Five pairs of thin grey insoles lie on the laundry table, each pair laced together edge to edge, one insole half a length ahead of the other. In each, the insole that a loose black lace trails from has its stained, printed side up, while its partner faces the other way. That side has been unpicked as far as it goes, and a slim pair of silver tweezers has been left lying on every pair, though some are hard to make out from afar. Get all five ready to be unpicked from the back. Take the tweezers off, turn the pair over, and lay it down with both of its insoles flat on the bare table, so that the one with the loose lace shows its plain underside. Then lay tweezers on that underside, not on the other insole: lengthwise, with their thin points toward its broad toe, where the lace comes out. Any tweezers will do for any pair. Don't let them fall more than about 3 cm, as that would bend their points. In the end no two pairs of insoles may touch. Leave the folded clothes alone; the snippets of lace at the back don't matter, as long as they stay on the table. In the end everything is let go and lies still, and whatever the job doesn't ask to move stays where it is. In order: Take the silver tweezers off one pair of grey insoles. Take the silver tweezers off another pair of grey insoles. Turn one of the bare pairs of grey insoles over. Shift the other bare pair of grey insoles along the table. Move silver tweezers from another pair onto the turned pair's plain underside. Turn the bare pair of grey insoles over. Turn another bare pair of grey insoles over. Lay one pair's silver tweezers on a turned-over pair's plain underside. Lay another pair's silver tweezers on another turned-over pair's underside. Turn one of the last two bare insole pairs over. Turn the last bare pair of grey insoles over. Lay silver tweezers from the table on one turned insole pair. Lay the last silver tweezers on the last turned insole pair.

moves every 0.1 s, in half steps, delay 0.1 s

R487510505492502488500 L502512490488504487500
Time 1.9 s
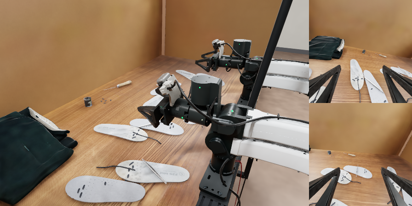C529 R554573496413506548548493588094 L494575393418506557554476580093

R475520513485502476500 L503522478478508477500
R463524519479504467500 L505512475471514473500
R460494522482506471500 L514482485473526482500
R456470525482506478500 L516480491471532483500
R453470527482508478500 L516484493470536485500
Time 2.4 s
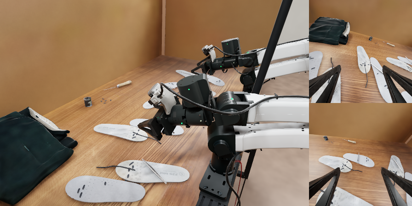C529 R549585498418536545546493589094 L495586385424538552546475585093

R449476526481508475460 L510484492468536487500
R447480527481508475460 L504482489467536491500
R445480529481508475460 L499484485465534492460
R442480530482508478476 L496488481465534492460
R440482530482506478487 L491492476463532492460
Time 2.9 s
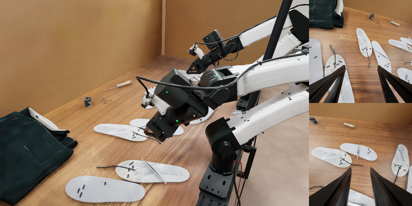C529 R542591502435566538547494588037 L499591381446566553554478582063

R438480532482506478500 L488496469461528492476
R436484531482506478500 L485498464459526491488
R434484531480506477500 L484502460457526489500
R432488530480506477500 L484504460457526489500
R430490530480506477500 L484506460456526486500
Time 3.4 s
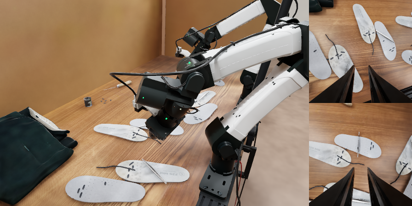C529 R535596505459587527547495588030 L501596375470586542562484577031

R430492532480506477500 L486508460456528486500
R430496532480506477500 L486510460456528486500
R430498532480508479500 L486510460456528486500
R434498533481508482500 L486508462457526489500
R445494527488506491500 L484502470466520495500
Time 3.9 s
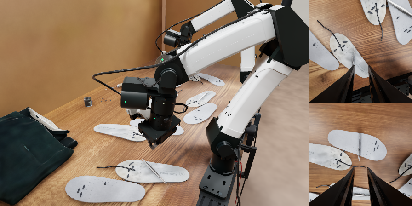C529 R526601509486598512548497588030 L502601368491597521572491569031

R451492526491506494500 L484500472470518496500
R457490521491506494500 L485498476474516496500
R456494523493506494500 L482498480476516497500
R461494520495506497500 L483496484480514498500
R465494519494504499500 L482490490487510501500
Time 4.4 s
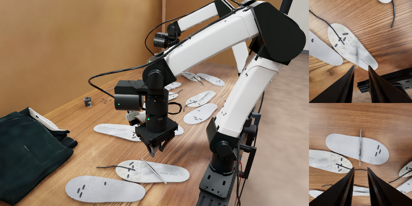C529 R520603512498600504549498587030 L502604363501600504577497563031

R465494519494504499500 L481486494493506505500
R465496519495504497500 L482486498497506505500
R465498519495504497500 L481486502499506506500
R470496516 L481486502499506506500
R474492515499504506500 L481486502499504504500
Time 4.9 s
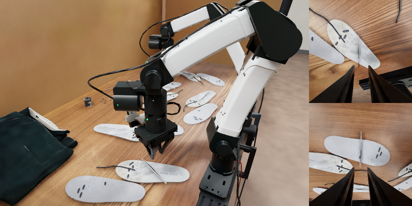C529 R518604513506600499549498587030 L502604362502600500578499562031

R479488512501504506500 L485490503
R481488512501504506500 L493494503
R481490512501504506500
R481490512501504506500
R486494509501504504500
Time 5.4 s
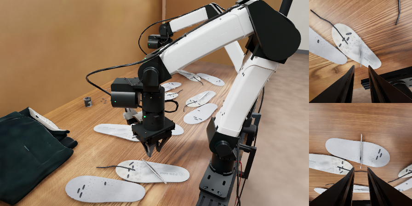C529 R516604514505600498549499587030 L500603362500600500579500561031

R493498505
hold
hold
hold
hold
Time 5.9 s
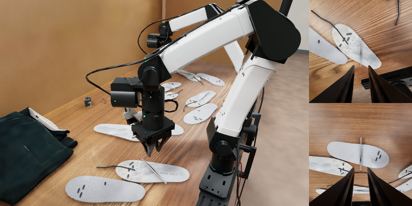C529 R515603514503600499551499586030 L500603362500600500580500561031

R495524503 L498522498
R490548506 L497542495500496500500
R495568503498502498500 L503562495
R507576497 L520574494499494494500
R516568491497502493500 L524570493500496492500
R520556492497500493500 L524562493500496492500
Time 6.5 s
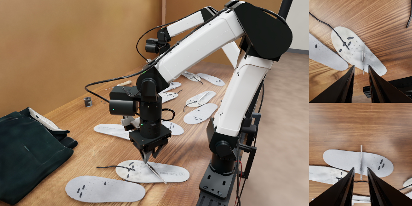C529 R512612516501600500551500586030 L497610363498600500580502561031

R520538492497500493500 L522552494499496494500
R518526492497500495500 L524544495499496494500
R516520491 L522530494499496494500
R518518492497500495500 L522522492499496494500
R516518491 L520518494499496496500
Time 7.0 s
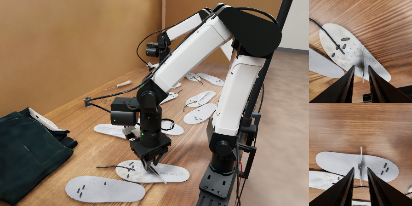C529 R512615516501600499552500586030 L498617363499600500580501561031

R516518493 L520518494499496496500
R513512495499500496490 L520516494499496496500
R507506497498500498490 L520516494501494496500
R502504498500500498485 L515512495501496496489
R500502500500500500489 L507508495500496498489
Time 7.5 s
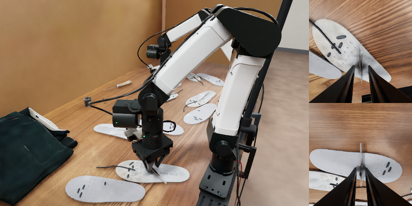C529 R514618515504600498552500586018 L500618362500600500580500561028

R500502500500500500485 L502504498500498500485
R500504500500500500490 L502504498500498500489
R493474503502500502494 L502502498500498500485
R486444507505500507495 L500502500500498500490
R482442508504500509495 L500500500500498500493
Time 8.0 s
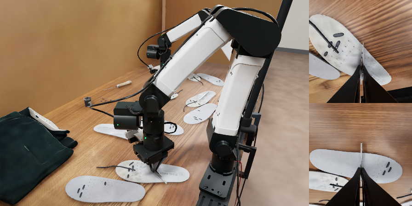C529 R514618515504600498552500586006 L500619362501600500579500561007

R484424509504500509495 L490474500501500504494
R491412504503500505495 L479448502500500508494
R486420507505500507495 L477438501502500509494
R477434513507500514495 L469438503501500515494
R477446511507500514495 L477448503502500511494
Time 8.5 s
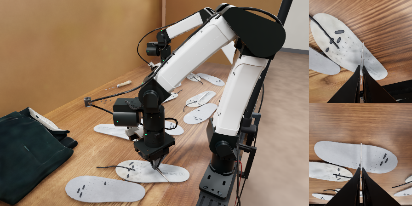C529 R516612514509599495552499586006 L501615362502600499578499562007

R481448510508500512495 L483456502500502508494
R481448510507500514495 L481458504500502508494
R479448510507500514495 L481460504502502509494
R481454510508500512495 L481460504502502509494
R486466507504500509495 L483460504502502509494
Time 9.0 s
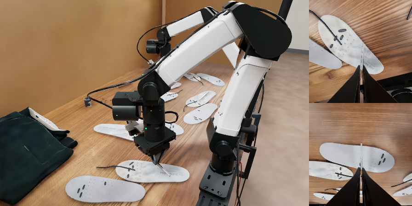C529 R515609515506600497552500586006 L502611362504600499578497562007

R495486503 L479466504502502511494
L479470504502502511494
R504506499 L479474504502502511494
R502504498 L479474504502502511494
R502504498 L479474504502502511494
R502504498 L479474504502502511494
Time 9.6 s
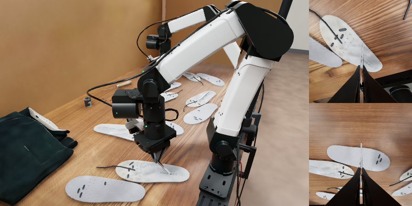C529 R513605515503600499552500585006 L502609362504600499578497562007

R502504498 L483480504502500509494
R502504498 L491490502
R502504498 L498496502
R502504498
R502504498
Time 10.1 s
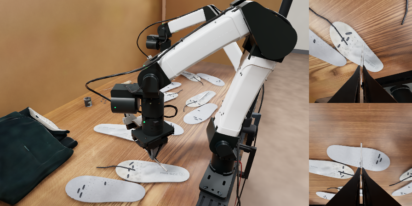C529 R513605515503600499552500585006 L500606362500600500578500562007

R502504498
R502504498
R502504498
R506502481500484498495 L512492511500502500494
R510502463500470498495 L526484522500506500494
R514498446500454498495 L539486535500508502494
R505490438502444502495 L551494548500508502494
R504486433501440504495 L565508551498506498494
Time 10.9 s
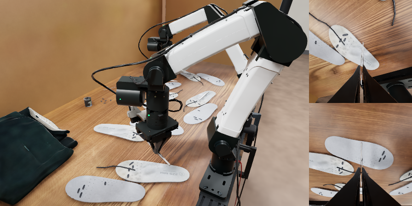C529 R516606510506600497542500591006 L503602366497600500581502559007

R506490434502440502495 L576522547498504491494
R508496434502440502495 L575528541496502491494
R508500434502438502495 L574530538495500493494
R510500437502438500495 L570530534495498493494
R510500437502438500495 L564530528495496493494
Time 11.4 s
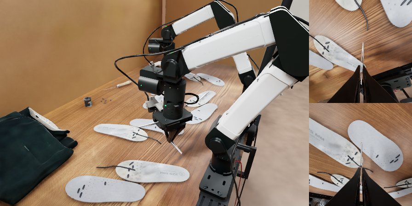C529 R519605497505600499507501600006 L514603377496600502586502551007

R510502437502438502495 L557532521495496493494
R510504437502438502495 L553532518493496492494
R512504437502440502495 L546536512493496494494
R512506437502440500495 L539538508495496495494
R511508439500440500495 L529550500495496497494
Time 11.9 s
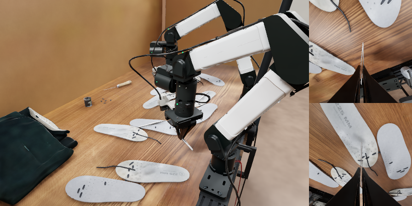C529 R521606485505600500471502596006 L523606383498600502587501549007

R511510441500440500495 L526560495493496496494
R510510445502444502495 L523566491491498494494
R509510447502448502495 L522568484490498492494
R508510455502452502495 L520560482489498494494
R508514463500456500495 L521552480489500494494
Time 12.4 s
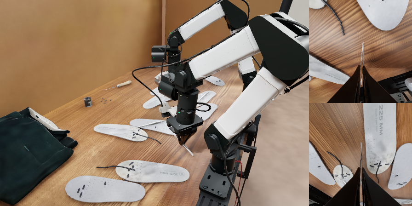C529 R523608474504600500442502581006 L524614386497600504586501551007

R507526475500470500495 L521538480491500494494
R506536481500480500495 L519528480491502494494
R507540487500488498495 L518524481491502494494
R507542487501492496495 L516522483491502494494
R508542490501492496495 L516522483491502494507
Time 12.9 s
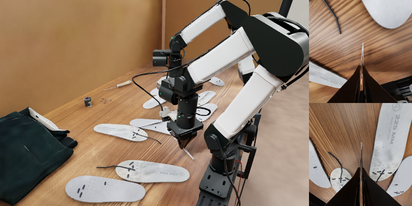C529 R523612471502600501432500573006 L524617385498600503586501551007

R510544490501494494495 L516522485493502494500
R514540491500494492495 L513518486495502497514
R512534490500494490495 L508510491496502499506
R512530490500494490495 L505506497498502500509
R512528492500494492495 L500504498498500500505
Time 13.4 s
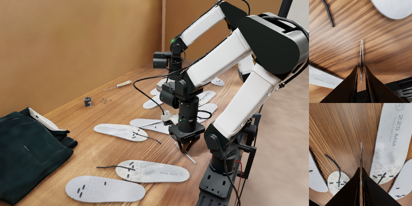C529 R523614471500600501431500573006 L526620384500600500586500551017

R510526492502494492508 L490476508503500505513
R510526492502494492500 L481448520508500510509
R510524494501494494500 L476446526512500511500
R507516497501496496514 L469438528512486513500
R504506501500498498507 L479436512507472508500
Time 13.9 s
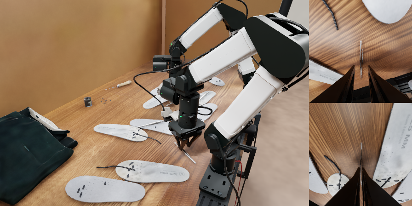C529 R524617470503600501430502571009 L526616385499600501586500551030

R500502500500500500510 L478434499505458507500
R500502500500500500506 L471436494506450510500
R487474501501500506512 L467450483505448507540
R475446501502500511508 L467460474505450507540
R469434501501500515500 L470468477505460507534
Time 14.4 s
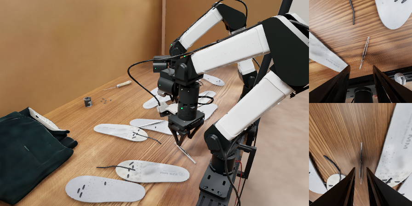C529 R525618470504600501429502571028 L525608381500600500572500570060

R449418501505502513500 L469472473505462507516
R438404503510502510500 L466474466503458507508
R420418503515502507500 L468480458503454507500
R413448504518504502500 L467482456503452507500
R421484505519506496540 L469488454501452506500
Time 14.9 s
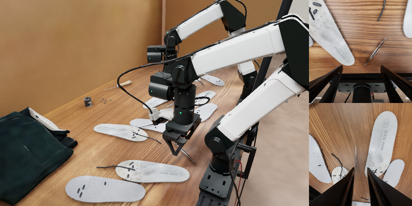C529 R517605469504600505428500569029 L521606373500600500548500587085

R427496507517508496540 L473494453501456504500
R447490509514508501534 L482494470501470504500
R449488507512508503516 L486496470500474502500
R454486506512508501508 L486500470500476502500
R454490504510506502500 L487500475500478502500
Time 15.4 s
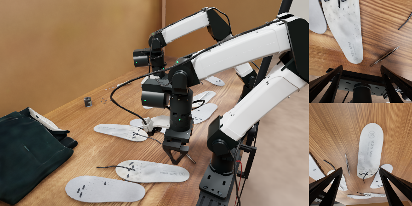C529 R507607469511598514428499569084 L518606366500600500524500597085

R462496504510506502500 L489502477500482500500
R466494505508506502500 L492504480500484500500
R466492505507506504500 L492504480500484500500
R471490504507506506500 L493502484500488500500
R473490502507506504500 L498502489500492500500
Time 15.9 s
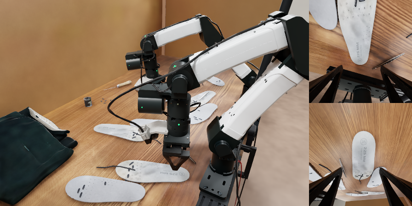C529 R501608469514597518428497570085 L516607362500600500512500599085

R473490502505506503500 L497500493
R471494502505506503500 L499500494
R475494503505506503500 L499500494
R481492504505506503500 L499500496
R485488503505504505500
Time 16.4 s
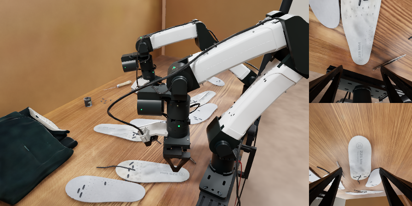C529 R498609469516597520429497570085 L516607361501600500509500600085

R489486504503504507500
R489486502503504507500
R491488502501504504500
R491486502501504504500
R489488502501504506500
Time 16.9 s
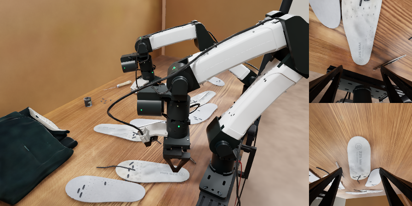C529 R497609470515597521429496570085 L516607361501600500509500600085

R494492501
R498496502
hold
hold
hold
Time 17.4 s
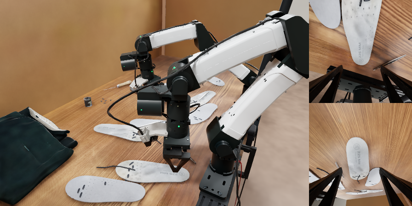C529 R496608470514597521430494571085 L516607361500600500509500600085

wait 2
R501514494501500496500 L492518498
R501530488500498492500 L486536499
R503532488500498492500 L496532499
R504542489501498488500 L506534499500500492500
R506540491501500488500 L502532498
R504534493500500492500 L502530498
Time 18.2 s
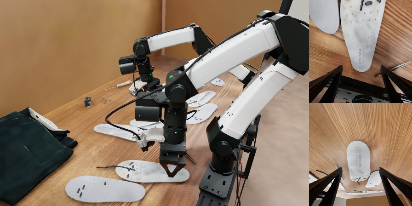C529 R496612468517596522430497571085 L513613361497600500509500600085

R504532493500500492500 L506526499
R503526495500500492500 L506524499
R503526495500500492500 L508524500
R505526495499500494500 L508518500
R505524495 L508518500
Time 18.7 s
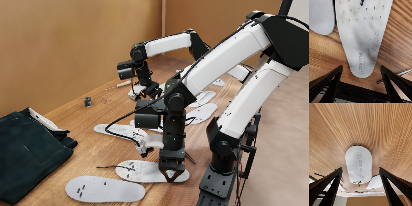C529 R496616468521595522430499571085 L513617361498600500509500600085

R505524495 L506518501498500498500
R507528495 L508520500
R509528496499498494500 L508514500
R515526495498498491500 L506510499
R515524495498498491500 L506506501
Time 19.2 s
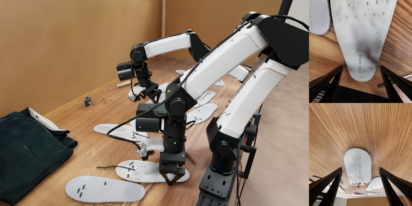C529 R495617468520596522430498571085 L513620361497600500509500600085

R515524495498498491500 L506506501
R515524495498498491500 L506504499
R515524495498498491500 L506504499
R513522497500498492500 L504504499
R509514496
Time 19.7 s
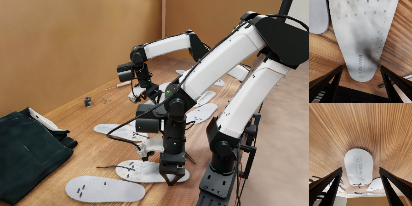C529 R496618468522595522430500571085 L513620361498600500509500600085

R505508497
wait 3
R500506500 L500502500
R500512500 L500506500
R502512500498500500492 L500506502500500500492
R502512500498500500492 L500504500500500500492
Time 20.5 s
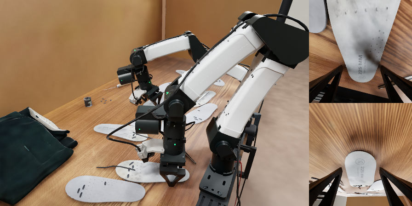C529 R496620468523595523429500571083 L514621361499600500508500600083

R504512501498502500491 L500502500500500500490
R502510498496502499494 L502502500500502498494
R504510501497502497492 L502500500500502498492
R502510500498502498494 L502500500500502498495
R502510500498502500492 L502502500500502500492
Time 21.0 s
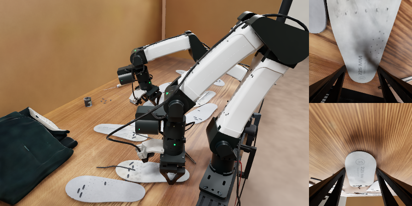C529 R496620468523595523429500570069 L513621361499600500508500600069

R502512500498502500494 L502502500500500500494
R504512501498502498490 L502502500500500498490
R504512501498502498492 L502502500500500498490
R498496508494506509460 L496488499500500498460
R495478513490510518460 L489474496500498498460
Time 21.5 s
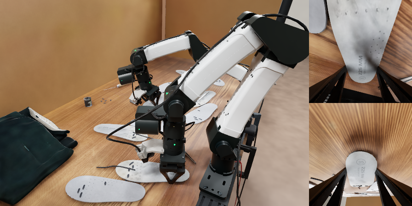C529 R496620468522595523429499570063 L513621361499600500508500600065

R491454521485514530460 L464462488500492500460
R485432530483518539490 L434454482501486504490
R479406539484520548490 L415458476500482508490
R479384540485520552490 L414466473501482506490
R477366538484520556490 L439476481501488506490
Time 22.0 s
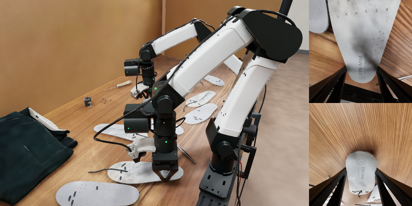C529 R495617472505599513435493576063 L507617358502600500501500600065

R476360534486518556490 L462480488499494506490
R479364532486516556490 L477484493499496506490
R483370533486514556490 L477484495501496506490
R487376534486514556490 L478484495501498506490
R488376536488512557490 L478482495500498508490
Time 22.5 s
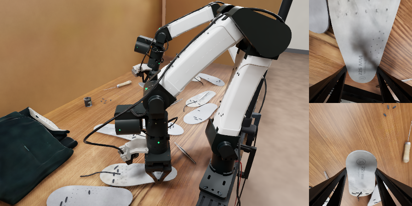C529 R491600479471595506448479583063 L503616357503600500498500600065

R490378537488510557490 L482486496
R492378535488510555490 L490490498
R494380536490508555490 L494492499
R494380536490508557490 L496494499
R498382536490506557490 L496496499
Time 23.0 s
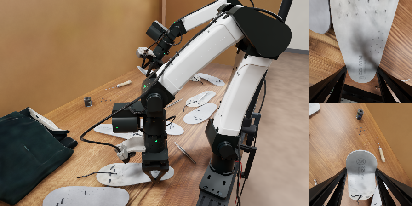C529 R487585487439579504463467587063 L501615356501600500497500600065

R502384539490504555490 L496496499
R504386540490504555490 L498498500
R506388540490502557490
R510394539490502557490
R514398540488500555490
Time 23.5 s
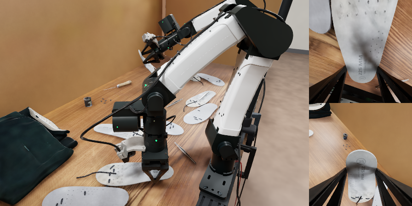C529 R485571497414551505480458589063 L501614356500600500497500600065

R515406542487500552490
R515410546484498554490
R516420549482498553490
R514436550479498549490
R509470533480498526490
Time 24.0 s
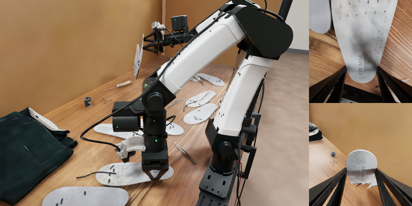C529 R486556509401513505499456590063 L501614356500600500497500600065

R507490534475498521490
R505480536478498526490
R505476542480500528490
R505484532482500517490
R504486528483500515490
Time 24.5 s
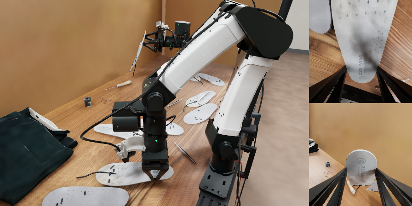C529 R486555516400495504505465594063 L501614356500600500497500600065

R505480526486500517490
R504480528486502515490
R504484529487502514490
R504476529488502516490
R504474529488502516490
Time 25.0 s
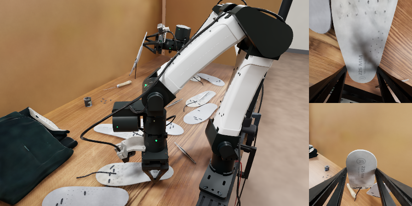C529 R486557519401487504507472596063 L501614356500600500497500600065

R502472529488504516490
R501466523493504513490
R500462518496502511490
R501458516498502510490
R501458516500504510490
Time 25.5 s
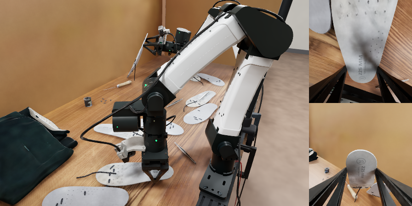C529 R487559521401484504508478597063 L501614356500600500497500600065

R501458516502504511490
R501456516502504511490
R499460514502504509490
R500468510501502506490
R501478506
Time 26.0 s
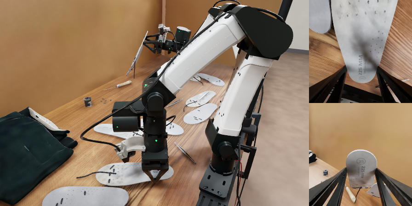C529 R486556522402481504509478597063 L501614356500600500497500600065

R503484505
R502488502
R502490500
R502490500
R502490498
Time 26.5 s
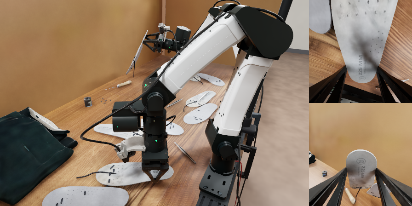C529 R486555523402481505509479597063 L501614356500600500497500600065

R502490498
R502488498
R502490498
R502490498
R500494498
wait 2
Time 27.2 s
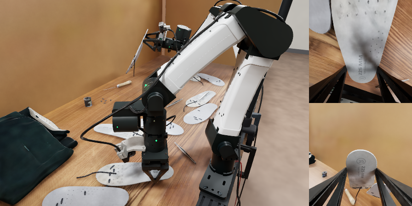C529 R486554523402480505509478597063 L501614356500600500497500600065

hold
R508512518493502513490 L475500491500492498505
R518522539484502525490 L453500482500486498500
R536554543477504513490 L432504475500482500500
R543602538465504490490 L418506474500480502500
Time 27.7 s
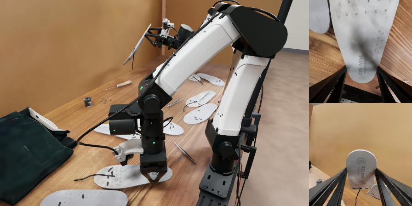C529 R490547525406466505514477596063 L499615354502600500493500600065

R556602516470504479490 L421514477499480504500
R563596503474504476490 L429518480499480504500
R569576492481504475490 L448522485500484502500
R573556485487504477490 L459524489500486502500
R572558481487502473490 L471514494500490502500
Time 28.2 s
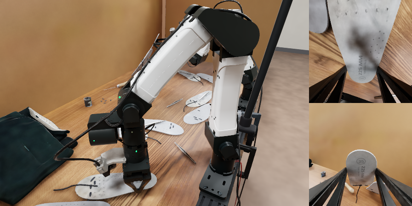C529 R502561530404477516518491598063 L489619351502600500485501599065

R570568480488500471490 L475506495500492502500
R566578479491500467490 L476502497499494504507
R564584479491498467490 L476502497499494504500
R560588476491498465490 L476502497499494504500
R560590476491496465490 L478502497500494502500
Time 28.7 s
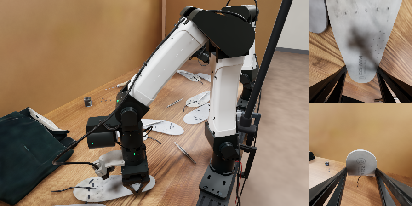C529 R515568529403495522522496597063 L488620350502600500483501599065

R558592476491496465490 L482502496500496502509
R556596475491494465490 L488502497
R553600475490494463490 L494502499500498500514
R553600475490494463490
R551600472491492465490 L498502500500500500517
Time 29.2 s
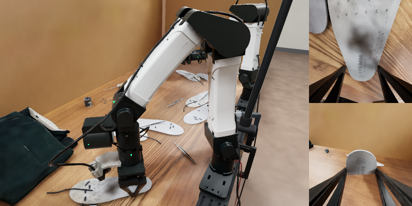C529 R526581530405518524524498597063 L485620350501600500481501598075

R549602472489492467490 L502502500500500500510
R545604471489490467490 L490476498499500506500
R543600470488490469490 L478448497498500510500
R535586469489490473490 L470438496499500514500
R535592469487490473504 L474438496495500532500
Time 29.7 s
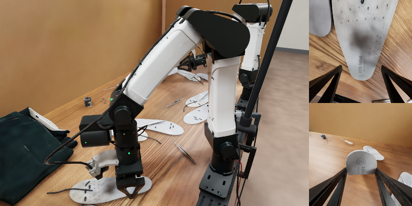C529 R534594530410537523523498597063 L483618350500600499480500598088

R537602471486490468500 L486444497491500541500
R538604474484492468506 L504452501490500547500
R535600481486492470500 L518464504490502545500
R526582485491492476500 L523472505489502543500
R521570490492494480500 L526474504487502540500
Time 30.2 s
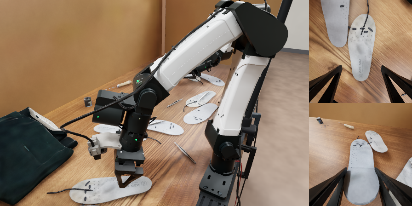C529 R540607527417554517521501598063 L478607349468594495480498598088

R515552489495494487500 L532488505487500540500
R511542486494496490500 L537504508487502542500
R509536486493496492500 L539524508487502540500
R508536483491496492500 L538534506487502540500
R508536483491498494508 L531532507491500523500
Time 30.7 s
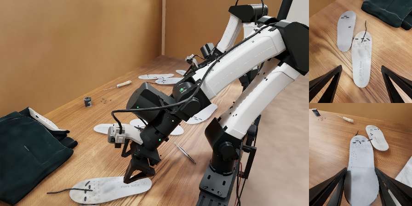C529 R541610528420557516519499598063 L481604349436576488480498598088

R508536483491498494500 L527526506495500505500
R507530485491498494500 L515516505
R505518487495498497500 L509510504
R503510488496498499514 L511510504
R502508490 L511512504
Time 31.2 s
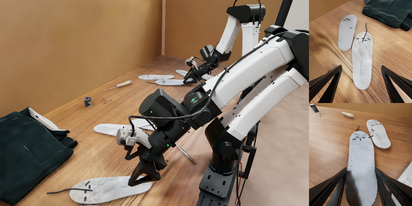C529 R542614527421560515519501598066 L483606349431571486479499598088

R502508490498498500517 L509510504
R502506492498498500510 L505506503
R497476503503498503500
R492448519507498506500
R486426528512498509500
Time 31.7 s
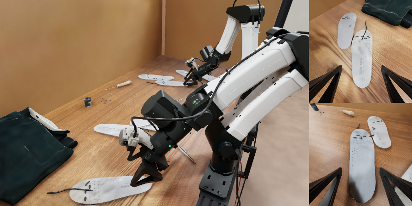C529 R543615526422562513519503598086 L484607350431571486479500598088

R486414554515502497500
R493420568508508481500
R503434582509512469500
R508444594512514464500
R511454599510514461460
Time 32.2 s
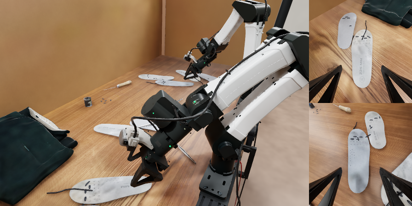C529 R543608531432573509521508597086 L484607350431571485479500598088

R516468598507514459460
R519482594501514455465
R521486591502514453483
R521484593502514453492
R521484591500514453500
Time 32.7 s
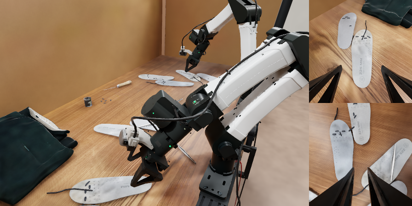C529 R546605545459591506530507595030 L484607350431571485479500598088

R522484589500514455500
R519486582500512461500
R514486567504510472500
R512488558505510477500
R512486550503510478500
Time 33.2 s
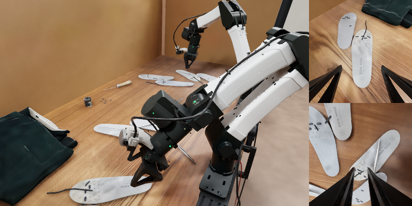C529 R549605556484599501535505594030 L484607350431571485479500598088

R512488548502510480500
R510490541503510484500
R508490537503510486500
R509488535503510486500
R508490537503510486500
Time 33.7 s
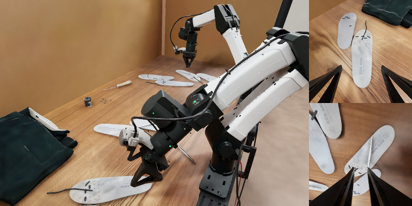C529 R551604561496600497538504593030 L484607350431571485479500598088

R510490537501510486500
R508492530504508491500
R507492526508506493500
R504490517507506495500
R502490517507506497500
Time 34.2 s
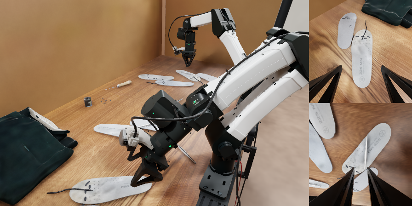C529 R551604564501600495540504592030 L484607350431571485479500598088

R503490515505506497500
R503492515504504499500
R502494511
R503496507
R501498504
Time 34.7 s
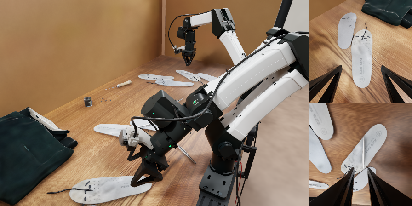C529 R551603566502600497541502591030 L484607350431571485479500598088

hold
hold
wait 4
R497518505 L508518502502502492500
R496536511500498500500 L515538505503504484500
R496554509 L517552506505506478500
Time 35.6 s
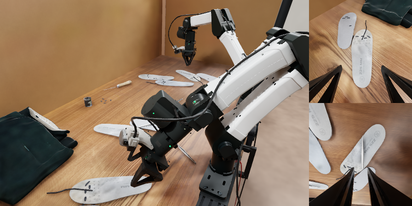C529 R551604567502600497542502591030 L485608350432572486480500598088

R496560509500496500500 L517556506505504477500
R500558498 L511548504504504480500
R507558487495496497500 L507544504504504482500
R510552484493496494500 L506538501503504486500
R510544484493496494500 L506536501502502490500
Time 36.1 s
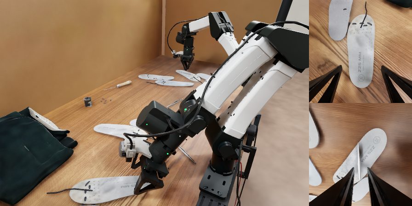C529 R550613570501600499542500591030 L486617351441580488481500598088

R507532485495496497500 L506524499501502494500
R507524487495496497500 L511518498501502494500
R507520487495496497500 L506510499
R507518487497496497500 L504508499
R507518487 L505506497
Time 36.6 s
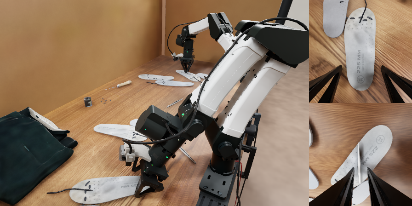C529 R550616569501600498542501591030 L487620351442581489482500598088

R507516487497496497500 L505508497
R504508491496496499490 L505508497
R501502496500498500490 L504506499
R501502496500498500484
R500502498500500500489
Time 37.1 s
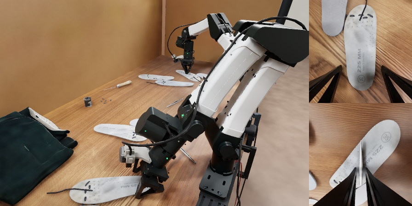C529 R551618568503600497541502591018 L487621351443582490483500599088

R498498500500500500486
R498498500500500500490
R495476505503500503493
R494460509505500503493
R491448512507500504493
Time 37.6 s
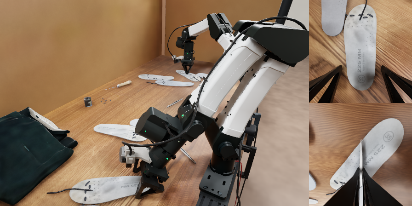C529 R551619567503600496540502591008 L487621351443582490483500599088

R488438518509500506493
R487440524513500507493
R488440520511500506493
R491440512507500504493
R491438514509500506493
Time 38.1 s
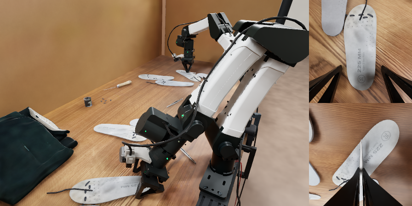C529 R552615567504600495540503591008 L487621351443582490483500599088

R491442514509500506493
R494444511507500504493
R491440512507500504493
R491444514509500506493
R490454516509500506493
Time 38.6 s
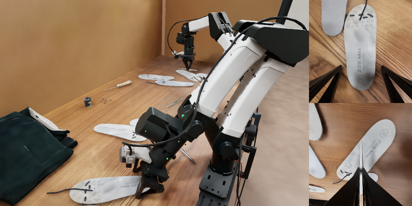C529 R552611566505600493540504591008 L487621351443582490483500599088

R491462512509500506493
R491464514509500506493
R491466514509500506493
R491464512509500504493
R491464514509500504493
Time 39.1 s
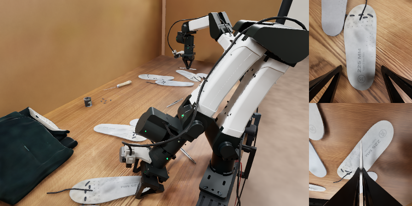C529 R552610567504600493540504591007 L487621351443582490483500599088

R493468513509500504493
R494474509505500503493
R497482503
R497486503
R500494500
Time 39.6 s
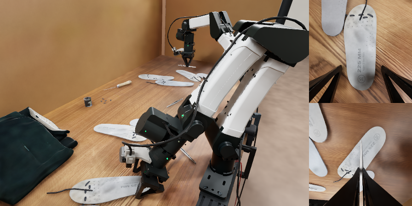C529 R551606568503600496540502592007 L487621351443582490483500599088

hold
hold
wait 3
R491498484500498500493
R484496468500494500493
R479498446498492500493
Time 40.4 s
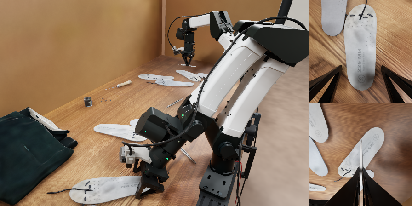C529 R551605568502600497540502592007 L487621351443582490483500599088

R468506432498490500493
R466516423497488497493
R468520421495490497493
R471524424495492497493
R473524427495494497493
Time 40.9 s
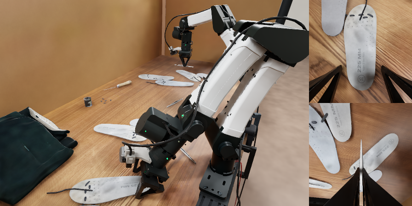C529 R544603556501600499531500595007 L487621351443582490483500599088

R473524427495494497493
R473526425495494497493
R475528427495494497493
R476530429495494495493
R479530436495496495493
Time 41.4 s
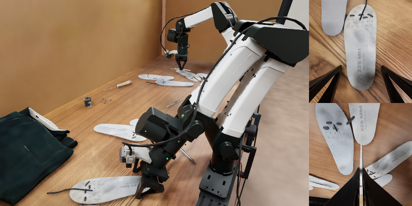C529 R538604543502600499523500597007 L487621351443582490483500599088

R482532441495496495493
R485530446497498497493
R488530450497498497493
R493532456497498495493
R496536462495498495493
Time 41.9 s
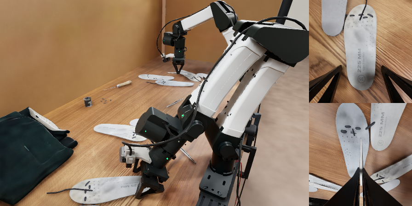C529 R532606533501600499518500598007 L487621351443582490483500599088

R500548469495500495493
R503556476495502495493
R509560479495504495493
R511560480493504492493
R512552480493502492493
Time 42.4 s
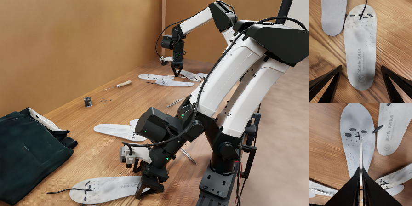C529 R531610531500600501516499599007 L487621351443582490483500599088

R512546480493502492493
R512544480492502490493
R512540480492502490493
R512540482492502490506
R512540482492502490500
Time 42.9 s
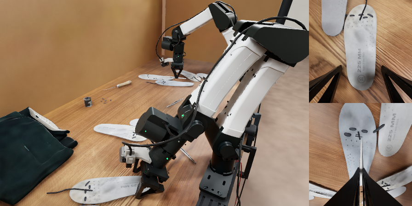C529 R531611531499600501516499599007 L487621351443582490483500599088

R512540484491502492514
R511534486493502492506
R506522493497502495509
R500510498498500498505
R489466512505500505512
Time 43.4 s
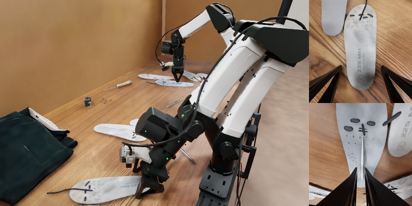C529 R532616528504600498517502598019 L487621351443582490483500599088

R480426526510500512509
R485416550511512515500
R490414574513524517500
R504428587511536517500
R513442591509542516500
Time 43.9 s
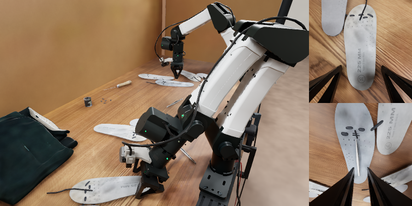C529 R532610533502600499523500597030 L487621351443582490483500599088

R515456589507542514540
R516470585506542511540
R517484583504542509534
R520490580502544509516
R519492582502544509507
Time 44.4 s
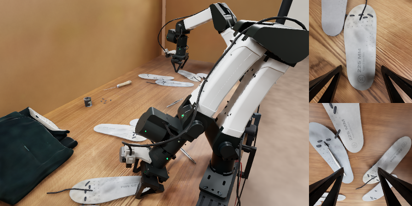C529 R536606550497600504549498587081 L487621351443582490483500599088

R519490584504544511500
R519490582506544511500
R520490578504542509500
R511488555504530509500
R509488553505526507500
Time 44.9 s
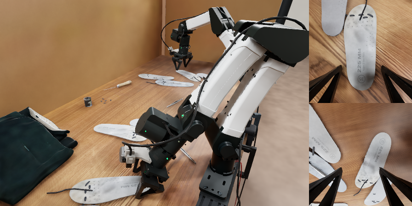C529 R541608564496600506570499571084 L487621351443582490483500599088

R507488551505524507500
R508486549505522507500
R511488543505522507500
R510488539505520505500
R508488539505516505500
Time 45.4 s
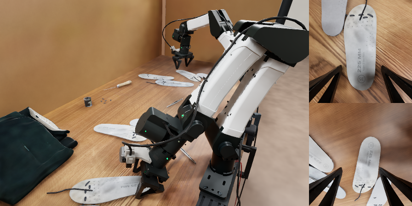C529 R542609571495600508579499561084 L487621351443582490483500599088

R507488534505514505500
R509486533503512505500
R509486533503512505500
R509486533505512505500
R509486533505512503500
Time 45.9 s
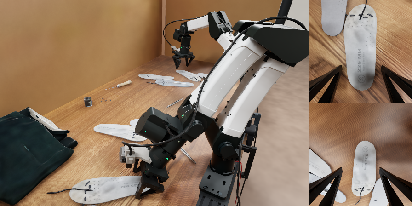C529 R543610575494599509584500555084 L487621351443582490483500599088

R507486526505510503500
R506484522503506503500
R504484517503504503500
R504484517503504503500
R504484517503504503500
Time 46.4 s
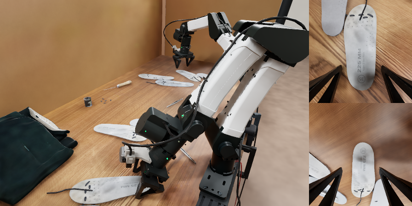C529 R543610576494599509585500552084 L487621351443582490483500599088

R504484517503504503500
R505488515
R502492509
hold
hold
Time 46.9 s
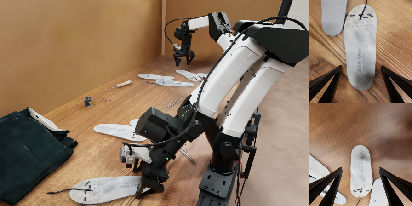C529 R544608579493599511586500550084 L487621351443582490483500599088

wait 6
R498516500
R498530502502498500500
R500530502
R506542489
R507544487
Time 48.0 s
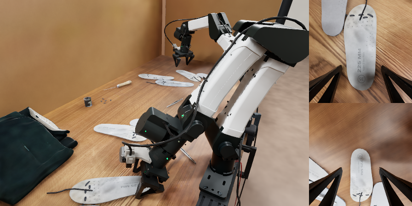C529 R543609581492599514586500550084 L487621351443582490483500599088

R507542487495498497500
R507540487495498497500
R507540487
R507540487
R509534486495498497500
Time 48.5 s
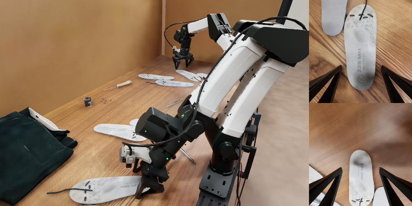C529 R543613581492599514586500550084 L487621351443582490483500599088

R509534486495498497500
R507534485
R509534488
R509530488495498497500
R509526486495498497500
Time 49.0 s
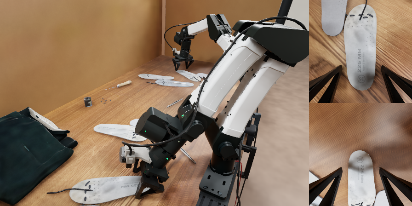C529 R543616581492599514586500550084 L487621351443582490483500599088

R509522488
R509520488
R509520488
R509520488
R506516489
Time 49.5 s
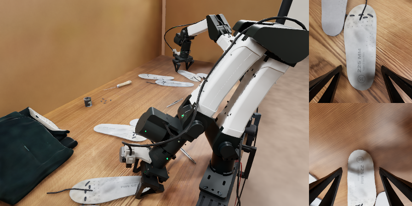C529 R543618580492599513586500550084 L487621351443582490483500599088

R503506497
hold
hold
hold
R502508500 L498504500500500500493
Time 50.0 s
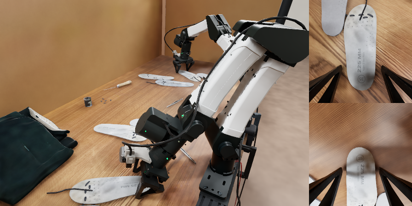C529 R544619579493599512586500551084 L487621351443582490483500599088

R502514500 L500508500500500500493
R502512498500500500493 L502508500500500498492
R502510498500500500493 L506508501499500496495
R503510495498500500491 L506508501499500496493
R504512493497500497494 L506508501501500496495
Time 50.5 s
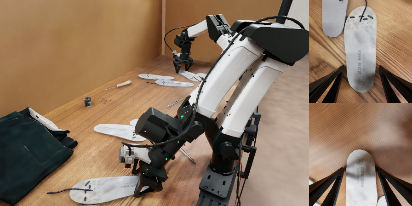C529 R543620580492599513586500551077 L486621351442581490483500598076

R504512491497500497492 L505508503501500496492
R504512491497500497494 L505508503501500496494
R504512491497500497492 L506508501501500496492
R504512491497500497494 L505510503501500496495
R504512491497500497490 L505510503501500496490
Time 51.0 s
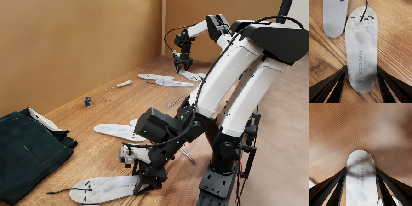C529 R543620580491599514586500551064 L486621351442581489482500598064

R504512491497500497492 L508510502501500496492
R500496498506498501460 L510492494496504491460
R497478503516496503460 L511476488490510488460
R491452512529494506460 L505442477481518484460
R485424523539492508490 L493412466474526486490
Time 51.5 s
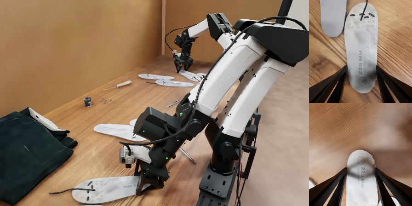C529 R543620580489598518586500552063 L490621350449585489484503599063

R483398531549490511490 L475380456467534491490
R478372536554488514490 L462360449462538496490
R473348539558486517490 L465358445458540495490
R469338540557486519490 L471360443457540493490
R469344538557486519490 L478364440455538488490
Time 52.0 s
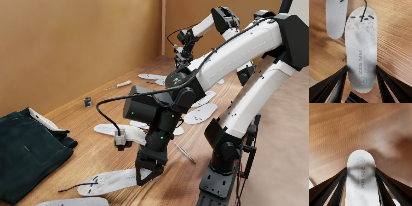C529 R541610585479588543583492556063 L492603343464592484504519598063

R470352532555484518490 L483368437454536486490
R471360529553484520490 L487374436455534482490
R472362527553484520490 L492380435453532480490
R472360527553482522490 L494384433454528478490
R472360525553482522490 L496386432454526476490
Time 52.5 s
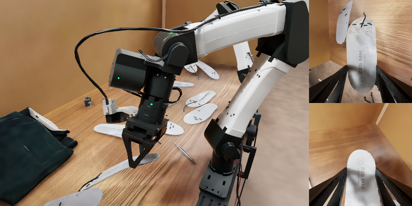C529 R537593593466566567579483558063 L492581334475592470529537588063

R471358522550480523490 L500392433455522472490
R475358523550480525490 L502398433455520470490
R478358526549478527490 L504408433456518466490
R478360524549478527490 L504414433458514466490
R477370522549478527490 L504422435459512464490
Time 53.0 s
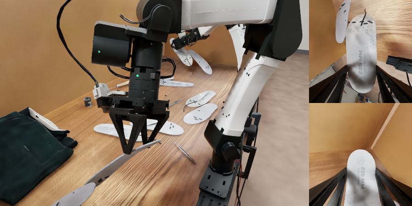C529 R532576600450536579576475560063 L493565324492588453551544573063

R473384521545478526490 L506426436459510464490
R470406524542478525490 L506432436459508462490
R471422531537478526490 L503434437459508462490
R470418534538480531490 L499440438459506462490
R472406533541480536490 L499444440457506462490
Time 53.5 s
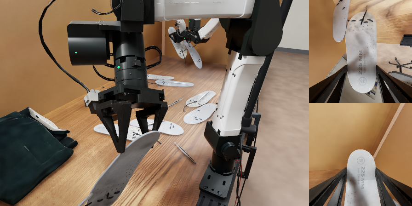C529 R528562606438502578574470560063 L494557314512576436568540561063

R473406531541480539490 L495448446457508464490
R475420529536480541490 L491450449457510464490
R482440529530482541490 L483454455457512464490
R488452526527482545490 L475458462455516464490
R502468517524490548490 L465464474454520468490
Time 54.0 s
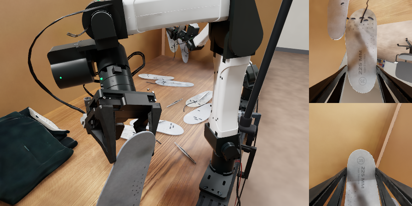C529 R524553613435466568576471559063 L493554306528556422581531550063

R515482507520496551490 L457470489454526468490
R530494482504506538490 L454482513459530471490
R543506464486512528490 L457494530464532476490
R545516461475512519490 L460496534471532483490
R542520458466514513490 L467500548479532491490
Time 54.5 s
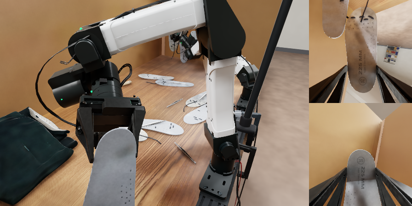C529 R529552608445444561582476552062 L486554308522533408593521530063

R537532451461514510490 L472506562489532496490
R527530459465510509490 L477506558494526499490
R525538458463510508490 L486506563501522504490
R527544451460508506490 L491510568507522508490
R518538465466504507490 L497508553507516508490
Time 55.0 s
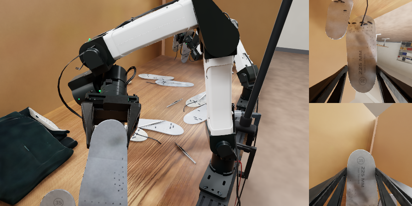C529 R538554597451453574587480545062 L481559320507529405598515511063

R515542467466504507490 L503510552511512506490
R515546460462504504490 L504512556515512507490
R509542469466502505490 L506506546513510507490
R508542471468500507490 L507510544515506507490
R507540469472498508490 L505510542515506507490
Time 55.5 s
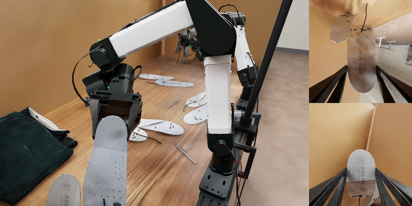C529 R543560589455468583589483542062 L479563330498535406599513503063

R508520463476498509490 L504514546517506506490
R502476472491498512490 L505508532513504505490
R499460475495498513490 L507508526511502504490
R499464475497498512490 L505508526511502504490
R499466475496498509490 L502510527511504504490
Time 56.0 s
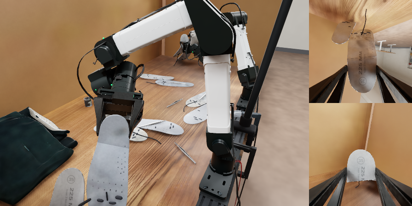C529 R546571584456483588590487542062 L479566336495541409599513501063

R498466479498498510490 L501510525512502503490
R498462481500500510490 L501510523510502502490
R498464481500500510490 L501510523510502502490
R500466482498500510490 L499510524510502502490
R499464485500500510490 L499510522510502502490
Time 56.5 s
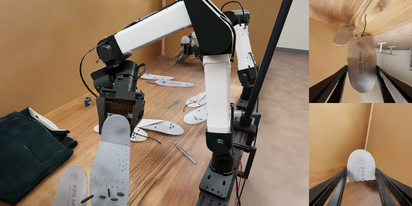C529 R548573580457488589590488542062 L480568340494545411599513500063

R496460489502498511490 L499508516507502504490
R493458492504498511490 L497506514505502503490
R493458494504498511490 L498502510
R493458494504498511490 L500502510
R493456494504498511490 L500502510
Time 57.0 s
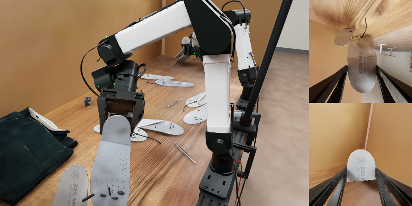C529 R548573579457489590590489542062 L480569341493547412599513500063

R493462496504498509490 L498502510
R496476499503500507490 L499500506
R498490502
R499494504
R500492502
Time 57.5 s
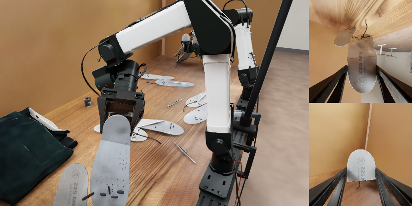C529 R547569578457487589590492542062 L479570342493548412599514499063

R498492502
R498494502
R500494502
R498494502
R500494502
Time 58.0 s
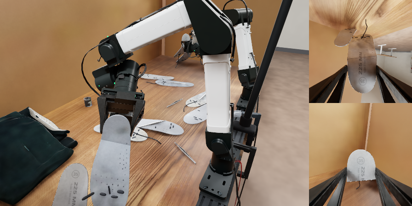C529 R547569578457487589590492542062 L479570342493548413599514499063

R500494502
hold
hold
hold
hold
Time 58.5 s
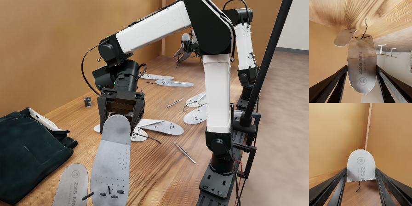C529 R547569578457486589590492542062 L479570342493548413599514499063

hold
R510518482493500496490 L498516520508502500490
R520534465483502494490 L493534541515504497490
R529554449475504491490 L492550556520504494490
R533568442472504490490 L491558559523502491490
R535578442470506489490 L487568559523500487490
R535580442469506491490 L485574560524498485490
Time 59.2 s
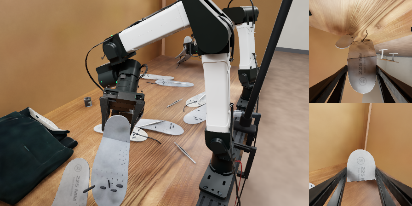C529 R551573572457497590590493542062 L478575350488556418599516497063

R535582444469504491490 L483574560526498483490
R535582444469504491490 L483576562528498484490
R535586444467504491490 L483576562528498484490
R535588442467504491490 L485578562529498482490
R535588442467504491490 L485580560529496482490
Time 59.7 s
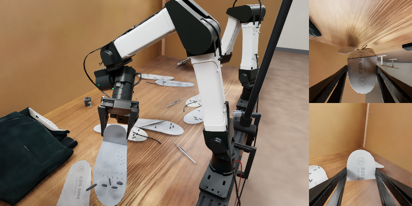C529 R556584562460516590591495542062 L474587360490567427599513499063

R537588443468502489490 L483582560529496482490
R537588443470502489490 L483584560529494482490
R537588443470502489490 L483584560530494482490
R537592443468502489504 L483584560530494484504
R535592442468500489500 L483582560530494484500
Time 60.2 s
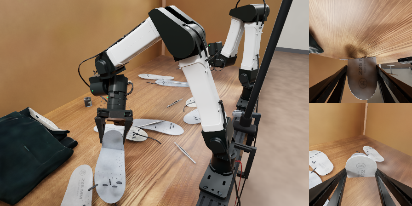C529 R562597553462533586591497541062 L469600370495578438600509503063

R532584446469500491505 L484578554528494484506
R533578450471500492500 L484572548524496485500
R531572453475500493500 L485562540519496486500
R528566457477500493500 L485556533517496487500
R524556464481500492500 L489542522512498490500
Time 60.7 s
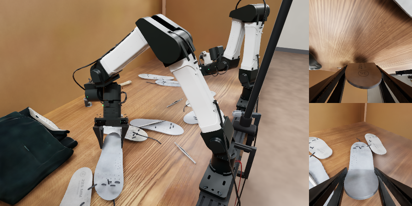C529 R566607546463546581591499542062 L466612378501587450600503507063

R520546472485500493500 L493528513508498491500
R520542476487500493507 L497520505504500493500
R519542478487500493500 L497520503504500493500
R519542478487500493500 L498520502501500494508
R519540480487500495500 L498520502501500494500
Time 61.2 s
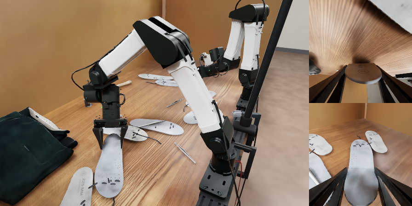C529 R566610544464549579591500542062 L465614380502589454600502508063

R514528485491500496509 L496518501
R506514491 L496512499
R503506497500500500504 L496504499500500498514
R500504500500500500505
R500502500500500500523 L498500498500500500517
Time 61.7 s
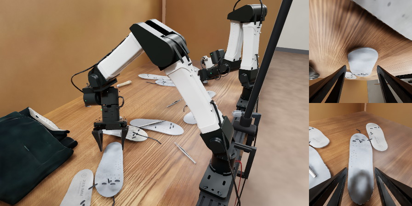C529 R568614541465554577591500542064 L465617381504589455600499507072

R500498502500500500520 L499502496498498500510
R492462509507500504509 L491468502501498506500
R484426517513500507500 L477434511505498513500
R481414504507510506500 L493422525510484512500
R480420488498522502500 L513420536516468512500
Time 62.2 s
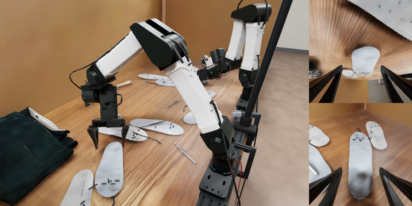C529 R569612540466557575591500542085 L463614382504589455600500508085

R483436474490532500500 L533432548519454514500
R489436477492542500500 L542442560523448517500
R492440480491548502460 L550454570523444517460
R492442480491550504460 L553458575523442515460
R491444477490552508466 L559464570523440515466
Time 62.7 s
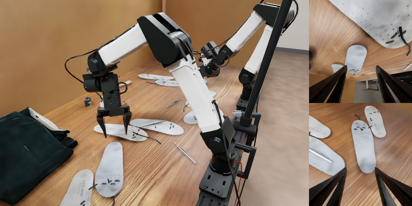C529 R568609528484574565596495529055 L469607390510593465595501532056

R487446477492552510484 L563466567521440515484
R483448474491550514493 L568470564520440512492
R480456471488550516500 L570476564520440512500
R479466465484550515500 L568480562517440514500
R475472462482548517500 L571480560517440514500
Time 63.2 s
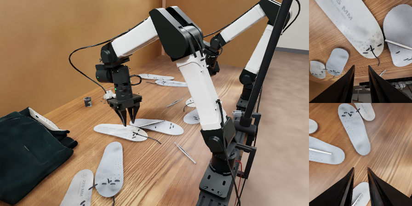C529 R569605518505585552600492503030 L479605403512597480579503561030

R472476459482546519500 L569478558515440514500
R471480455479544520500 L568478556515440514500
R470482450477544522500 L563480548514442513500
R471484447475544523500 L560482544512444511500
R469486444475542523500 L554484536508448510500
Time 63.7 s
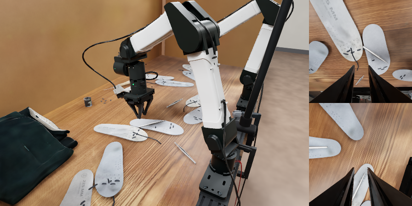C529 R568603507514593533597493476030 L490605416507599493556502583030

R470488440473542523500 L549484531508454510500
R470488442473538523500 L544484524506458510500
R471488447475536521500 L539482519506464510500
R474486462482526519500 L530484511505472507500
R474484468486522517500 L522484503503450507500
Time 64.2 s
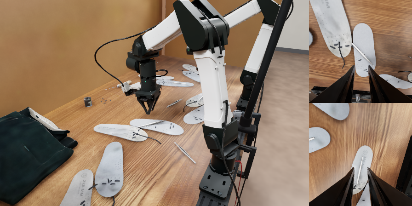C529 R567604496512599512588495454030 L496604423503600497536501593030

R475482472490518516500 L515486495501434504500
R479480475491516514500 L513484495501426504500
R482482480493512513500 L514484493501436504500
R485482483496510511500 L514484493501440504500
R485484483496508511500 L513484495501442504500
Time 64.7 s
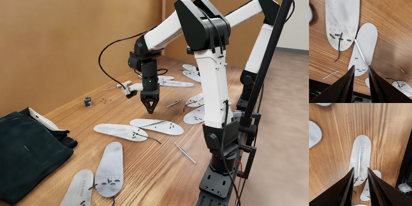C529 R566604491506600502582496443030 L497604424502600498502502600030

R488484481496508511500 L513484495501440504500
R492488480494508511500 L513486495501440504500
R495490485496506507500 L513486495501456504500
R498492489 L513484495503474505500
R499496494 L513484495503486505500
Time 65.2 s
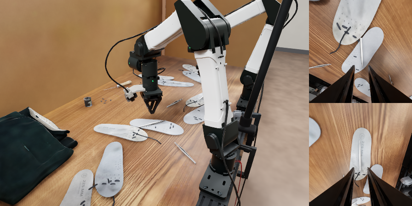C529 R564602489501600498579498438030 L497604424502600498471503596030

R501496494 L514484493501492504500
R501496496 L514486493
R501496496 L514486493
R503496497 L510488494
R502496498 L505492495
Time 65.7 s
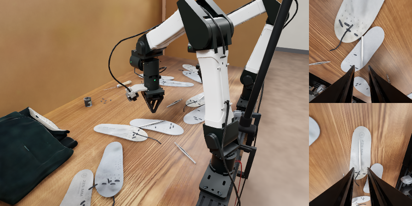C529 R564602488500600497579498438030 L498603424501600499466501594030

L501498494
L499502494
L499502496
hold
hold
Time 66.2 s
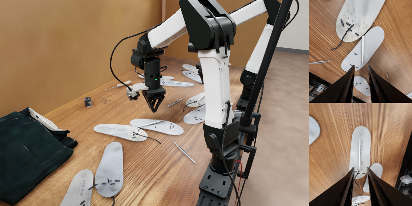C529 R564602488500600497579499439030 L499603424500600499466501594030

hold
hold
R499522504 L498522502
R497542505 L495542505
R497558505 L497560503
R499566504 L498572500
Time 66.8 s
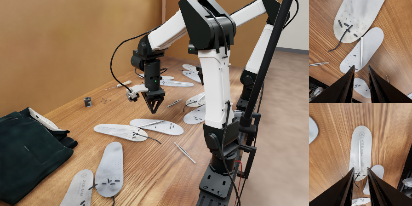C529 R564605488499600498579500439030 L498605425498600501466499594030

R503560503 L503578495493502492500
R506554501 L506576491491502492500
R504542501 L504564493493502492500
R504534501 L504554493495502495500
R502522502 L504542493495502495500
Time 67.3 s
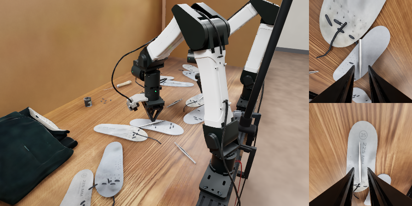C529 R564616488500600498579499439030 L498615425498600501466498594030

R502514502 L504532493495502495500
R499510504 L503526495495502495500
R499510504 L501526494495500495500
R499510504 L503526495495500495500
R500510502 L503528495495502495500
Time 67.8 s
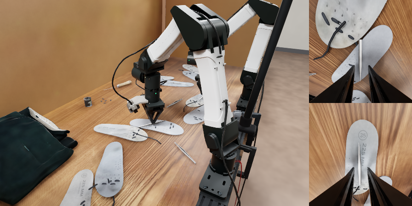C529 R564617488500600498579498439030 L498616425498600501466498594030

R502508502500498498490 L503522495495502495490
R502504502500498500490 L501512496497500495490
R500502502500498500484 L498504498500500498484
R500502500500498500489 L500502502500500498489
R500502500500498500486 L500500502500502498486
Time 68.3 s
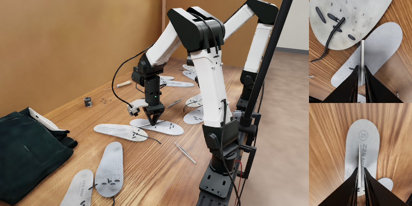C529 R564618488501600498579498439012 L498620424500600498466502594012

R500502500500500500490 L500500502502500500490
R486470507503500507493 L491464514507500504492
R472436514506500511493 L480428524512500509493
R470418536505486513493 L470412514514516509493
R461410559506474518493 L461402502516532510493
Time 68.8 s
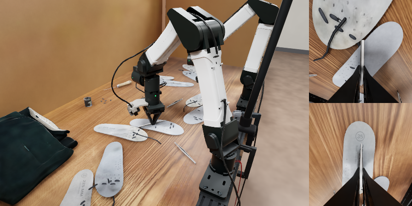C529 R564615488502600497580496440008 L498618424501600497468503595008

R471432567505464513493 L457416482515540507493
R480452563504462511493 L458436477511542506493
R482464553502464509493 L464450478509540506493
R485474533501472506493 L473456490510530508493
R484478527499476506493 L479456504512518509493
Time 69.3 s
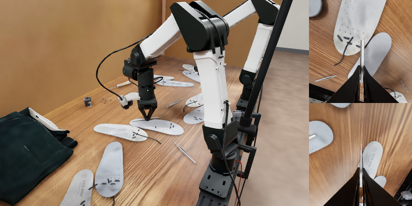C529 R563606500498600499588501453008 L493610418502600499488502599008

R484480527499480506493 L486460509510510508493
R481480531501482506493 L488464510510504508493
R482480527501484506493 L488466510509502506493
R482480525501486506493 L488466510509500506493
R484480525501488506493 L488470510509498506493
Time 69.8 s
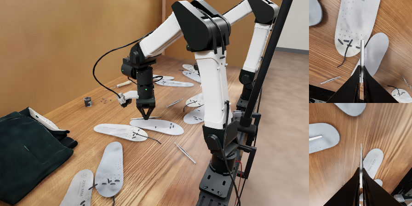C529 R563606504499600498593500463008 L492608418500600501494499600008

R484480525498488508493 L490478508507498506493
R483480523500490508493 L495490503
R482482517500492508493 L498498502
R481482510500494508493
R479482510500498508493
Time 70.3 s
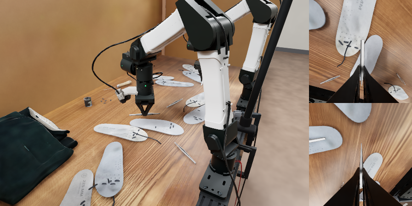C529 R563606507499600498595500469008 L491605418498600504494496600008

R480482508500500508493
R480482508500500508493
R480482508501500506493
R484486507
R491492502
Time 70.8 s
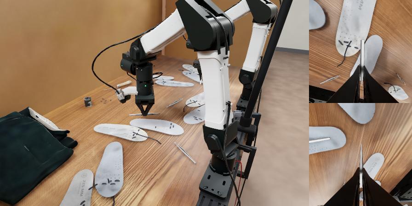C529 R561604508497600498595502470008 L491605418498600504494496600008

R498498500
hold
hold
hold
R500498518500492500493 L492498482498514500493
R503498535500484500493 L483498466498526500493
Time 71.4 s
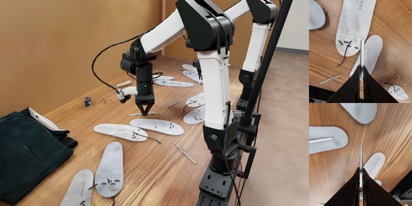C529 R561604508497600498595503470008 L491605418498600504494496600008

R504498556500472500493 L472498449498542500493
R506500565500464498493 L470496440498554500493
R506502569500458498493 L473498435498562500493
R506502569500454498493 L476500433498566500493
R508504569500452498493 L479504434496570499493
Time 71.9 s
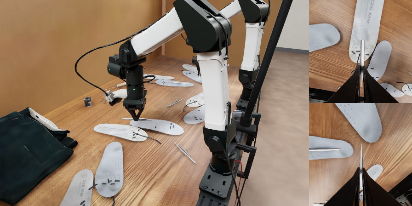C529 R561603520497600496599502484008 L483604407498600504515497599008

R508506569502452498493 L482508433497570497493
R508508569502452498493 L482512433497570497493
R508510567501452496493 L482514431495570497493
R508512567501454496493 L484516433495572497493
R508514565503456497493 L484518433495572497493
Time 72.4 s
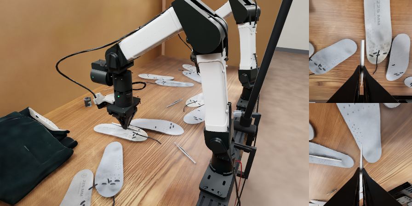C529 R562605535498600496600502509008 L475604393498600503548498588008

R510512559503460497493 L482522433495572497493
R511512554503462497493 L480524432495570497493
R510512549503466497493 L483528439493566494493
R509514545501468496493 L482532443493564494493
R508518537501472494493 L482532451493558494493
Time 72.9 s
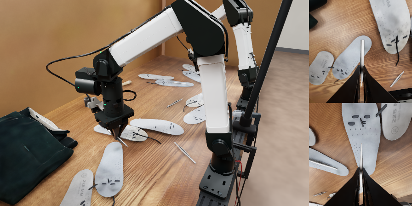C529 R562607547499600496595502531008 L470604380498600502576500565008

R508520530501476494493 L479530455495554497493
R508530520501482496493 L477526462495548497493
R509538516503490497493 L479528467495544497493
R508540510501494496493 L486526479495564497493
R510542500 L494524490497586497493
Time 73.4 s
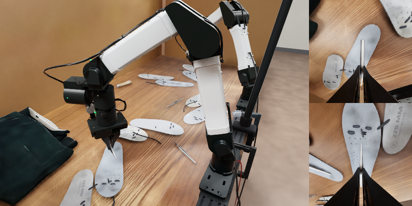C529 R562611552500600497591502541008 L467606371499600501591500542008

R512536492 L497536497497570497493
R513528488 L497552497497548495493
R515522487 L505562497497526493493
R515522487 L517568496496514489493
R515522487497500495506 L524564495497508487493
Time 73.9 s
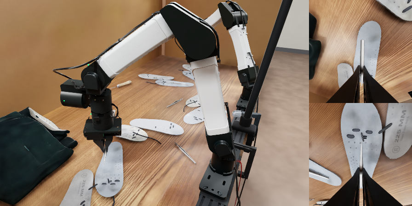C529 R562613553499600497591502542008 L463609371495600501599505512008

R515522487 L526560495497506487493
R513518488497500495514 L526550495497506487493
R508510493498500498505 L526544493497504487493
R503506497500500498509 L524540495497504487493
R502504498500500500505 L524540495497504487493
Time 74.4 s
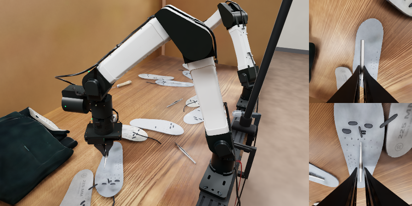C529 R564616551501600496591500542017 L463613371496600501599504511008

R495474505503500503513 L524538495497504487506
R489442512509500506509 L524538495496504489500
R486428517513500507500 L519530496496504491500
R485420505517486516500 L511518496497502493514
R486414489522472523500 L502506498498500498505
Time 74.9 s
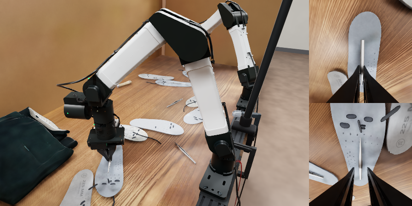C529 R564615550502600495590500543030 L466617370501600500600499509011

R492424459519460527500 L502502500500500500509
R496444444513452527500 L500500500500500500505
R495462440507452526540 L489474504501500506512
R492470441505454526540 L476446507502500511508
R490470453507460524534 L469432510503500515500
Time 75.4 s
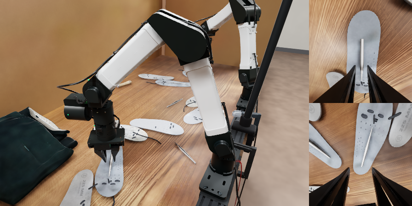C529 R566607541491600501578506562060 L466617370502600500600498509027

R491472449507458526516 L460420526501486516500
R492472441506454528507 L461416541499472516500
R492474431504450529500 L461424557497458514500
R490474430503448533500 L462438570497450512500
R489476430501448533500 L466454572498444510540
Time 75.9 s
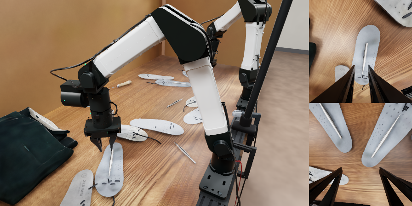C529 R569606529480598497558515580084 L463608375500600497598500520029

R489480430501446535500 L470474571497440505540
R487482426499446535500 L476488573498438500534
R490482422497446534500 L476490573498438500516
R490482422495446534500 L476490575498436502508
R490482424495448534500 L475490577498438502500
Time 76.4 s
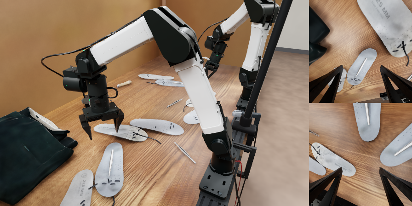C529 R571607514468594484528525593084 L459606388502600495587501549084

R490484432495452532500 L475492577498438502500
R489484436496456530500 L477494577500438502500
R489484445496460528500 L479496577500438500500
R491484449496464528500 L481496578502440500500
R487484466499476522500 L485496560504454501500
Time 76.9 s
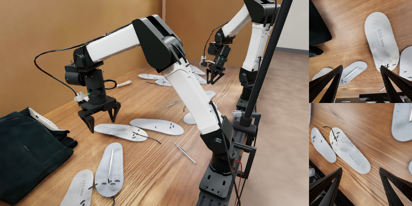C529 R572607501465588467498535594084 L455606401506600493565501576085

R488484471498480520500 L490496557504458501500
R490486471496482518500 L490494555504460499500
R489486473497484516500 L491494551504468501500
R488488481509466524500 L495496550504472499500
R488488487519450533500 L498494547504474499500
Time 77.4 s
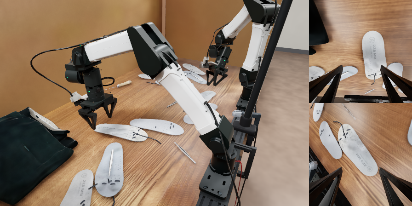C529 R573607497464585461484535592084 L453608408509599494547502588085

R488488489523442536500 L495494544504476501500
R488486489522448531500 L498494538504480501500
R488488489520452531500 L500494537504482499500
R490488492520454531500 L500494537504482499500
R490488492520452531500 L498496538504482499500
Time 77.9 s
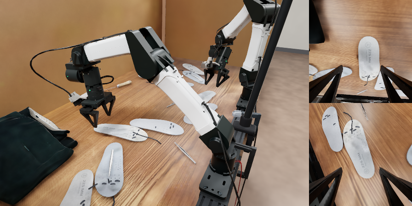C529 R573607496463585461452518586084 L452608412510599495536501593085

R488486491520454529500 L500496539504484499500
R488486491513468523500 L501496533504488501500
R488486491506480518500 L502494527504492501500
R490488492501490513500 L503490523504494501500
R490488492500496510500 L502490521504496501500
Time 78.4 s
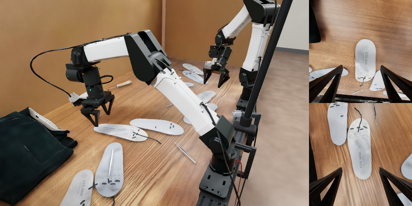C529 R573607496463585461433505574084 L451609415511599496530501595085

R488486491498498508500 L502492521
R488486491498500508500 L504492521
R491488494498500508500 L504494517
R492490498 L504496511
R494494499 L501498504
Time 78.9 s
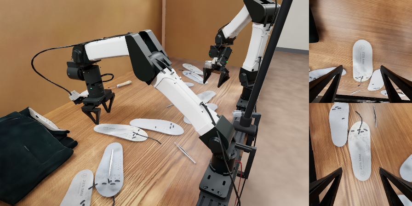C529 R572606495461583460432503573084 L451608417510599497529500596085

R496496499
hold
hold
hold
hold
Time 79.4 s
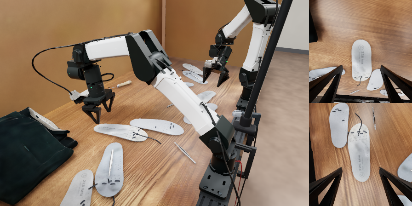C529 R572606495460583461432502573084 L452608418511599498528499596085

R498518498 L500518498
R497534497 L502536498498500498500
R499532496 L507536497
R501534494 L511544494495500493500
R499534496 L511546494495500493500
R499532496497502497500 L511542494495500493500
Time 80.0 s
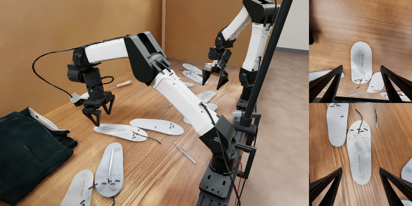C529 R571610495460583462431500572084 L451611418511599497528499596085

R501528494 L511538494495500493500
R501526496 L509534496497500495500
R503526497495502497500 L507532495
R503522497497502497500 L510528494
R503522497 L511528494497500495500
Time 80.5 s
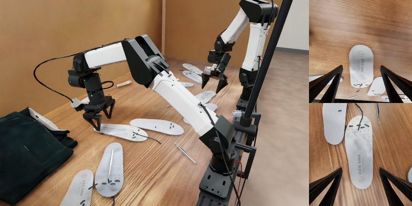C529 R571614494460583461431500572084 L451616418512599497528500596085

R502524498 L511530494497500495500
R502524498495502497500 L510532494497500495500
R503518497495502497500 L511528494497500495500
R503512497 L511522494
R502510498 L510516494
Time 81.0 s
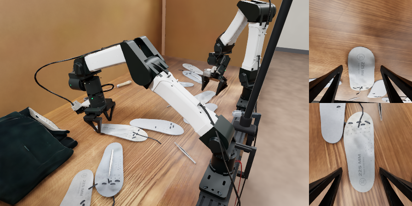C529 R571617494460583461431500572084 L451619418513599496528500596085

R500510500 L510516494
R500510500 L510514494
R502506498 L509510496
R502504498 L505504497
L500502500
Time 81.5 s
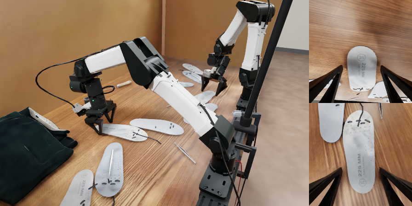C529 R571618494460583461431500572084 L453620417515599495528500596085

hold
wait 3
R500504500 L498504500
R500508500 L498512500
R500506500500500500492 L500512500500500500492
R500504500500500500492 L505510497498500498492
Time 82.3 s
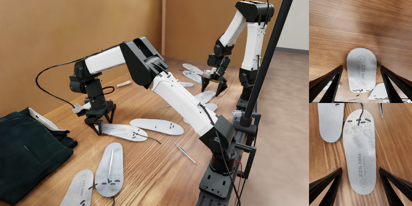C529 R571619494460583461431501573083 L452621418514599496528500596083

R500500500500500500491 L505510497498500498491
R500500500500500500495 L505510497498500498495
R500500500500500500493 L505510497498500498492
R500500500500500500495 L505510497498500498494
R500502500500500500492 L505512497498500498492
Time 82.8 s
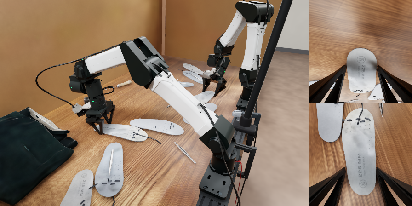C529 R571619494460583461431501573069 L452621418513599496528500596069

R500502500500500500494 L505512497498500498494
R500502500500500500490 L507512497498500498490
R500502498500500500492 L507512497499500496492
R507486508506500493460 L504494501505502505460
R513468517511500486460 L502478509513504515460
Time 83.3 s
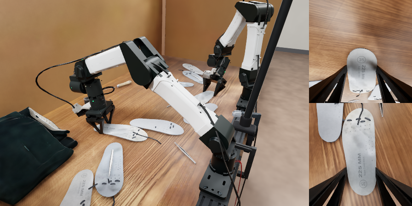C529 R571619494460583461431501573063 L452621418513599496528500596064

R521442537524498476460 L501452515521506525460
R521422566537496473490 L497428522528510531490
R520406586548494469490 L495404532533510536490
R528400588550494466490 L492378537539512539490
R532398587551494462490 L489360541542512544490
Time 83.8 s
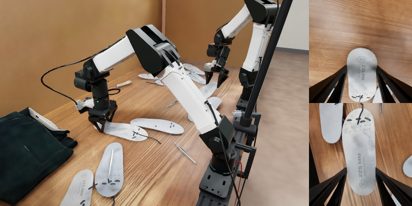C529 R575607499474591469430505572063 L452619420497600508530493595064

R536394588552494460490 L488354538541510546490
R538394588554494458490 L490360535540510543490
R539392586556496459490 L495368534538508543490
R541390587556496461490 L497374532538506543490
R543388585556496461490 L500374531538506541490
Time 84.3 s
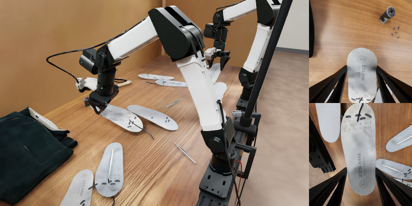C529 R581589511499600492428505569063 L449601426471590533537479590064

R543388585557496461490 L500374531540504541490
R543388583558496459490 L500374531541502539490
R544386581556498459490 L503376531541500539490
R546386580556500459490 L505376532541498539490
R544390581556500459490 L508378530541498538490
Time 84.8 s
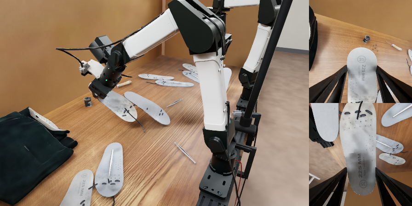C529 R586572524520596521426501567063 L447586433450569553545468583064

R544392579554500458490 L508380528541496538490
R545392577554502457490 L510384529541496538490
R545390575554502457490 L512386529539496537490
R543392575554502457490 L513392527537494539490
R540392578556504457490 L511394527536492541490
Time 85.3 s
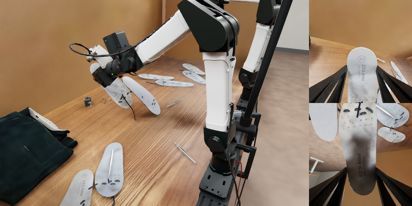C529 R592557537539579546426497568063 L447571442437538568554459574064

R541396576554508457490 L511404527534490542490
R544400573553510454490 L510414531532490542490
R544408571551516456490 L509438535528490541490
R547420565545522452490 L508468539523490538490
R537456555539528451490 L510492539515492536490
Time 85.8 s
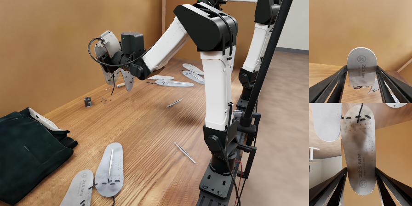C529 R594545554553551568428485567063 L450554452430497572566460563063

R525486546537530453490 L512496539512494541490
R503508503525516460490 L516490522505496542490
R486510460513502468490 L517490506502498539490
R474500439507492475490 L519482496500500537490
R472482431511488488490 L525488481496504530490
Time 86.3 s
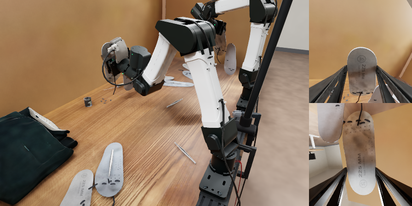C529 R592551559564530571428489569063 L454555458434472570575471559063

R480472430511490496490 L529498471489508522490
R485472437512492501490 L528496465488510520490
R488474450515494505490 L520480463491508521490
R497474467516498503490 L511464470496504520490
R507470479514502503490 L513456470498504518490
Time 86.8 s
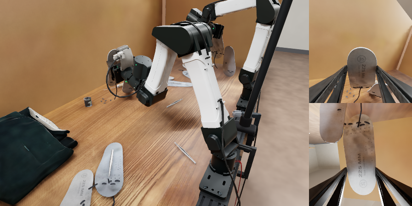C529 R585553548556530577421493561063 L459562454441473576581479555063

R511468488512504501490 L513452468498504518490
R512468490512504501490 L512448464498504518490
R512466492513504499490 L509446467500502518490
R511466494513504499490 L509444469502502519490
R510470494511504498490 L510446472502502519490
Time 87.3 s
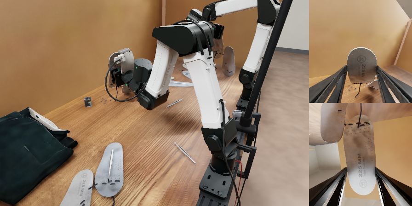C529 R585552546556529578421490561063 L462564450445476580583482552063

R505478497507502497490 L508448471502502517490
R502486500 L508446473502500517490
R500488502 L505444477502500517490
R500490502 L502442482504498517490
R498494502 L499442484504498517490
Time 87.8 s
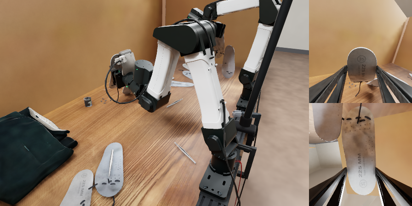C529 R587550545557526578422490561063 L463565448447477582585484551063

R498494502 L499446485505496515490
R498494502 L499446485505496515490
R498494502 L498446483505496515490
R498496502 L497454485503496513490
L498472491502498509490
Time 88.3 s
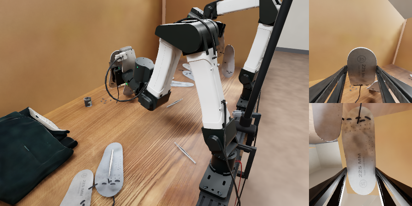C529 R587549546557525578422489561063 L464560447448473581585487551063

L498490498
L500498502
hold
hold
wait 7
R487510475497494503490 L505504485496502499490
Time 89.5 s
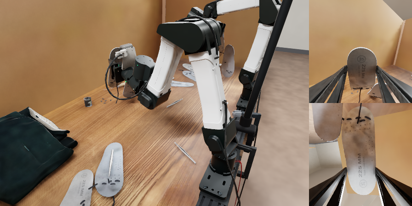C529 R586549546557525578422489561063 L464558446448472581585489551063

R472516449493488505490 L515512470492506498490
R467520436494486509490 L523518460490508498490
R465522435498488520490 L532530456486512497490
R465528433497490524490 L536538457482514496490
R471528445497494524490 L534536464482512496490
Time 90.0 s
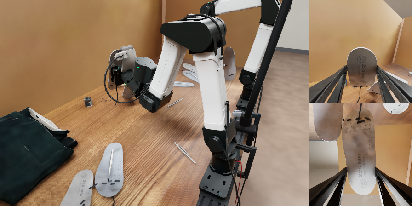C529 R581551534549529582415498552063 L465559439449475583586491550063

R471534445495496525490 L539540461480512498490
R470542440491498523490 L542546456478512497490
R477540454492500519490 L534540466482510496490
R475548456490502518490 L534544466482510496490
R476554448487502514490 L537554461478512495490
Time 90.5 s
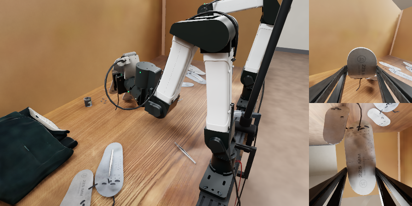C529 R575555523540536584411493545063 L470565431453485587588494547063

R475566437481500510490 L541566452475510493490
R477572436481502510490 L544566450475510495490
R481576435480504508490 L545568454475508495490
R488582434479504504490 L544572456473508494490
R492584435477506501490 L542574458473508494490
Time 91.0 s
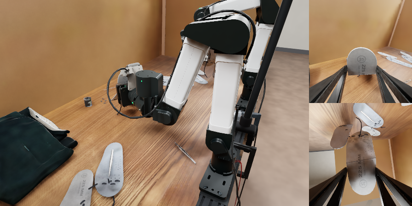C529 R567562512531545584409489540063 L475575421455502589589495545063

R494586435476506499490 L542574458475506495490
R496586436476506499490 L540576457475504495490
R496588434476506497490 L539578459473504494490
R498588434476508497490 L538578459473502494490
R499590436477508495490 L537578461475500495490
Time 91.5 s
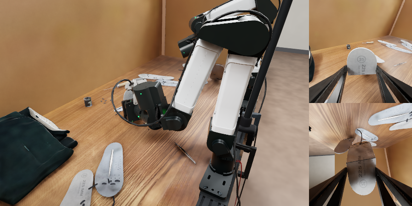C529 R561572500526554580407490536063 L480588412457520588589496545063

R501590437477510495490 L535582461473500494490
R503590437477510495490 L533586460473498490490
R505590438475510493490 L533586462473498492504
R509590439475510493490 L532588464472496490500
R511590439475508491490 L534592464472494486505
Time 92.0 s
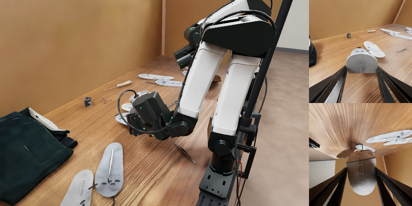C529 R555585489522564574407491536063 L484600405456534583589500546063

R513592439475508491490 L533590468475494484500
R513592441476510489490 L529580471479494485500
R515592442476510489490 L528572473481494486500
R517592442476510489504 L523552480486496489500
R517590440476510489500 L519536486490498492500
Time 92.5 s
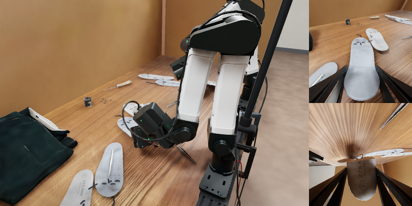C529 R550597479519572567406492534063 L487612400457546577587501549063

R522586445478512487506 L517528489493498492507
R525580452478512487500 L519528490494498490500
R525572458480512488500 L518528492494496490500
R526564465482512488500 L518528492496498491500
R530550476488510487500 L517524496498498491509
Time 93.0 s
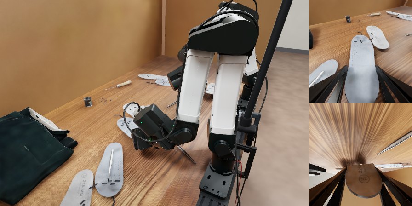C529 R547609470517579559407495535063 L488614399456549576587501549063

R532536484492510488500 L511512498
R533528491494510489500 L506504499500500498514
R532526495494510489500
R532526495494510489508 L500500502500502500517
R532526495494510489500 L500500502500500500510
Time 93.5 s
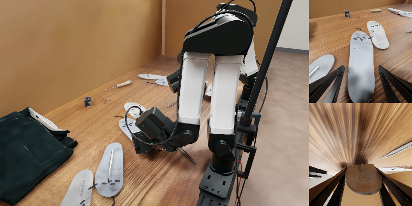C529 R547612468518580557407496536063 L490616398457551575587500550079

R529524496496508489500 L489472504501500506500
R522516501498506491500 L476444505504500511500
R512508503 L468434505504500517500
R505502503500500498514 L477428501492500510500
L503438495478500495500
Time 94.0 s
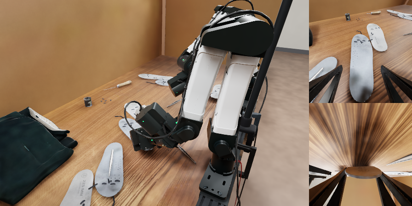C529 R550615467524581553408502540066 L490613398458552574586498550086

R501500504502498500517 L510434490469500501500
R497500503502498500510 L508436490464502506500
R484472499501498506500 L517454485461500500460
R471446494497498514500 L520462482459500499460
R467446493497500514500 L501466486472498506465
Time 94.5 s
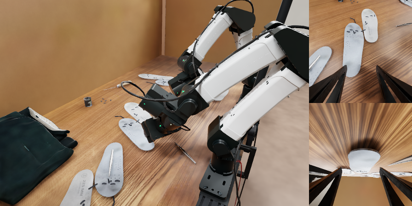C529 R551614468526580554408503540085 L501607395470573561587494550056

R450440493485506523500 L503468486472498504483
R450438495476514524500 L520472484466498495492
R443442500466520523500 L532470482463498490500
R435450498462522525500 L527468481462494494500
R431462497460520526500 L527470479462492494500
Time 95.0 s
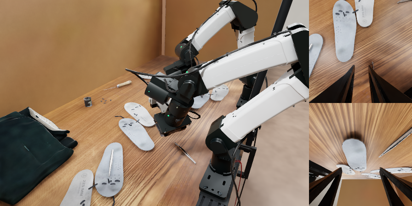C529 R545607468523587543413499549085 L511606390482589541588496547031

R429470495458520526500 L527472479463490492500
R430472493459518528460 L525474481465488492500
R430472491463516527460 L519478486469488493500
R447476489473510521465 L508480490478488497500
R451478489475508519484 L506480493482490500500
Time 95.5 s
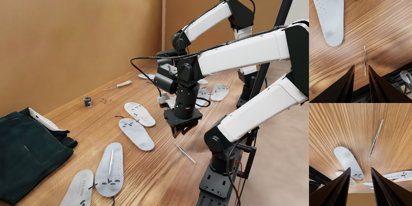C529 R535605470518596520422501563042 L521605386494598517588497547031

R455480492479508520493 L507480497484492499500
R456480497482508519500 L506482499486494499500
R462480496484506515500 L502482502491492502500
R460480495486504515500 L502482502491494502500
R460480497486504517500 L502480502492494500500
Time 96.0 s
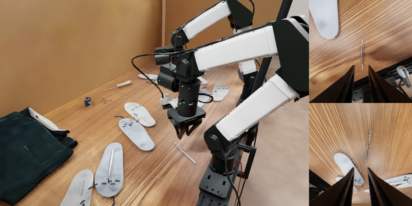C529 R531605470512599509426503568031 L524605384499600506587498549031

R459482499486506517500 L504482501492496500500
R462482498486506515500 L503482503492496500500
R468480497491504512500 L499482506495496503500
R472480496494502511500 L492482509499496506500
R474482498496500509500 L490482508501496506500
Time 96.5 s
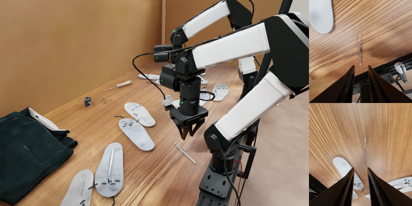C529 R528605470508600503429503570031 L527604383503600500587498550031

R476482499496500509500 L490484508501498506500
R476482499496500509500 L490484508501498506500
R476482499498500510500 L490482508501498506500
R482486500498500508500 L492486507
R490492500 L495492503
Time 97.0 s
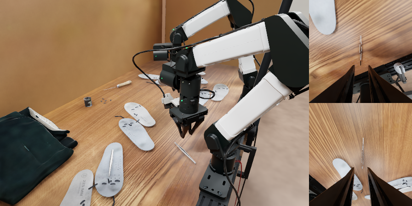C529 R526603469505600502429502570031 L526603384501600500586499550031

R496494501
R496496501
R498496500
hold
hold
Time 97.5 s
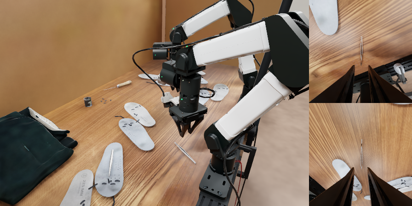C529 R525603469504600501429502571031 L526602384500600500586500551030

hold
R500520502 L500522500
R502542502 L498544500
R512562503 L503568495
R530582502499502487500 L512584480493502494500
R535586501499502484500 L515580477491500492500
R535580501499500484500 L515572479493500492500
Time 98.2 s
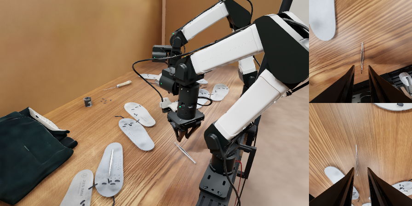C529 R521609470497600501430497571031 L524610386497600503586501551030

R533566499499500485500 L514560481493502492500
R533556501499500487500 L517550479493502492500
R533544501501500488500 L515536479493502494500
R533536501501500488500 L515526479495502495500
R533530499501500488500 L514520481495502495500
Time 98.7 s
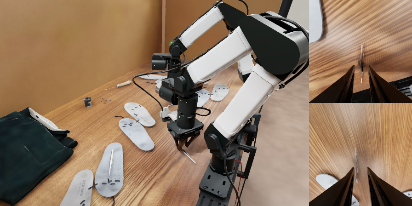C529 R521616470498600501430498571031 L524618386498600502586501551030

R531528499501500488500 L512520482495502495500
R531528500501500488500 L512518484495502495500
R531528500501500488500 L512518482495502495500
R525524499500500490489 L510514484497500495490
R515514499499500494489 L506510491498500498490
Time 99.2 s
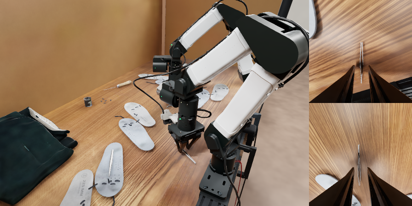C529 R524618470502600501430500571028 L526620384500600500586500550028

R506506501501500496485 L502506498500500500484
R504502501500500498489 L502504500500500500489
R502502500500500498485 L502502500500500500486
R502502500500500500490 L502502500500500500490
R491470502501500504495 L494472507503500503494
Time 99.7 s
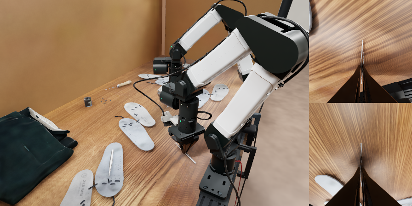C529 R525620470504600501430502571006 L526621383500600500586500550007

R481438502500500508495 L488442516507500506494
R487410501501500506495 L489410514505500505494
R483388502500500508495 L486388517507500506494
R473402502501500515495 L486418515507500506494
R465432503502500519495 L486454519509500508494
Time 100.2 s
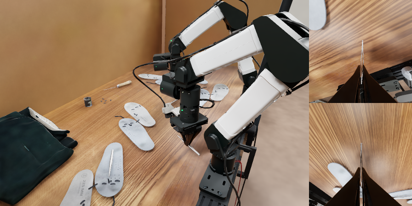C529 R528612470511599501430507571006 L527609382502600497586499550007

R471456502501500516495 L489476514507500506494
R479464502501500513495 L492480510505500505494
R479464502501500513495 L491480512505500505494
R479464502501500513495 L491480512505500505494
R477468501501500513495 L492484510505498505494
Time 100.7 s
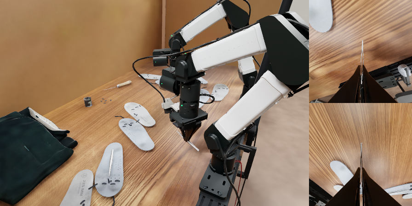C529 R527609470508600501430505571006 L526606383501600498586500550007

R483476502502500511495 L494490507
R494488501 L497496503
hold
hold
hold
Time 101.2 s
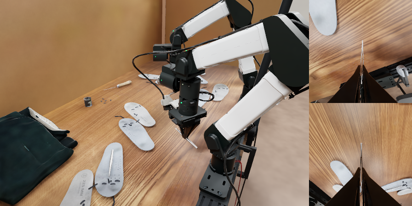C529 R524605470503600501430501571006 L525605384500600500586500551007

R518500504500494500495 L484498509
R533498507498490500495 L468496518
R559500511498482498495 L451498526
R574508516499478496495 L438502530
R582516518499474494495 L432504532
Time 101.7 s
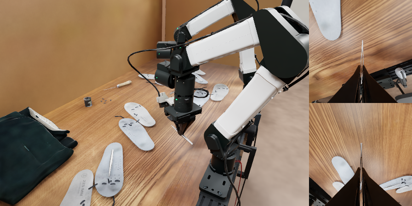C529 R529603471501600501427500568006 L521604387500600500586500552007

R582518518501472494495 L432504532
R578522517501470494495 L432508532
R574524516499472494495 L432510532
R570528515499474494495 L430512530
R567530512499476494495 L431514528
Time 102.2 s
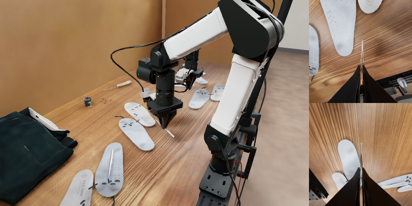C529 R543603475501600501417500556006 L507604395500600500585500552007

R559530511499476494495 L432518528
R555530510499478494495 L433520526
R548534506499480494495 L440522524
R544538505499482494495 L442522520
R536550502500488492495 L450522516
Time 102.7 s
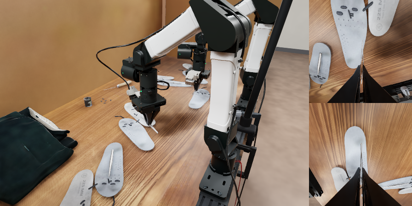C529 R551606477500600502411499546006 L495605403500600500586500552007

R535560501498492491495 L452522514
R531560500498496491495 L461524510
R531558499497498487495 L466528507
R529548496497498487495 L475538501
R530538494497498487495 L480548498
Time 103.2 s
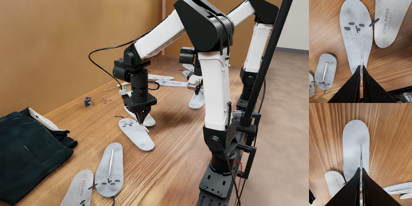C529 R552612478497600503410497542006 L487608407499600500586500551007

R528532496497498487495 L488550491
R526530495497500487495 L495552487497502495494
R526530495497500487508 L502550482495502493494
R526528495496500489500 L509550477493502492494
R521522496498500491514 L514546474494502490494
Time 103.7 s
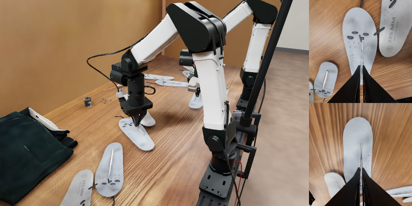C529 R554615478500600502409499542006 L484612410497600502586502551007

R513514499499500494507 L514538474494502490494
R504506499498500498510 L513534476494502490494
R504504499500500498506 L513534476493500492494
R489474502501500506512 L511534476493500492507
R474446505501500513508 L513532476493500492500
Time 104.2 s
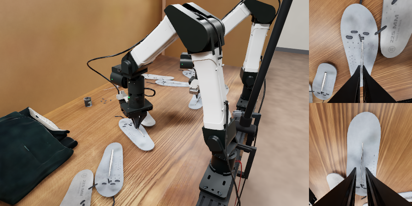C529 R556617477503600501409502542024 L484614409497600502586501551007

R466438507503500515500 L511526480495502493500
R456422513503512525500 L504514489499502496514
R464416517500526527500 L501506496500502498506
R474410525498538530500 L502504500500500500510
R469408532497546532500 L502504500500500500506
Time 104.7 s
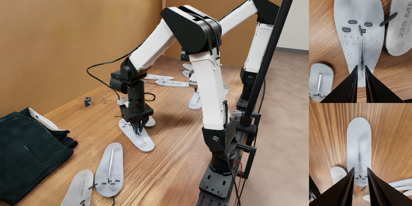C529 R554608479498600502412497547029 L485618406500600500586500550017

R470410532497548532540 L490466508503500505512
R473412531497546532540 L480430518508500510508
R476416526500544531540 L485404513515490516500
R476418524500540529525 L490384510526478524500
R479424520501536525513 L507382497529472525500
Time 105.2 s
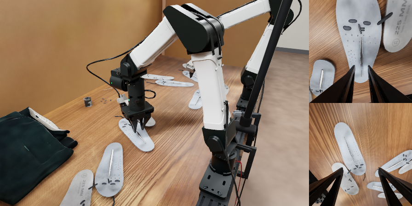C529 R553595485484599505429485569086 L485613406499600501586501551029

R481428520501534525500 L526400483526466520500
R482432519501532523500 L540420476524466513540
R484434517504530521500 L542428476522466511540
R485446513502522517500 L528446486519474506540
R487456512503516513500 L523448489517476506525
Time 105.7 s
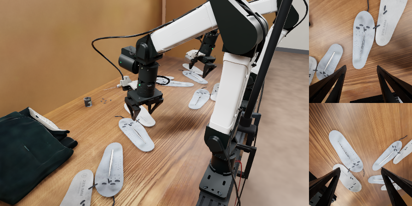C529 R551587488476597509444479580093 L490596402485598512576504564074

R490464510504510511500 L525454489515478505513
R490468508504508509500 L524458491513480505500
R490468508504506509500 L518456494515482507500
R490468508504506509500 L518462494513484507500
R490472506504504509500 L520466492511486504500
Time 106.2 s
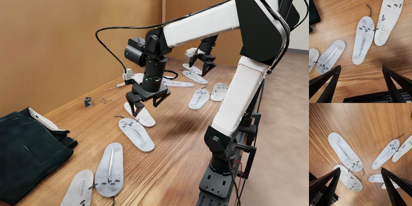C529 R550585488474596510448478582093 L493590400479596516569503572093

R495484503503502507500 L517468496509488504500
R500494502 L515472497509488504500
L513472497507488506500
L513470495507488506500
L514470493507490506500
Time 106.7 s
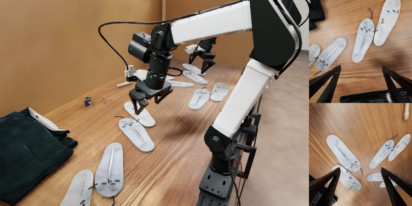C529 R550583489471595512450475583093 L495586398476595518564501577093

L513474497507492506500
L511478498505494505500
L508484500503496503500
L508486500
L508486502
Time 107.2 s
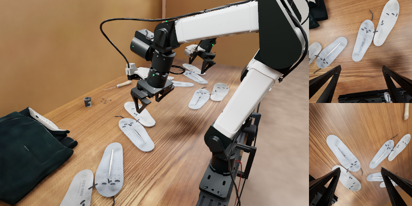C529 R550583489471595512450475583093 L495584398475595519562500578093

L508486502
L505486503503498505500
L502490500
L500496500
hold
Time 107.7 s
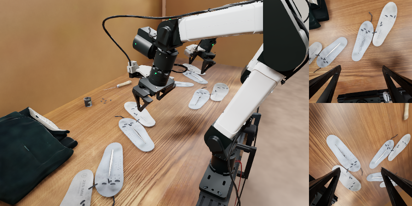C529 R550583489471595512450475583093 L496583398473594520561500579093

hold
hold
hold
hold
hold
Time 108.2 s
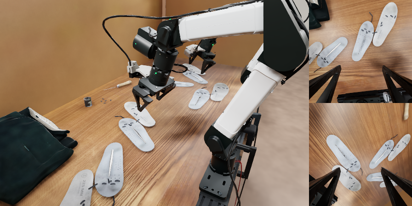C529 R550583489471595512450475583093 L496583398473594520561500579093

hold
hold
hold
hold
hold
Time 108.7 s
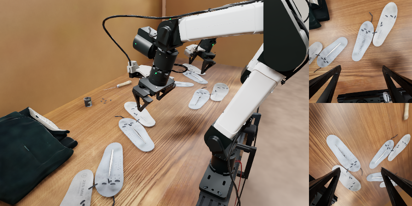C529 R550583489471595512450475583093 L496583398473594520561500579093

hold
hold
hold
hold
hold
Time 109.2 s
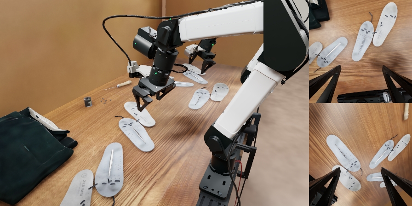C529 R550583489471595512450475583093 L496583398473594520561500579093

done
